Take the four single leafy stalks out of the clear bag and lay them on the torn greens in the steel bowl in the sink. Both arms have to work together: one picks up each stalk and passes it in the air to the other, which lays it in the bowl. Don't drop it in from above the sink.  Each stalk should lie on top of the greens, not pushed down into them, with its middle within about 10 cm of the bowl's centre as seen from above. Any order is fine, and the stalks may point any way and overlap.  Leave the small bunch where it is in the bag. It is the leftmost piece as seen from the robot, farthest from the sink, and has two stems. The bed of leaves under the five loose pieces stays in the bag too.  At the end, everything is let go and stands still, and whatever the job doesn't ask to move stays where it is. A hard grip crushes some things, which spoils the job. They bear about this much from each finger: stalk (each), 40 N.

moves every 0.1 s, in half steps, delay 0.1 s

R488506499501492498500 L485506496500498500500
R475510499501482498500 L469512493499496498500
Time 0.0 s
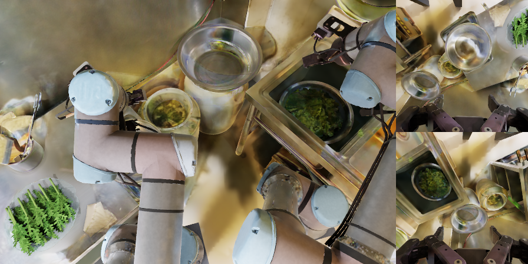C564 R583670390486588546404499473088 L443670354487588546403499475087

R445524497499460498500 L430530484497490497500
R418538496499440498500 L397544475493484496500
R387552495497418497500 L356560466491480495500
R365562493497402497500 L327572458489474495500
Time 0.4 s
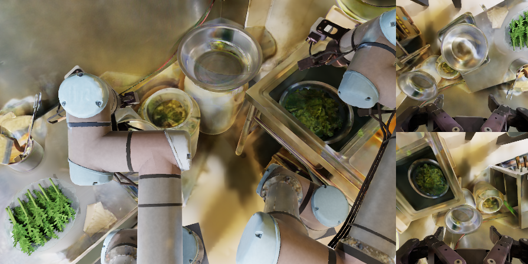C564 R576673390480588543410500457088 L434674352486589544405500470087

R349570491497390497460 L308580452489472495460
R341572489497384497460 L296586449489470495460
R337574488499382498460 L292590448489470495460
R335576487499380498490 L291594446489470495490
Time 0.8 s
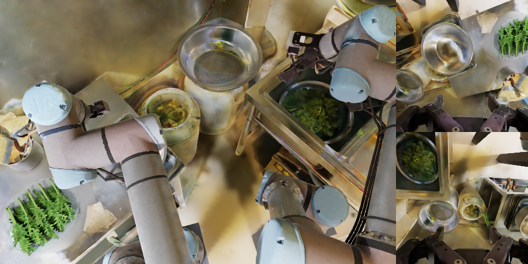C564 R558682389464589528439500421073 L411683347483591538409500459074

R335574487499380498460 L295604445489470495460
R335574489499380498473 L299612446489472495471
R337574490499380498485 L312630445491474495485
R337574490499378496485 L322646446491476493485
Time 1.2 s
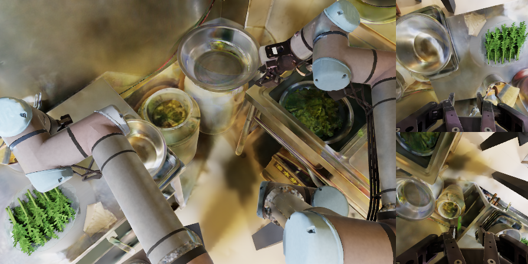C564 R536692388456590504490500400033 L384698340481593531415500447034

R345570490501384496500 L342664448493478496495
R354568488501390496500 L359682448495480496500
R380556491501412498500 L383698451497482497500
R405544492501430498500 L403708454497486497500
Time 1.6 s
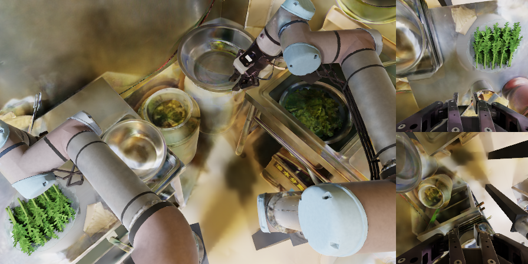C564 R520699387460590487531500405032 L368716335480594527420500441031

R437530495500454500500 L424704458499488498500
R461518497500472500500 L440698462499490498500
R480510498500484500500 L459664470500494500500
R490504499500492500500 L469632477
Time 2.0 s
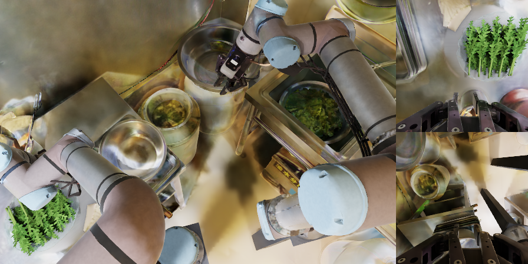C564 R513703386463590479548500412032 L358740330479595525423500437031

R496502501 L482588484
L490552491
L495528495
L499514498
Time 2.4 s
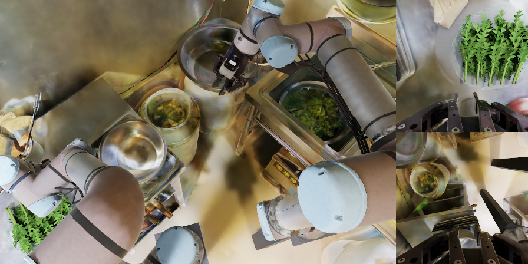C564 R512703386463590479550500413032 L356750329479594525423500436031

L498506499
hold
hold
hold
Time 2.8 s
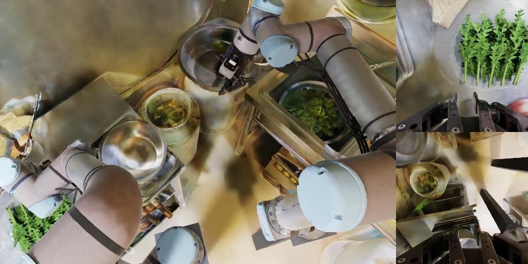C564 R512703386463591479550500413032 L356751328479594525423500436031

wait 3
L503514497
L504530493
L511568484
L515602477498502499500
L515624477
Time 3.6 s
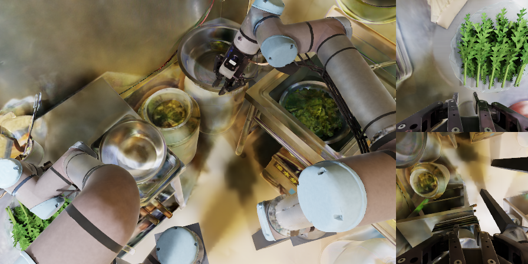C564 R512703386463591479550500413032 L357758327479594525423500436031

L514636479498504499500
L511618484
L508598488
L506572493
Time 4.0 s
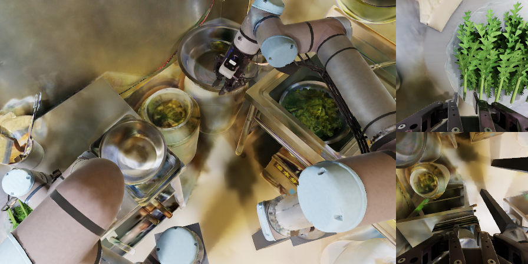C564 R512703386463591479550500413032 L358772325479595525422499437031

L504554495
L503536497501500498492
L502522499501500498492
L502512499500500500484
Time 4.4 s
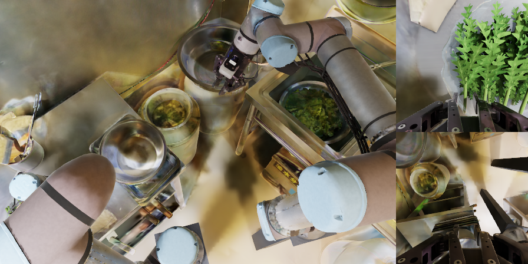C564 R512703386463591479550500413032 L358777325480595525422500438031

L502506499500500500484
L502504499500500500475
L502502499500500500476
L501502498500500500483
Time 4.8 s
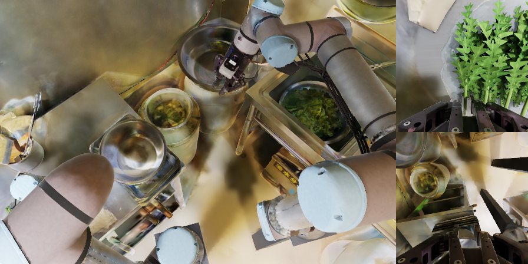C564 R512703386463591479550500413032 L358777325480595525422500438015

L500502500500500500484
L500500500500500500493
L500500500500500500493
L500484500500500500493
L500466500
L505422504500504500493
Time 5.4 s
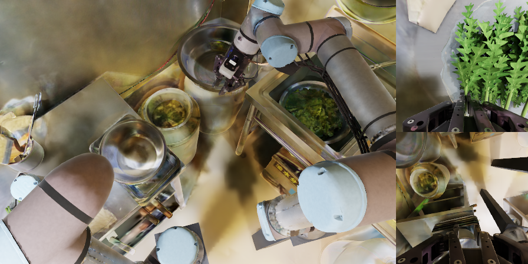C564 R512703386463591479550500413032 L359777325480595525422500438006

L509380507500510500493
L520336512500520500493
L531302517500530500493
L542282520502540501493
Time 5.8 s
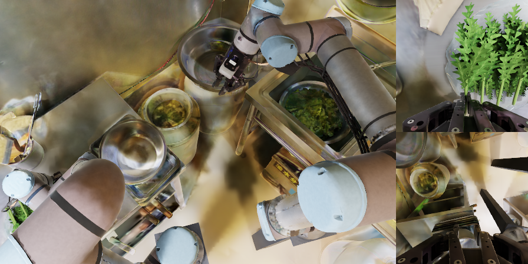C564 R512703386463591479550500413032 L360763326481595526419500442006

L551270525502548501493
L576276532502558501493
L599284540502564501493
L635314552500570500493
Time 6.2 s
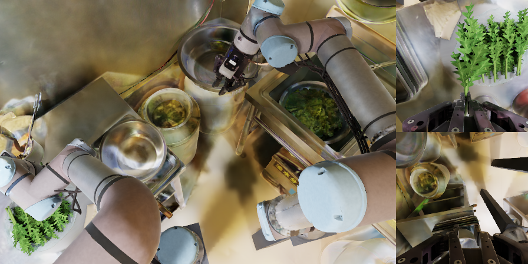C564 R512703386463591479550500413032 L367736329487595530408500460006

L663340562500574500493
L690380572500574500493
L707412577500574500493
L719444580502572501493
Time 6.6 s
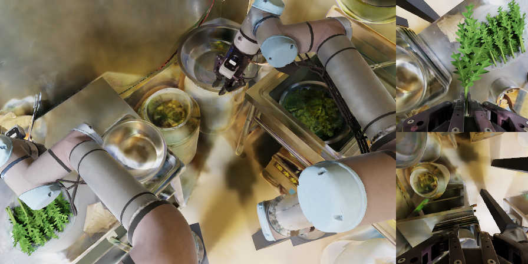C564 R512703386463591479550500413032 L386718337497595532401500489006

L725470579500570500493
L729484581500568500493
L729494581500568500493
L731500581500568500493
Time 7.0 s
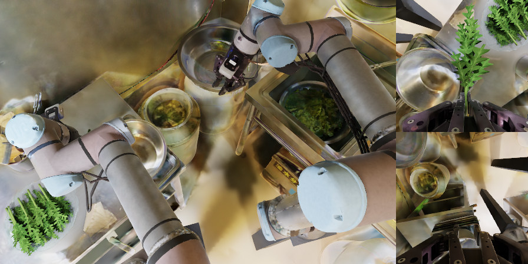C564 R512703386463591479550500413032 L413715347506595532402500518006

L731502579500568500493
L731502579500566500493
L731502579500566500493
L729502579500566500493
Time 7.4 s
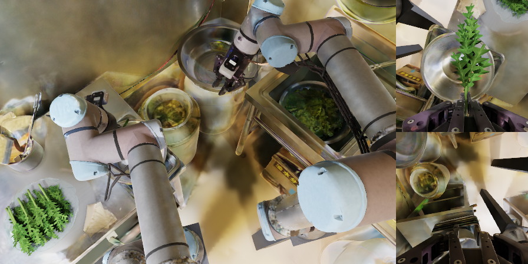C564 R512703386463591479550500413032 L444715359516595528412500548006

L729504579500566500493
L731504579502566501493
L731504581502566501493
L721502578502562501493
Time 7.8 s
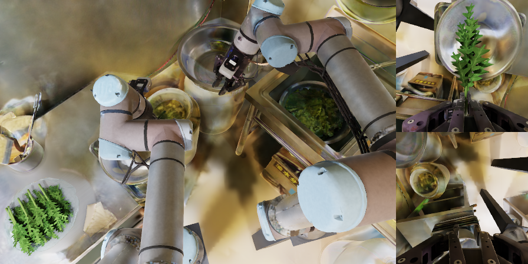C564 R512703386463591479550500413032 L472716369523595523429500570006

L710500573500560500493
L672500561500550500493
L638500547500540500493
L593498532501526498493
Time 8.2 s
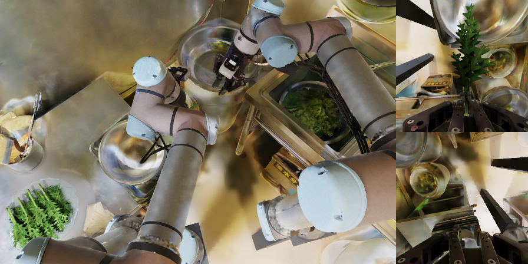C564 R512703386463591479550500413032 L492716376527595518444500583006

L557498520501516498493
L530498511501508498493
L515498506
L508498502
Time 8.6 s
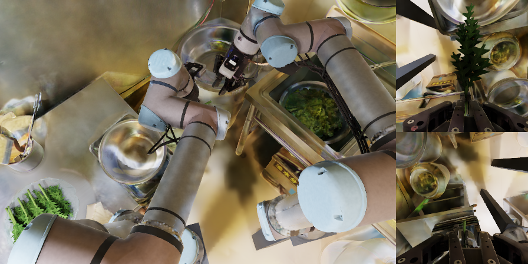C564 R512703386463591479550500413032 L498716378528595516450500586006

L504496501
L504496501
hold
hold
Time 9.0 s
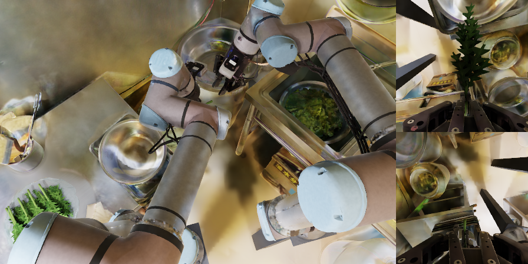C564 R512703386463591479550500413032 L499716378529594516450500587006

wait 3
R495512496
R490524493
R477550487
R466572480
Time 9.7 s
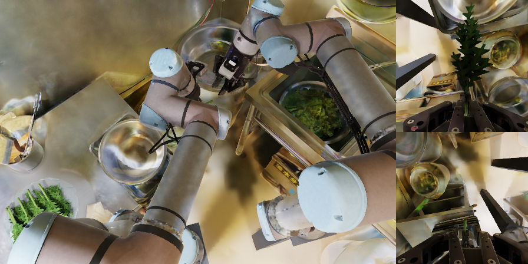C564 R511705385463591479550500413032 L499716378529594516450500587006

R464576480
R466572480
R471558484
R479546488
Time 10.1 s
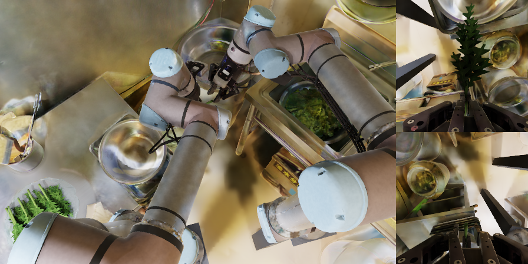C564 R507714383463591479550500413032 L499716378528594516450500587006

R484530489500500500494
R490518493500500500494
R495510496500500500488
R497506497500500500488
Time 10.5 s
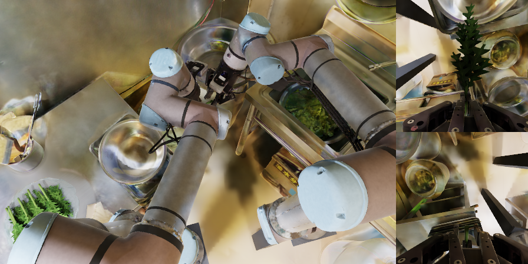C564 R506716383463591479550500413027 L499716378528594516450500587006

R499504498500500500487
R499504498500500500488
R499502498500500500480
R500502500500500500480
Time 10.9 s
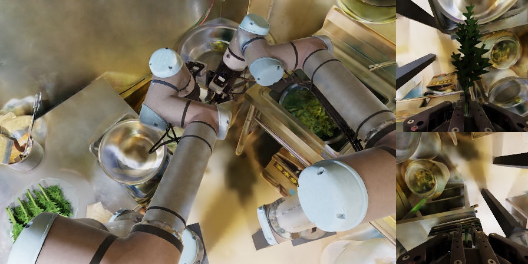C564 R506717382463591479550500413015 L499716378528595516450500587006

R500500500500500500486
R500500500500500500486
R500500500500500500494
R500500500500500500494
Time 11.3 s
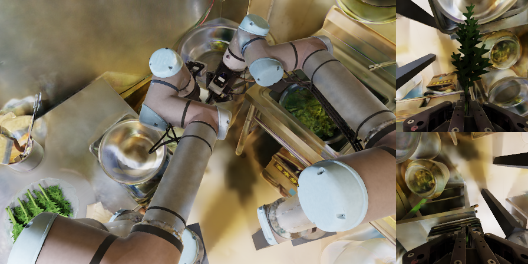C564 R505717382463591479550500413006 L499716378528594516450500587006

R500500500500500500494 L500500500500500500525
L500500500500500500525
L500500500500500500525
L500500500500500500525
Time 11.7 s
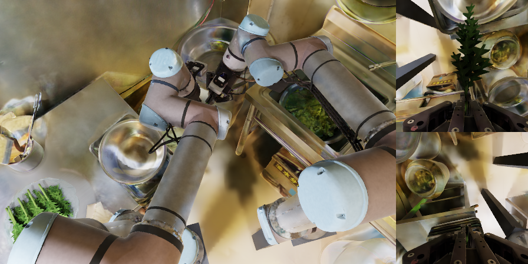C564 R505717382463591479550500413006 L499716378528594516450500587022

R509514505 L493486496500500500516
R518528509500502500494 L486470492
R558546522500520500494 L450454478500492500500
R595562533501540498494 L420442467500482500500
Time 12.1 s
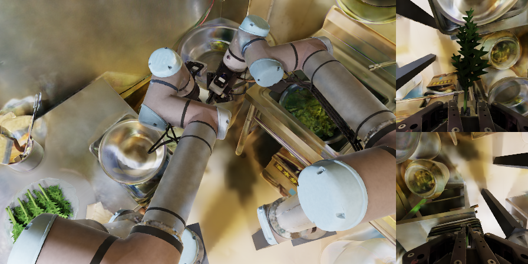C564 R508720383463591480548500412006 L496713377528595516449500586031

R640570543501566498494 L371448449500466500500
R673572550501586498494 L333458435500454500500
R696572555501602498494 L305472427500442500500
R710568557501610498494 L288488418500436500500
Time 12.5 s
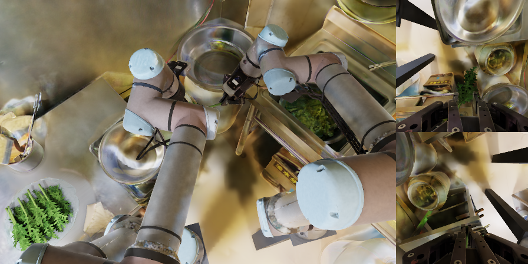C564 R527728389459591492517499402006 L478708371525595521435500576031

R719566557501616496494 L281498416500432500500
R723562556501620496494 L277506415500428500500
R728562555499622496494 L275510414500428500500
R728560553499622498494 L275512414500426500500
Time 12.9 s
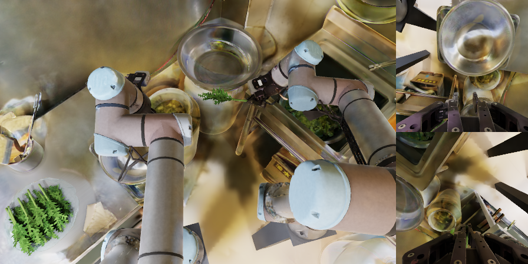C564 R550735396461592510475500403007 L455708362519595527418500558031

R730560554499622498494 L275512414500426500500
R730560554499622498494 L273512414500426500500
R729566551499620498494 L273514414500426500500
R727574549499618498494 L272514416500426500500
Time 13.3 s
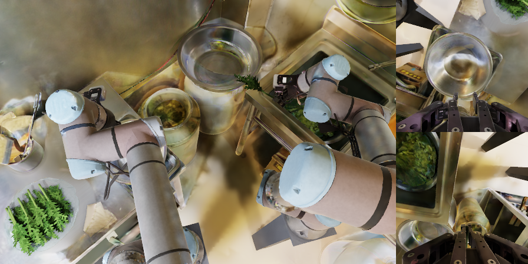C564 R577743403472592527431500428007 L428710352510595531405500530031

R722588545499612498494 L272514416500426500500
R719600541498608499494 L270514415500426500500
R710616536498600499494 L273524414500426500500
R703630532498594499494 L275534412500426500500
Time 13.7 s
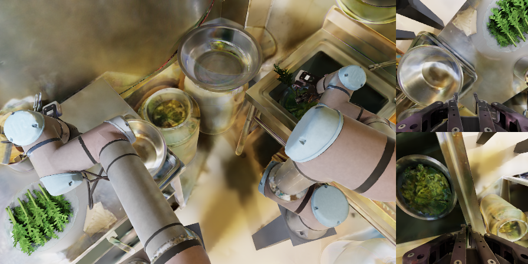C564 R604754409487593536406500467007 L400711343500595533400500499031

R690646526500584500494 L284560412500428500500
R679658521500578500494 L289580414500428500500
R667672513500568500494 L309614418500432500500
R657682511500560500494 L325638422500436500500
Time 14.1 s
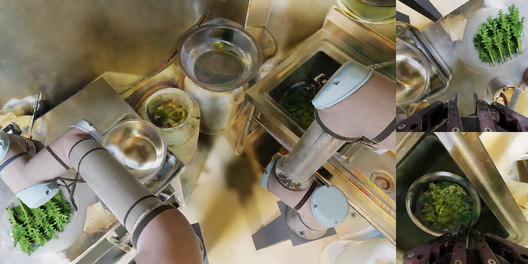C564 R629774412501593537400500505007 L372721331489595531406500466031

R643678509500552500494 L352668429499442502500
R631674506500544500494 L375690436500446500500
R605644502500534500494 L402696443500454500500
R582616502501526498494 L422696451500460500500
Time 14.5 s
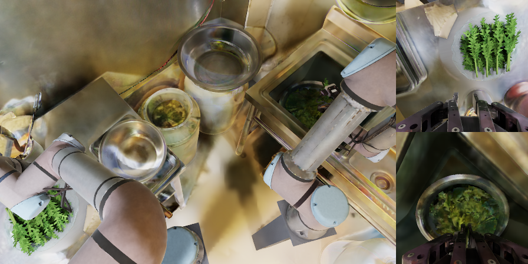C564 R643792413508593536402499522007 L357739325483595528415500448031

R556578501501518498494 L446664462500470500500
R535548501501512498494 L462634471500478500500
R520526502500506500494 L476590481500486500500
R510512501 L487554488500492500500
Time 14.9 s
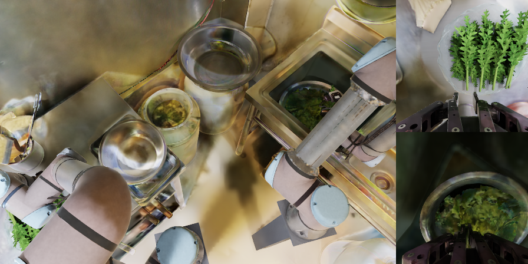C564 R649801413511593536404500529007 L350758320480594526422500438031

R506504500 L494530492
R504502499 L497514495
L499508498
hold
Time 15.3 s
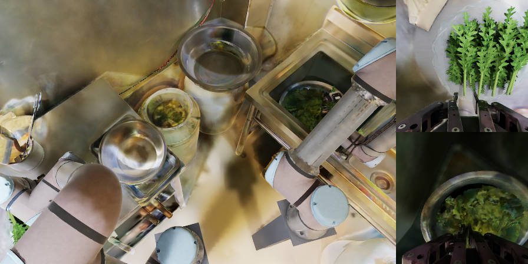C564 R650802413511593536404500530007 L349761319479594525423500437031

hold
hold
hold
hold
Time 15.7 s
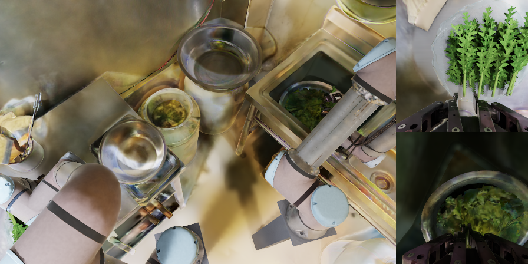C564 R650802413511593536404500529007 L349762319479595525423500436031

hold
R501514502 L500514500
R503528503 L500528500
R505560505 L500558500
R508586508 L500582500
R508590508 L500584500
R506584508 L500576500
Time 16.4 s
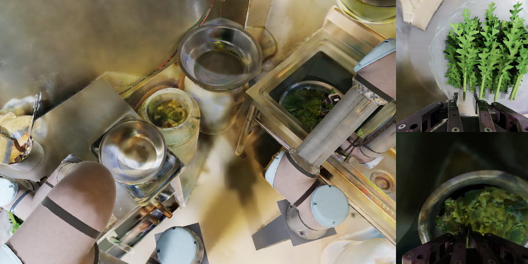C564 R651810414511593536404500529007 L349769319479595525423500436031

R505568505 L500560500
R505554504 L500548500
R503536503 L500532500500502500492
R501522502 L500520500500502500492
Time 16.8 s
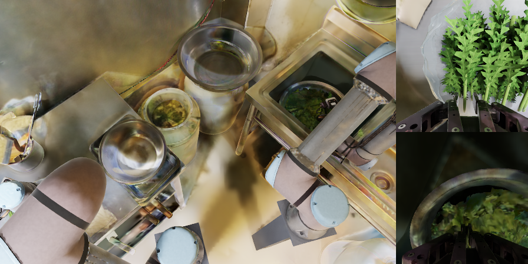C564 R651818414511593536404500529007 L349777319479595525423500437031

R501512502500500500514 L500510500500502500484
R500506500500500500513 L502504501500500500484
R500502500500500500513 L502502501500500500475
R500500500500500500513 L499500502500500500476
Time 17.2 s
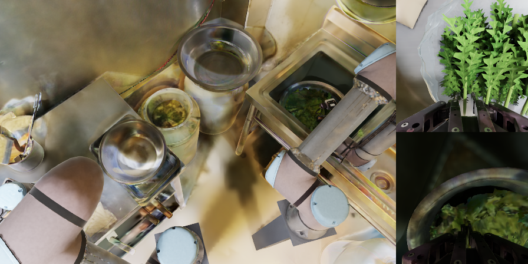C564 R652819415511593536404500529016 L349778319479595525422500437017

L499500502500500500482
L499500502500500500484
L499500502500500500493
L499498502500500500493
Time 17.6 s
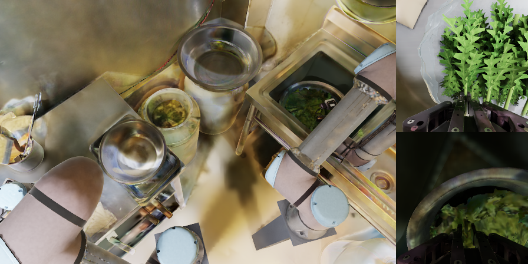C564 R652819415511593536404500529019 L349778319480595525422500437006

R500482500 L499482502500500500493
R500466500 L500468500
R494426500 L504424501500504500493
R488392499500498500500 L507386504500508500493
R468354497500490500513 L518342509500520500493
R449326496500484500513 L529310514500530500493
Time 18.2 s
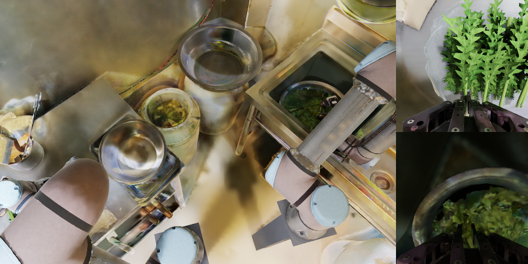C564 R651810415510593536404500529019 L350768320480595525421500438006

R422312495500476500513 L541288518500540500493
R404306494500470500513 L550276520500546500493
R386308491500462500500 L573280529500554500493
R374312490500458500500 L594286537500560500493
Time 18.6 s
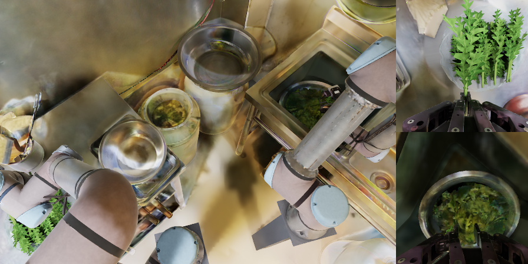C564 R640784414506593537401500517032 L356740323486595529411500455006

R361320486500450500500 L628312548502566501493
R350328481500444500500 L656338558502570501493
R339338476502436501500 L683376568502570501493
R330346471502428501500 L699408574500570500493
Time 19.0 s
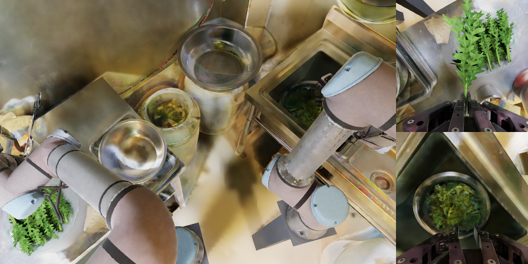C564 R623763413497593537400500494032 L373720330494595532402500482006

R321358464502420501500 L712442580500568500493
R316366461502414501500 L719468580500566500493
R310374459502408501500 L722484581500564500493
R307382456504402501500 L724494581500562500493
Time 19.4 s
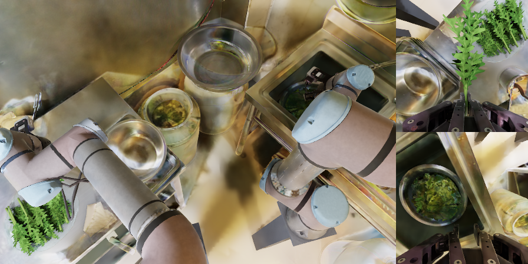C564 R601746409484593534408499460032 L398714340503595532400500510006

R301388453504398501500 L724500581500562500493
R298394450504394501500 L727504580500562500493
R297396447504392501500 L725506579500562500493
R297398445503390503500 L725506579500560500493
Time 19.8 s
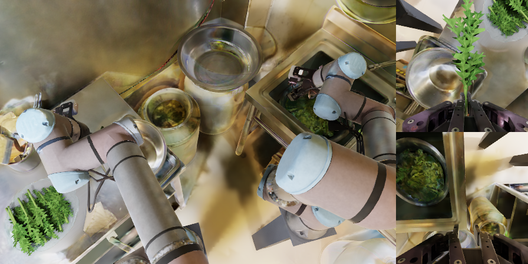C564 R580735404472592527430500429032 L422714350511595531405500532006

R297400445501390502500 L725506579500560500493
R298400443501390502500 L725506579500560500493
R298400443501390502500 L725504579500560500493
R298400443501390502500 L725504579500562500493
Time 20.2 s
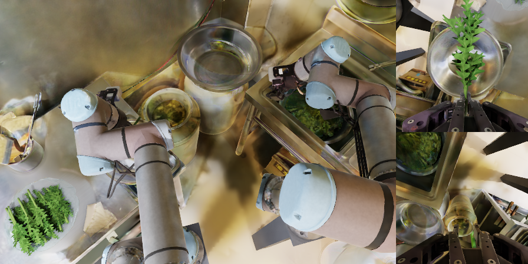C564 R552722397461592510474500403032 L452715361519595526418500557006

R300402444501390504500 L725504579500562500493
R300402444499390504500 L726504582500562500493
R311408447499396504500 L715504579502558501493
R323414450499402502500 L703504575502554501493
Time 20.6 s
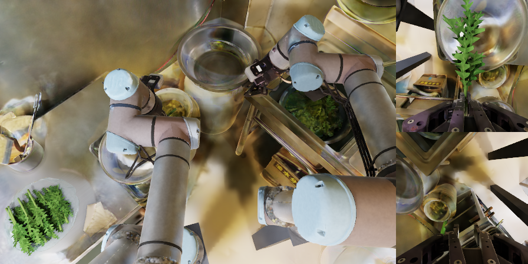C564 R529710390459591492519500402032 L479715371525595521435500576006

R356430460499422502500 L666504561502544501493
R386446468499438502500 L632502547500536500493
R425466479499458502500 L587502531500524500493
R454480487500474500500 L553500519500514500493
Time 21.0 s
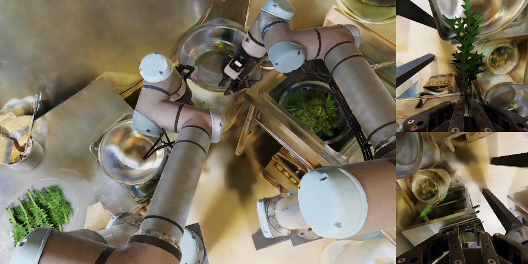C564 R514703386462591481545500410032 L495716377527595517447500585006

R476490495500486500500 L528500510500508500493
R488496499500494500500 L513500504
R496498501 L506500502
hold
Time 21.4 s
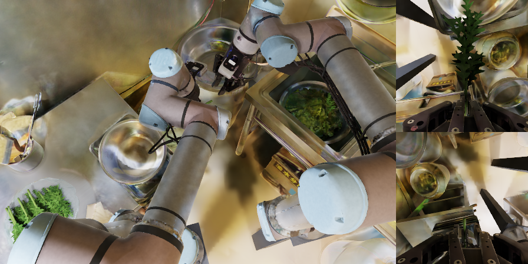C564 R512702386463591479550500413032 L498716378528595516450500587006

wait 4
R495512496
R489526495
R479554488
R468578481
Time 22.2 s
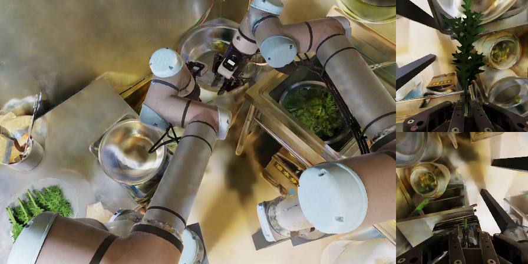C564 R511703386463591479550500413032 L499716378528595516450500587006

R468580481
R468576481
R475562485
R481548486
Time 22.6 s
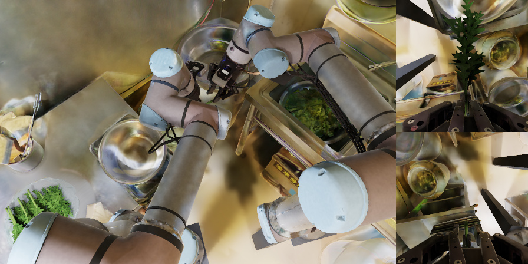C564 R507712383463591479550500413032 L499716378528595516450500587006

R488532490500500500494
R491520493500500500494
R495512495500500500488
R499506498500500500488
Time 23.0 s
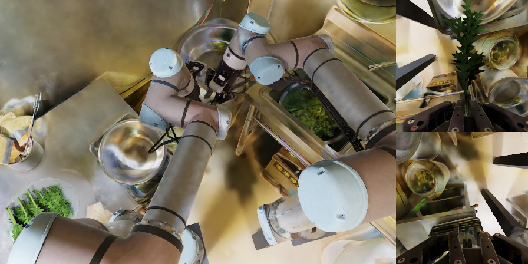C564 R505716383463591479550500413027 L499716378528595516450500587006

R499504498500500500487
R499504498500500500488
R501502498500500500480
R501502498500500500480
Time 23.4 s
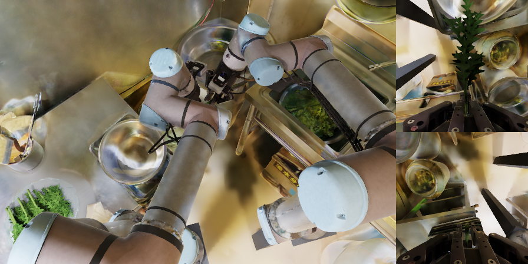C564 R505716382463591479550500413014 L498716378528595516450500587006

R500500500500500500486
R500500500500500500487
R500498500500500500494
R500498500500500500494
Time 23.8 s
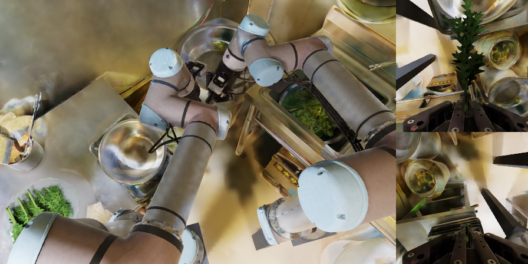C564 R505717382463591479550500413006 L498716378528595516450500587006

R500498500500500500494 L502500501500500500525
L502500501500500500525
L502500501500500500525
L500500500500500500525
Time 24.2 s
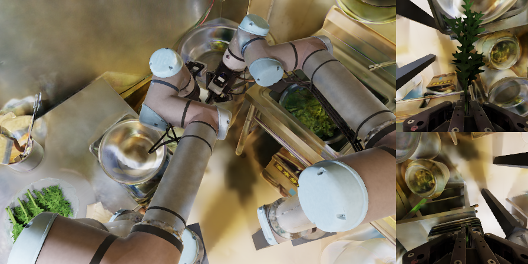C564 R505717382463591479550500413006 L499716378528595516450500587022

R509512507 L493484496500500500516
R518526511 L486470492
R556548522500518500494 L452454478500492500500
R593566532501534498494 L422442468500484500500
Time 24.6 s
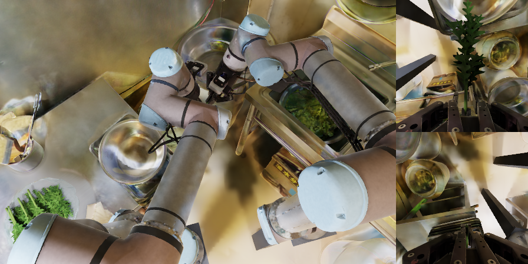C564 R508719383463591480548500412006 L496713377528595516449500586031

R638574543499558498494 L375448450500470500500
R671576550501576498494 L339456436500458500500
R696574555501590498494 L311470426500448500500
R711572555501598498494 L294486420500442500500
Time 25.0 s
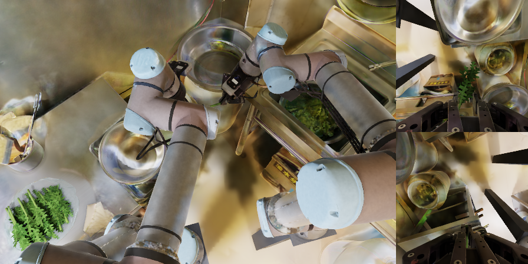C564 R526728390459591491521500402006 L479708371525595520437500577031

R717568555501604498494 L285496415500438500500
R722566554499606498494 L281504414500436500500
R724564554499608498494 L280508411500436500500
R726564555499610496494 L278510411500434500500
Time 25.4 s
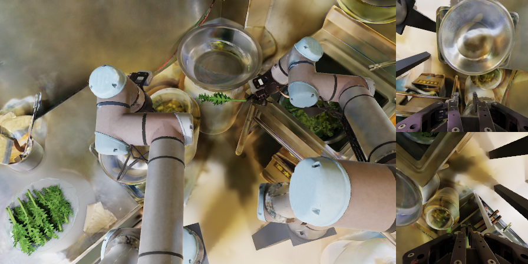C564 R549734396460591507483500401006 L456708362520595525421500561031

R728564555499610498494 L278512411500434500500
R728564553499610498494 L278512411500434500500
R726568553499608498494 L277514413500434500500
R725574550497608497494 L277512413500434500500
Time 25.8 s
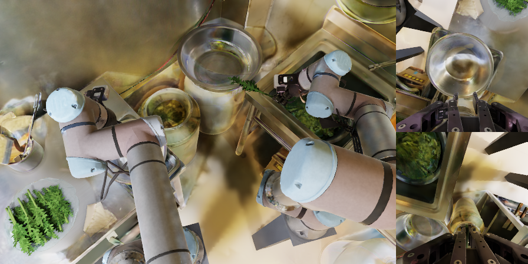C564 R580743404470592525437500422006 L426709351511595530406500534031

R719588547496604499494 L277510413502434501500
R716600544496600499494 L277510413502434501500
R707618539498594499494 L277512413502434501500
R698632535498590499494 L277514413500434500500
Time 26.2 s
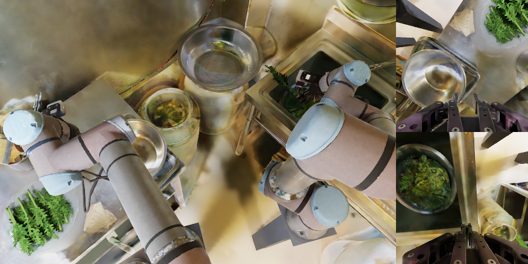C564 R606754410483592534411500455006 L399711341502595532400500507031

R686650527498582499494 L278526411500434500500
R675664522498576499494 L280538411500434500500
R659678517498568499494 L288562412500434500500
R646690512500562500494 L296584414500434500500
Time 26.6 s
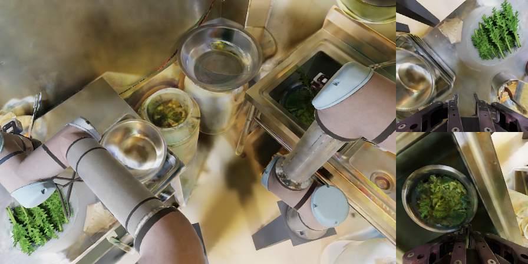C564 R625770414494593537401500483006 L376714332494595532401500483031

R630688509500552500494 L314616417500438500500
R617682506500546500494 L329640421500440500500
R593652503500536500494 L356668429500446500500
R570622501500528500494 L379688435500450500500
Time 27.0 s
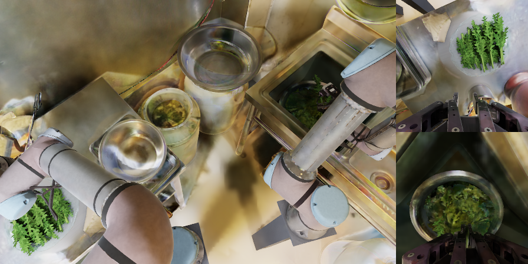C564 R641792415502593537400500504006 L354728322486595529409500458031

R546582500500520500494 L405694444500456500500
R527550499500512500494 L427694450500462500500
R515528498500506500494 L446662462500470500500
R507514498 L462630471500478500500
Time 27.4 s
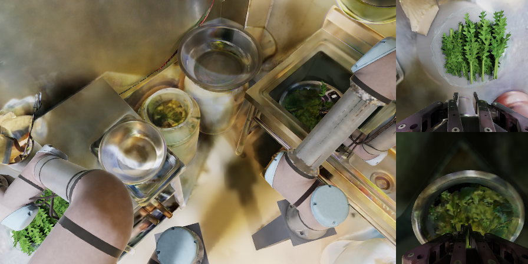C564 R646801415504593537401500512006 L343751316481595526418500443031

R503508497 L477586479500486500500
R502504499 L487552488500492500500
L494528492
L497516495
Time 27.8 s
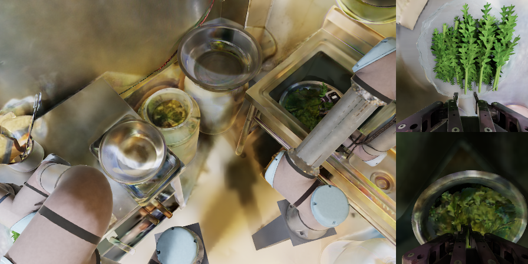C564 R646802415505593537401500512006 L340761314480595525421500438031

L499508498
L499504498
hold
hold
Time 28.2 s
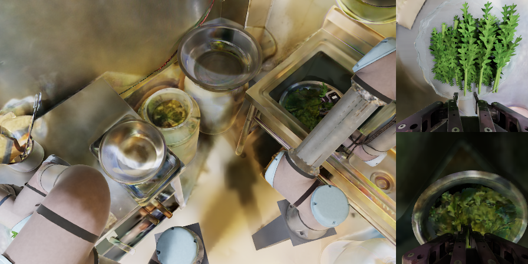C564 R647802415505593537401500512006 L340762314480595525422500438031

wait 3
R500514500 L500514500
R500530500 L500530500500498500500
R500560500 L500560500
R498588499 L502586501500496500500
R498592499 L502586501
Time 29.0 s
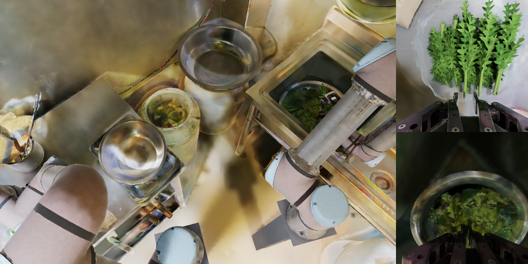C564 R647806415505593537401500512006 L340766314480595525422500437031

R498586499 L502578501
R498570499 L502562501
R498556499 L502548501
R498538499 L501532502500500500492
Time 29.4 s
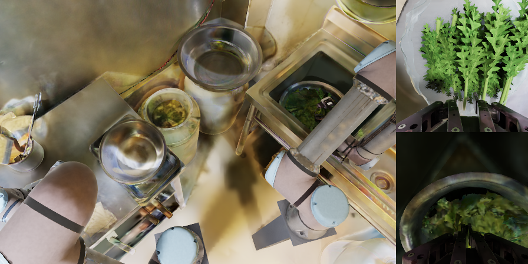C564 R647817415505593537401500512006 L340776314479595525423500436031

R498524499 L501520502500500500492
R498514499500500500514 L501510502500500500484
R498508499500500500513 L502506501500500500484
R500504500500500500513 L502502501500500500475
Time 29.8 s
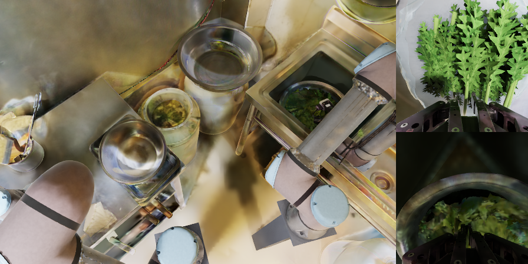C564 R646819415505593537401500512011 L340778314479595525423500436020

R500502500500500500513 L502500501500500500476
L500500500500500500482
L500498500500500500484
L500498500500500500493
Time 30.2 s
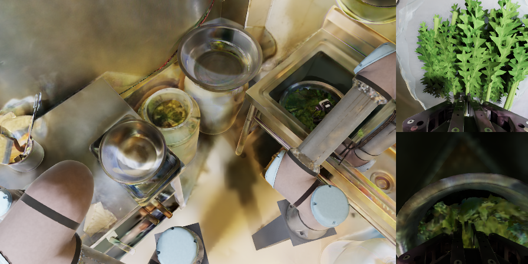C564 R646819415505593537401500512019 L340778314479595525423500436006

L500498500500500500493
R500484500 L500484500500500500493
R500470500 L500468500
R498434499 L503426503500504500493
R494402498 L505390505500508500493
R478366496500492500513 L516346511500518500493
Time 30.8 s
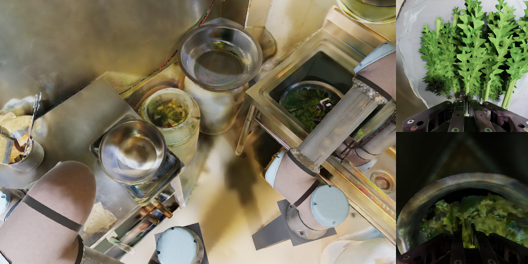C564 R646815415505593537401500512019 L340773314480595525422500437006

R464338496500486500513 L527314516502528501493
R443322495500478500513 L538292519502538501493
R425314494500472500513 L548280522502546501493
R409312491500466500500 L569282530500554500493
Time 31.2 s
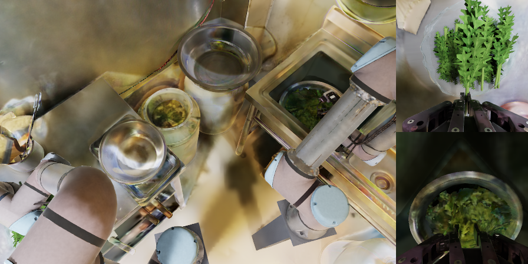C564 R642795415502593537400500506032 L343751316483595527415500447006

R399314488500462500500 L585286536500558500493
R386322485500456500500 L619310550500564500493
R376328482500452500500 L645334559500566500493
R363338478500444500500 L674372569502566501493
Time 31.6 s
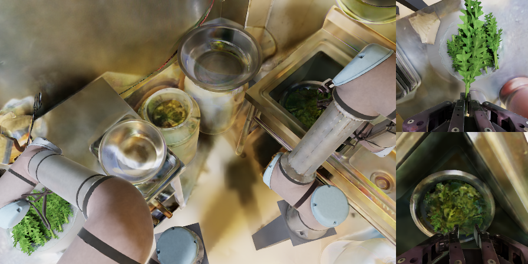C564 R628770414495593537401500487032 L357724322492595531404500473006

R352346473502438501500 L691402576502566501493
R343356468502432501500 L706436580502564501493
R335362466502426501500 L714462583500562500493
R330372463502422501500 L718480584500560500493
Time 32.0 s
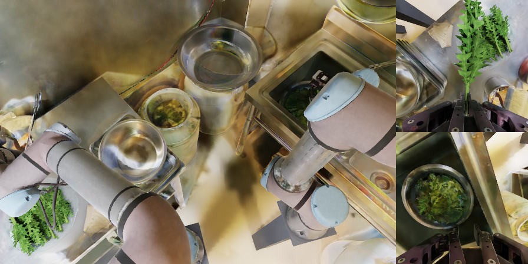C564 R610753410485593535408500461032 L381715332500595532400500499006

R324380459502418501500 L719492584500558500493
R319390456501414502500 L719498584500558500493
R315396455501410502500 L719502584500556500493
R312402452501408502500 L719504584500556500493
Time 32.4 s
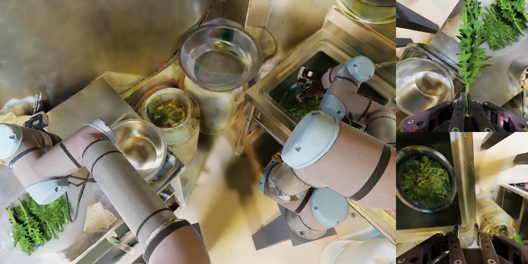C564 R591741406475592529424500435032 L404714341507595532402500520006

R312404452503408503500 L720504582500556500493
R311406449503408503500 L720504582500556500493
R311406449503408503500 L720504582500556500493
R311406449501406502500 L720504582500556500493
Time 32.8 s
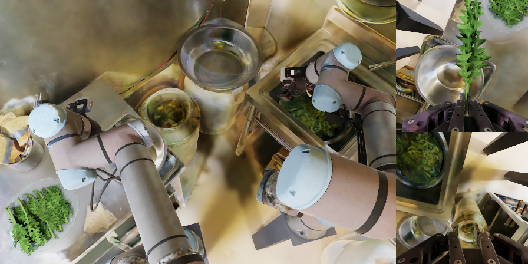C564 R568730401465592518455500411032 L430715352514595529410500543006

R311406449501406502500 L720504582500556500493
R313408450501406502500 L719504584500556500493
R313410450501406504500 L721504585502556501493
R313410450499406504500 L721504585502556501493
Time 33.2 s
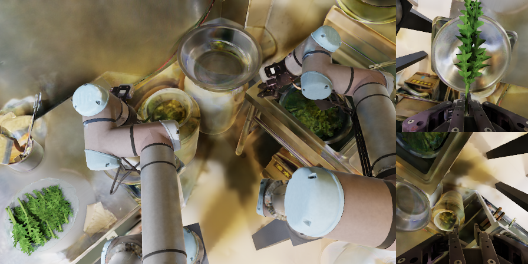C564 R543717394459591501497500400032 L460715363521595524424500565006

R313410448499408504500 L721504585500556500493
R325416451499414502500 L710502581500554500493
R338422455499420502500 L699502576500550500493
R371438464499436502500 L663500562500542500493
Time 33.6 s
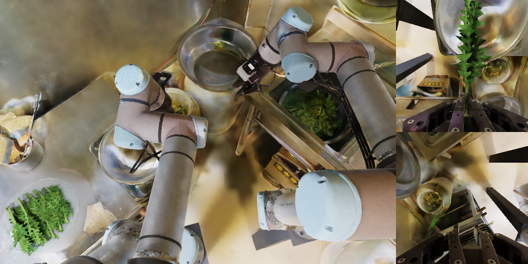C564 R522707389461591486533500406032 L485716373526595519440500580006

R398450471499450502500 L630500549500532500493
R435468482499466502500 L586500532500522500493
R460480489500480500500 L552500521500514500493
R479490494500488500500 L530500512500508500493
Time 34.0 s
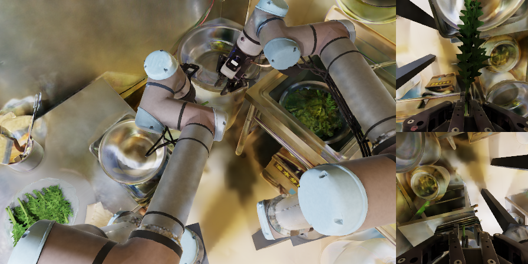C564 R513702386463591480548500412032 L497716377528595516449500586006

R490496497 L515498506
R496498499 L507498504
L503498503
hold
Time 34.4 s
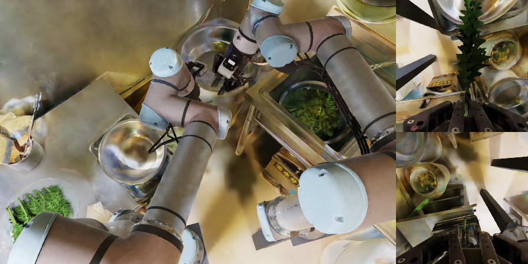C564 R511702386464591479550500413032 L499716378528595516450500587006

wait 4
R494514498
R489526495
R479554488
R468578481
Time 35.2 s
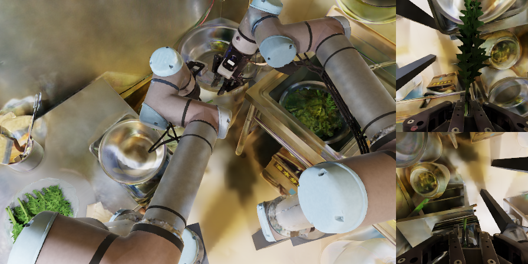C564 R511703385464591479550500413032 L499716378528595516451500587006

R469580479
R469576479
R476560483
R481548486
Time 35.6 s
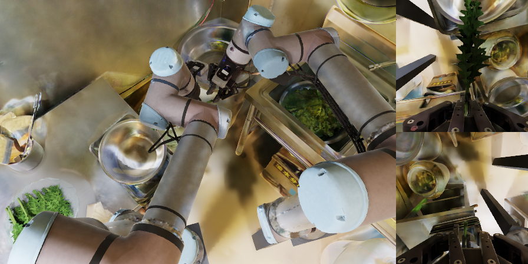C564 R507713383464591479550500413032 L499716378528595516450500587006

R488532490500500500494
R491520493500500500494
R495512496500500500488
R497506497500500500488
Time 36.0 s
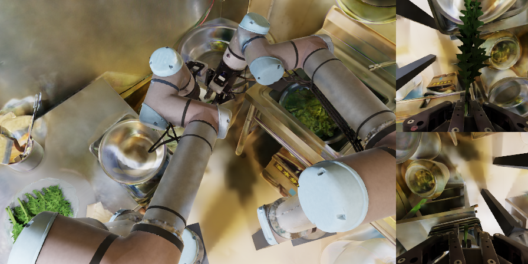C564 R505716382464591479550500413027 L499716378528595516450500587006

R499504498500500500487
R499502498500500500488
R501502498500500500480
R500500500500500500480
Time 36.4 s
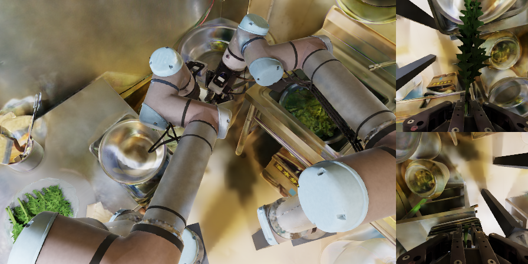C564 R505716382464591479550500413015 L499716378528595516450500587006

R500500500500500500486
R500500500500500500487
R500500500500500500494
R500500500500500500494
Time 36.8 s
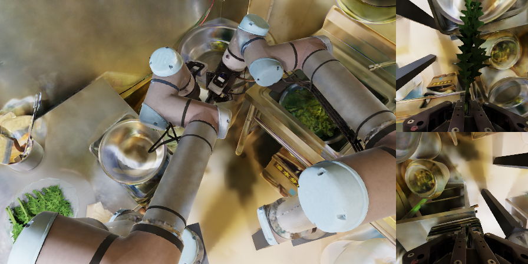C564 R505717382464591479550500413006 L499716378528595516450500587006

R500500500500500500494 L500500500502500501525
L502500501502500501525
L500500500502500501525
L500500500500500500525
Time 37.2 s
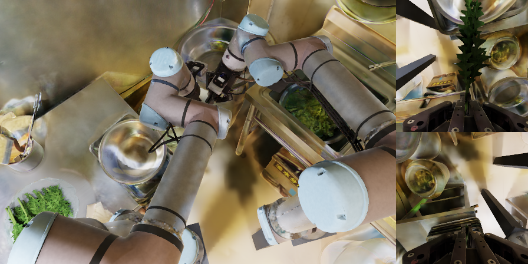C564 R505717382464591479550500413006 L499716378528595516450500587022

R509512505500502500494 L495486496501500498516
R516526509 L488472492
R554546521500516500494 L456456477501492498500
R589560531500530500494 L427442465500486500500
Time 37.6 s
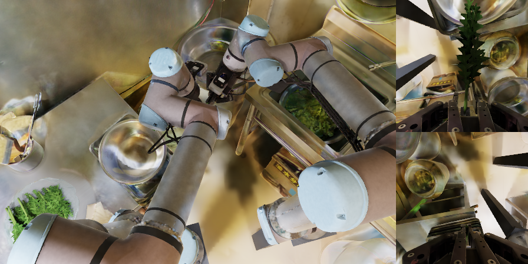C564 R508719383463591480548500412006 L497713377528595517450500586031

R633570543500550500494 L382448448500472500500
R666572551501568498494 L346456434500462500500
R690570555501580498494 L318470422500452500500
R706568558501588498494 L300484415498446499500
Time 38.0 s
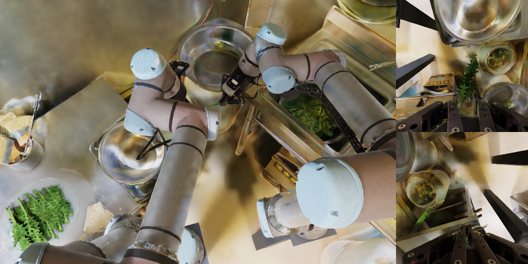C564 R523727388460591487529500404006 L483708372526595520440499580031

R714564558501594496494 L292496411498444499500
R719562557501596496494 L288502410498442499500
R721560556501598496494 L287508407500440500500
R723558556501598496494 L287510407500440500500
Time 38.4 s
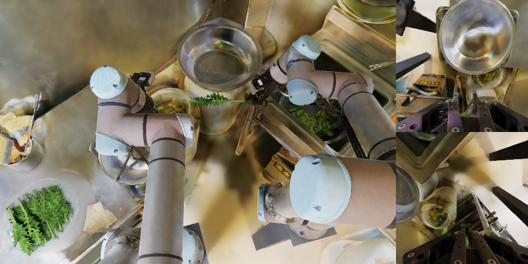C564 R552736396460592505486500401006 L454707360520595526421500561031

R723558556499598498494 L285512407500438500500
R723558556499598498494 L285512407500438500500
R724562554499598498494 L285512407500438500500
R722570554499598498494 L285512407500438500500
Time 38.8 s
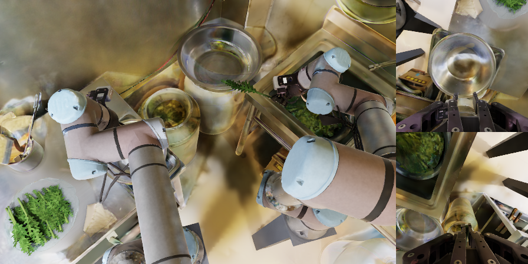C564 R578743403467592520447500415006 L428709349512595530408500539031

R718582551499596498494 L285510409501440498500
R713594547499594498494 L285510409501440498500
R704614543499590498494 L283510408501440498500
R694628540498586499494 L283510408500438500500
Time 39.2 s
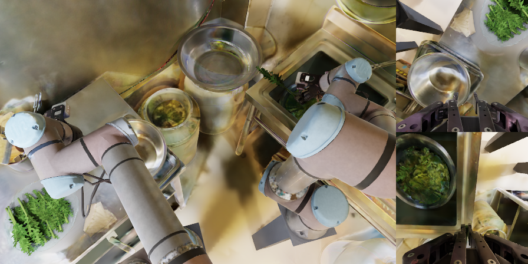C564 R601752409476592530421500438006 L406710340506595532402500518031

R680648534498580499494 L283512406500438500500
R666662530500576500494 L283516406500438500500
R649678523500568500494 L285528407500438500500
R636690519500562500494 L287540407500438500500
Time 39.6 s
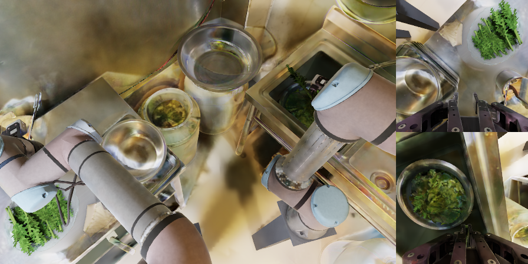C564 R624772414489593536405500470006 L377712328496595532401500489031

R617688514500554500494 L295566407500438500500
R603684510500548500494 L303588410500438500500
R583650509501538498494 L320618414500440500500
R563622505500530500494 L338642419500444500500
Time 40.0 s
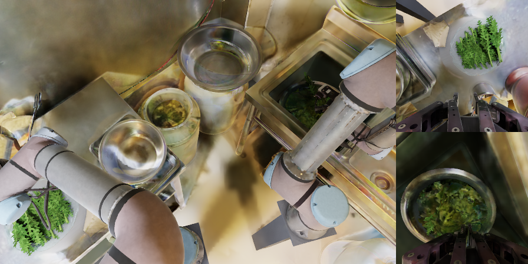C564 R637794415496593537400500490006 L353722317488595530407500464031

R543580504500518500494 L362668428500448500500
R527548501500512500494 L385688437500452500500
R516526500 L409692446500460500500
R510512501 L430690453501464498500
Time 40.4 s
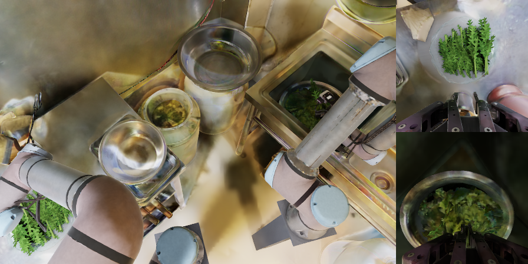C564 R640801415498593537400499496006 L338743310482595527416499446031

R506506502 L450658463501472498500
R504502501 L464628471501478498500
L478586481500486500500
L487554488500492500500
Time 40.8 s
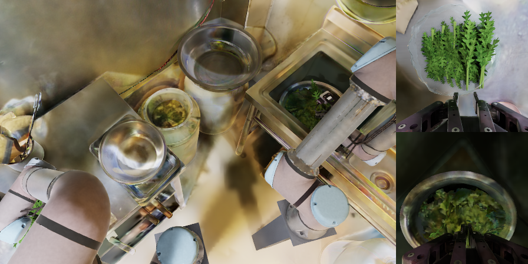C564 R641802415498593537400499497006 L333758307480595526421500438031

L494530492
L497516495
L499510498
L499506498
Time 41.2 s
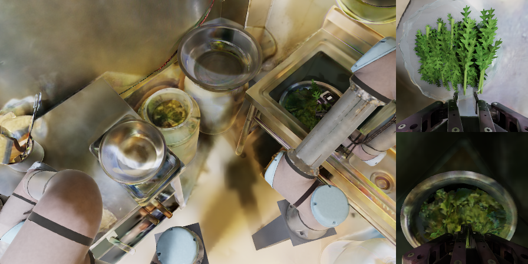C564 R641802415499593537400500497007 L332761306479594525422500437031

L499504498
hold
hold
hold
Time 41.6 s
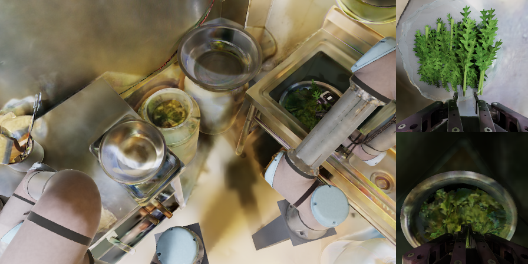C564 R641802415499593537400500497007 L332762305479595525422500437031

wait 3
R500516500 L501514502
R500530500 L501528502
R500562500 L501558502
R500590500 L503586503500498500500
R500592500 L503586503
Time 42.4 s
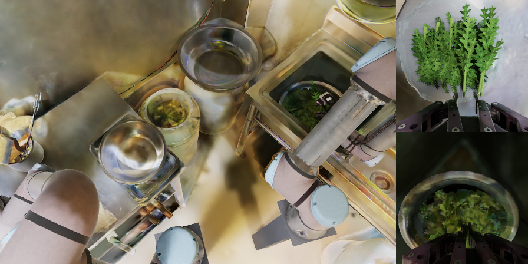C564 R641806415499593537400500497007 L332766306479594525422500437031

R500588500 L504580501
R500570500 L502564501
R500556500 L502550501
R500538500 L502534501500500500492
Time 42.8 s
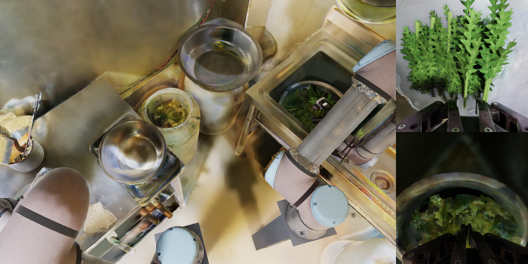C564 R641816415499593537400500497007 L332775306479594525423500436031

R499524502 L502522501500500500492
R500514500500500500514 L502512501500500500484
R500508500500500500513 L502506501500500500484
R500506500500500500513 L502504501500500500475
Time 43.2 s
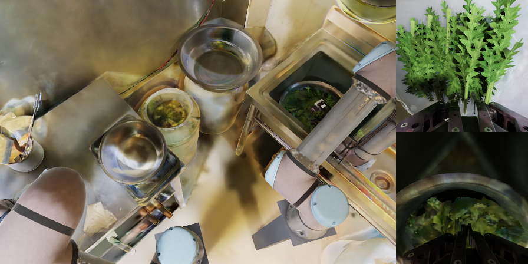C564 R641819415499593537400500497011 L332777306479594525423500436020

R500504500500500500513 L502502501500500500476
L502502501500500500483
L500500500500500500484
L500500500500500500493
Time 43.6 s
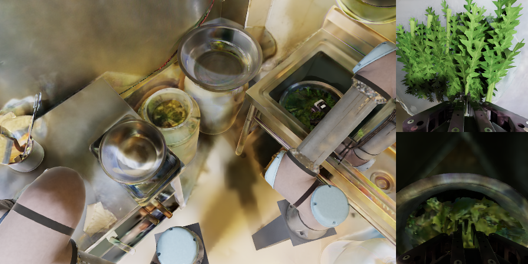C564 R641819415499593537400500497019 L333778306479594525423500436006

L500500500498500499493
L500500500498500499493
R500486500 L500484500
R500472500 L500466500
R498436499 L503422503500504500493
R496404499500498500500 L507380504502508501493
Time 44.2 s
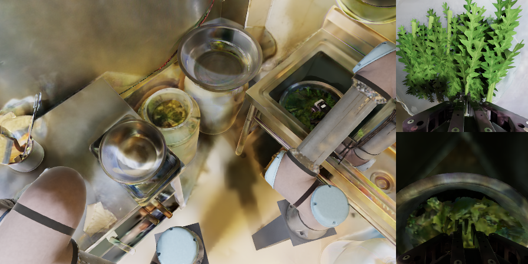C564 R641817416499593537400500497019 L333776306480595524423500436006

R482366497500492500513 L518336509502520501493
R470338496500486500513 L529302514502530501493
R452320495500478500513 L540282520502540501493
R438312491500472500513 L552270523500548500493
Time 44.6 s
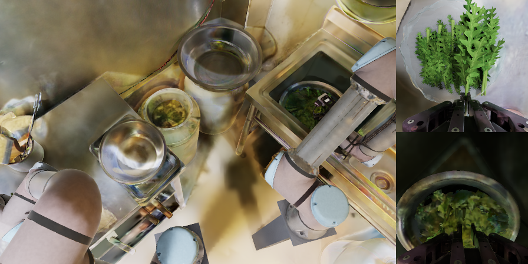C564 R638798415497593537400500492032 L336753308483595527416500445006

R424310489500466500500 L576274534500556500493
R414310486500462500500 L598282544500562500493
R399316484500456500500 L633312558502566501493
R387320481500450500500 L661340570502568501493
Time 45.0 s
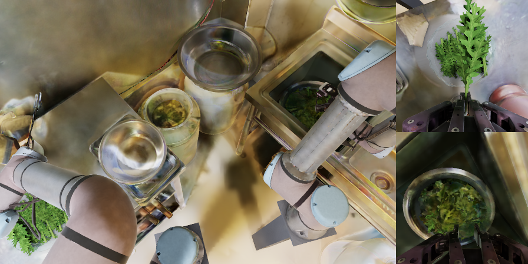C564 R630778415492593536402500479032 L344730312489595530407500464006

R372332475500444500500 L688380579502568501493
R361340471502438501500 L704412586502566501493
R351352467502432501500 L716446589500562500493
R342360464502428501500 L723470594500560500493
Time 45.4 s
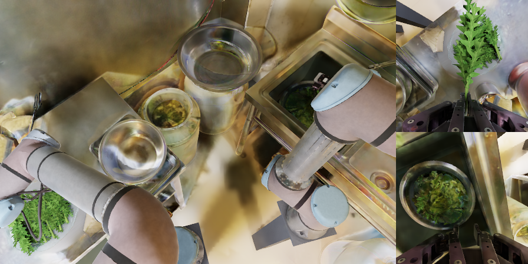C564 R613756412482593533412499453032 L370715323499595532400500495006

R333372459502426501500 L725486594500558500493
R327380458502422501500 L727494595502556501493
R322390454502420501500 L727500593502556501493
R318396451503418503500 L727502593502556501494
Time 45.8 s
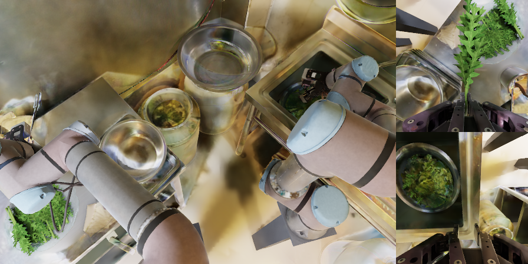C564 R592742407472592526431500428032 L397714335506595532402500518006

R316402451503418503500 L727504593500556500493
R315406450501416502500 L727504593500556500493
R315406448501416502500 L726504592500556500493
R315408448501416502500 L727504593500554500493
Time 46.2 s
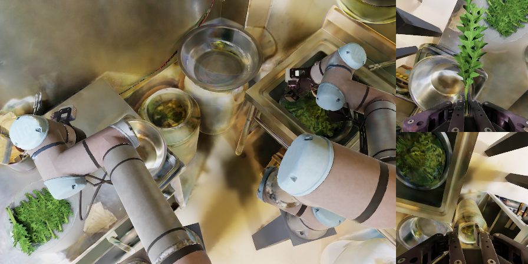C564 R573732402464592517456500410032 L421715345513595530408500538006

R315408448501416502500 L727502593500554500493
R315408448501416502500 L727502593500554500493
R313408448501416502500 L727502593502556501493
R313408448499416502500 L727502593502556501493
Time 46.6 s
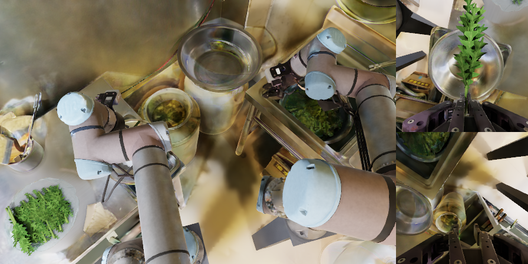C564 R548720396460591502494500400032 L452715359520595525420500560006

R315410448499416502500 L727502593502556501493
R315410448499416504500 L727504593500556500493
R329416452499422504500 L718502590500552500493
R343422454499428502500 L708502587500550500493
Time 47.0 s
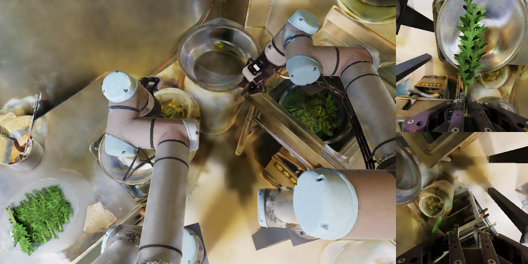C564 R529710391460591490524500403032 L475716368524595521434500575006

R373438463499442502500 L671500571500540500493
R400452470499454502500 L636500557502532501493
R435468480500470500500 L591500538502522499494
R462480487500482500500 L556498524502514499493
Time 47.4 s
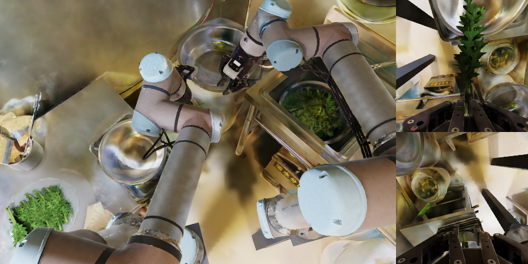C564 R514703386463591480546500411032 L495716377527595517447500585006

R481490493500490500500 L530498512501508498493
R491494495 L515498506
R496498499 L507498504
L504498501
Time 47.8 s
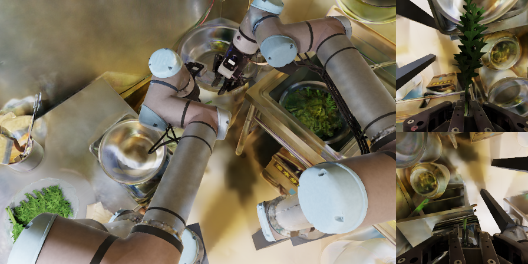C564 R511702386463591479550500413032 L499716378528595516450500587006

hold
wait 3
R497512497
R491526493
R481552486
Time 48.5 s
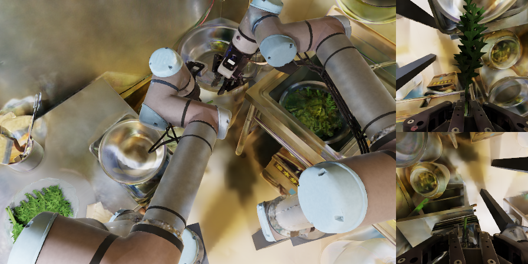C564 R511703386464591479550500414032 L499716378529595516451500587006

R470578479
R469580479
R469576479
R476562483
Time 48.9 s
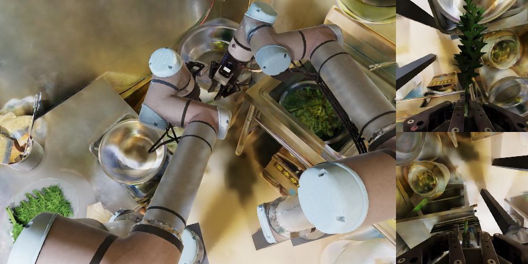C564 R508710384464591479550500414032 L499716378529594516451500587006

R481548486
R488532490500502500494
R491520493500502500494
R495512496500502500488
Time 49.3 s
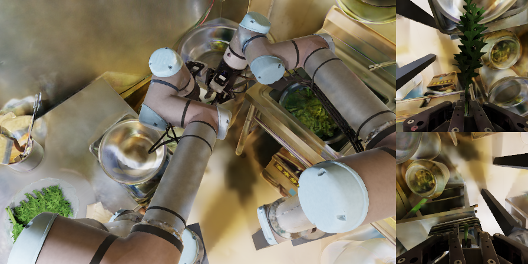C564 R506716382464591479550500413032 L499716378529595516450500587006

R499506498500500500488
R498504499500500500487
R499504498500500500488
R500502500500500500480
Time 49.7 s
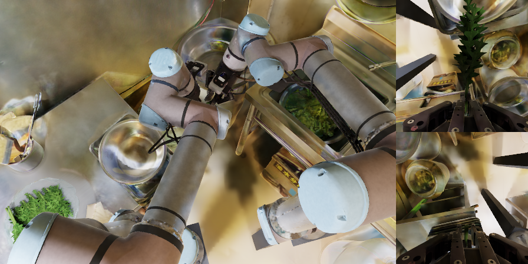C564 R505716382464591479550500413017 L499716378529595516450500587006

R500502500500500500480
R500500500498500499486
R500500500498500499487
R500500500500500500494
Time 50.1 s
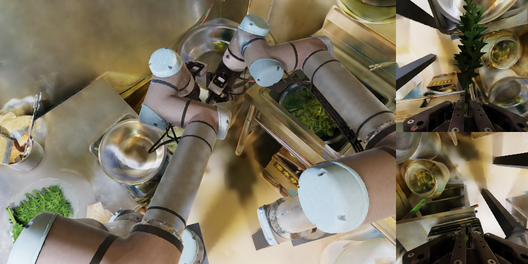C564 R505717382464591479550500413006 L499716378529595516450500587006

R500498500500500500494
R500498500500500500494
hold
L501500502500500500525
L501500502500500500525
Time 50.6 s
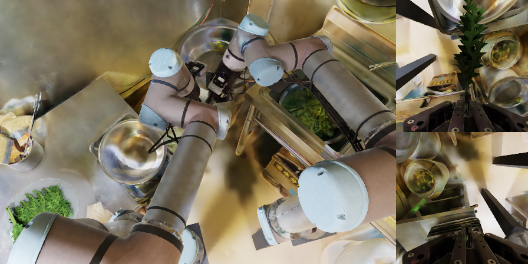C564 R505717382464591479550500413006 L499716378529595516450501587006

L499500502500500500525
L499500502500500500525
R509514505 L493484496500500500516
R516526509 L486470492
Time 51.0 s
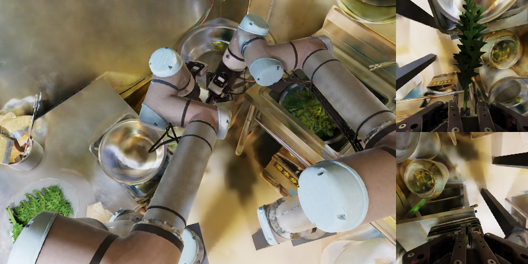C564 R506717382464591479550500413006 L499715378529595516450500587031

R554546521500514500494 L461440477502486501500
R587564531500526500494 L437412464502472499500
R632572541501544498494 L405388446505446495540
R665574548501560498494 L378374431506422493540
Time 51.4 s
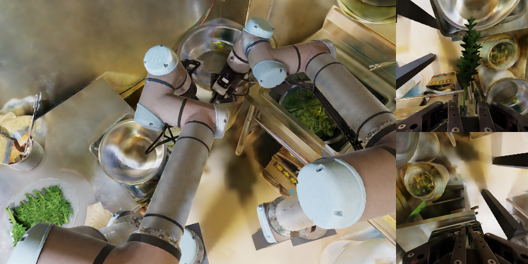C564 R512722385462591481544500410006 L494708376528594518444500583031

R689572551501572498494 L360370421508404492540
R705570553501578498494 L351370415510394493540
R713566553501582496494 L355382416510394493540
R717564555501586496494 L362392420510398493528
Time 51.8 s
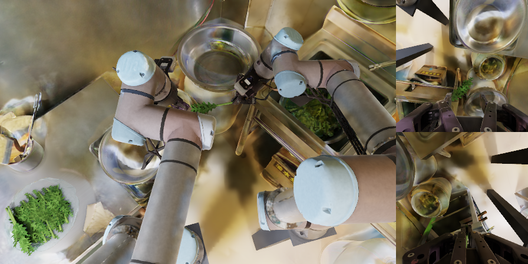C564 R535730392459591493516500401006 L477692367520593531417499555072

R718562553501586496494 L388414433510416494515
R720562553499588496494 L411432448507432496516
R720560553499588498494 L441456465505454497505
R720560553499588498494 L465472478502472499500
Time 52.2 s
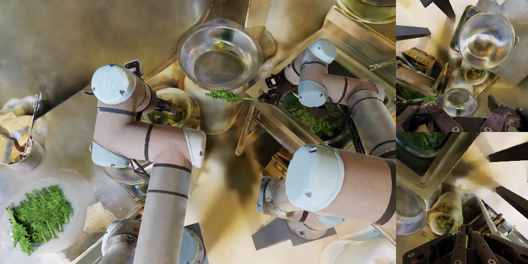C564 R561738399461592508480500402006 L464682359510591540403500524087

R720564551499588498494 L481486486502486501500
R720568551499588498494 L490492493502494501500
R717580548499586498494 L495496496
R711590547499586498494 L497498497
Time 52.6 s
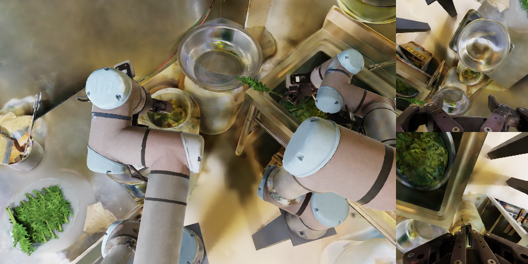C564 R591746407469592522442500419006 L462681358507591542402500518087

R702610542499584498494
R693626537498582499494
R672650530498578499494
R656668523498572499494
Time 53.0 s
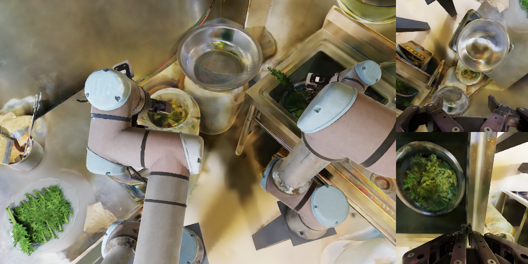C564 R612758411477593530420500440006 L461680358507591542402500518087

R631688514498564499494
R610702506500558500494
R591712503500550500494
R577720499500546500494
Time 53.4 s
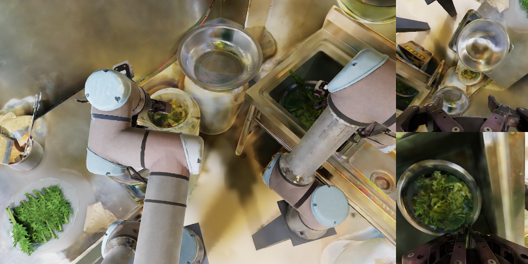C564 R629784414487593535406500465006 L461681358507591542402500518087

R559712496500536500494
R545704496500530500494
R530668496500520500494
R518636497500512500494
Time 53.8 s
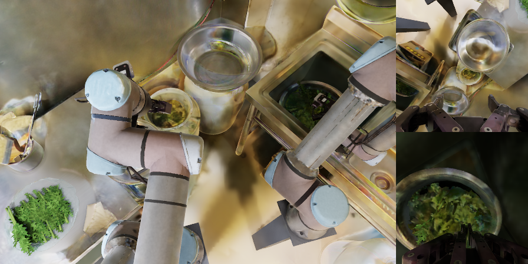C564 R635808414492593537403500478006 L461681358507591542402500518087

R509598496500506500494
R505570497
R503544497
R501526498
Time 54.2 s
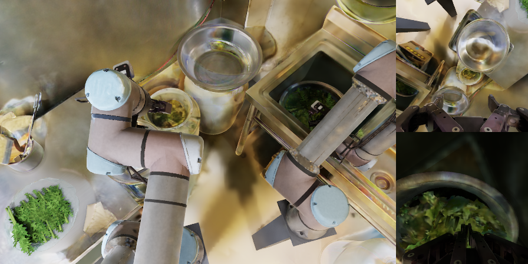C564 R636818414492593537402500479006 L461681358507591542402500518087

R501514498
R501508498
R501504498
hold
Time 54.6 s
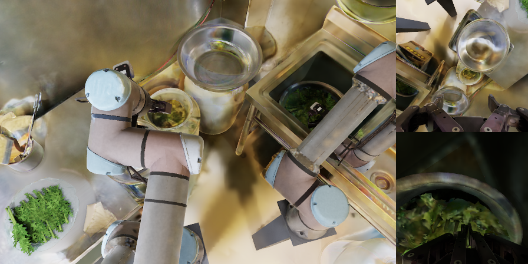C564 R636819414492593537402500479006 L461681358507591542402500518087

hold
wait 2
R500500500500500500514
R498500499500500500513
R498500499500500500513
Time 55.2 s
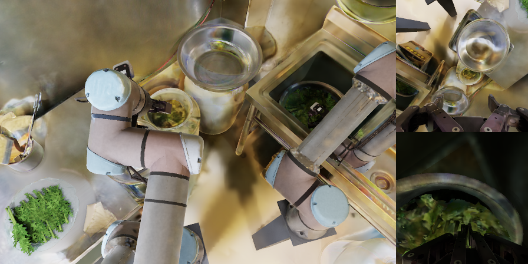C564 R636819414492593537402500480006 L461681358507591542402500518087

R498500499500500500513
R498486499
R498472499
R498436499
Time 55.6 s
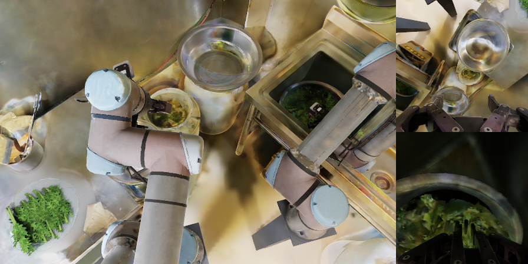C564 R636819413492593537402500480019 L461681358507591542402500518087

R499402502
R492360500
R484328500
R469304498500500500540
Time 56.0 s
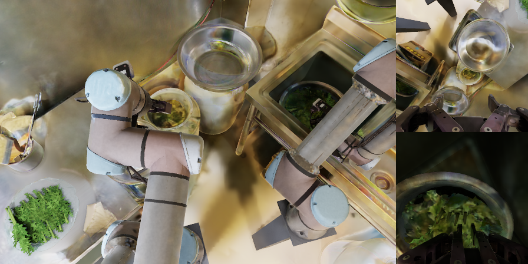C564 R635803413492593537402500480019 L461681358507591542402500518087

R457292496500500500540
R452300495500500500540
R446310493500500500540
R452346493500500500540
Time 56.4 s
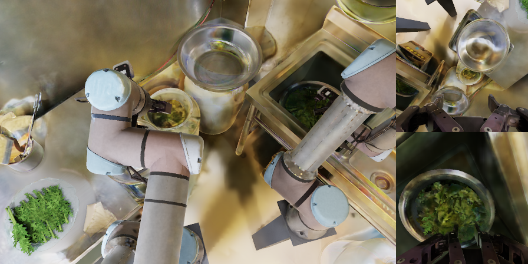C564 R631782413492593537402500480048 L461681358507591542402500518087

R460378493500500500540
R472420494500500500529
R484452498500500500528
R492472500500500500515
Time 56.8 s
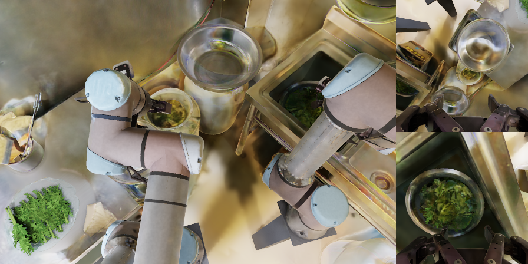C564 R626768412492593537402500480086 L461681358507591542402500518087

R496486501
R499490502
R499494502
R501496502
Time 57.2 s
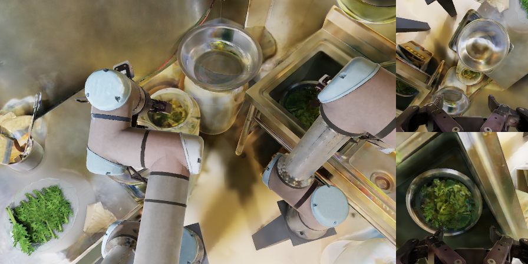C564 R626767412492593536402500480088 L461681358507591542402500518087

hold
hold
hold
hold
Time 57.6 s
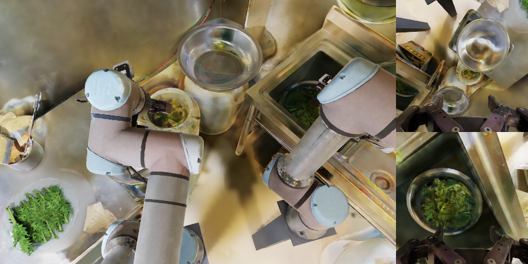C564 R626766413492593537402500480088 L461681358507591542402500518087

hold
hold
hold
hold
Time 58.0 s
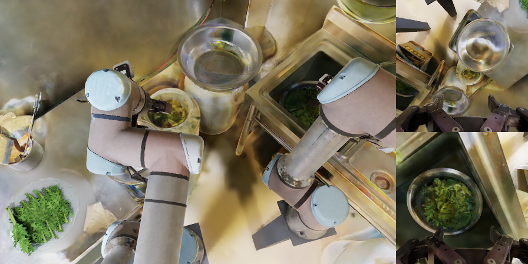C564 R626766413492593537402500480088 L461681358507591542402500518087

hold
hold
hold
hold
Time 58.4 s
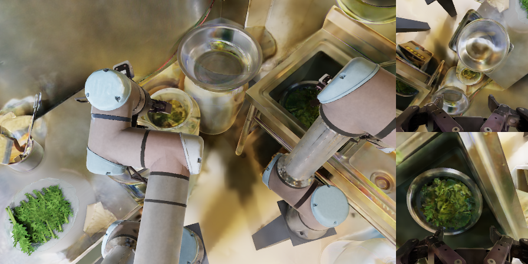C564 R626767413492593537402500480088 L461681358507591542402500518087

hold
hold
hold
hold
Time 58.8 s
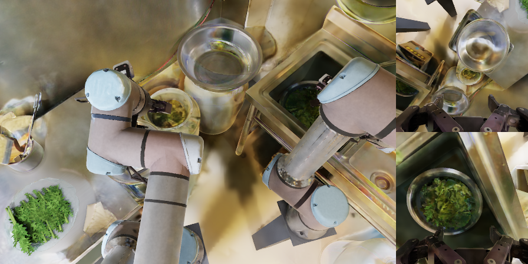C564 R626767413492593537402500480088 L461681358507591542402500518087

done
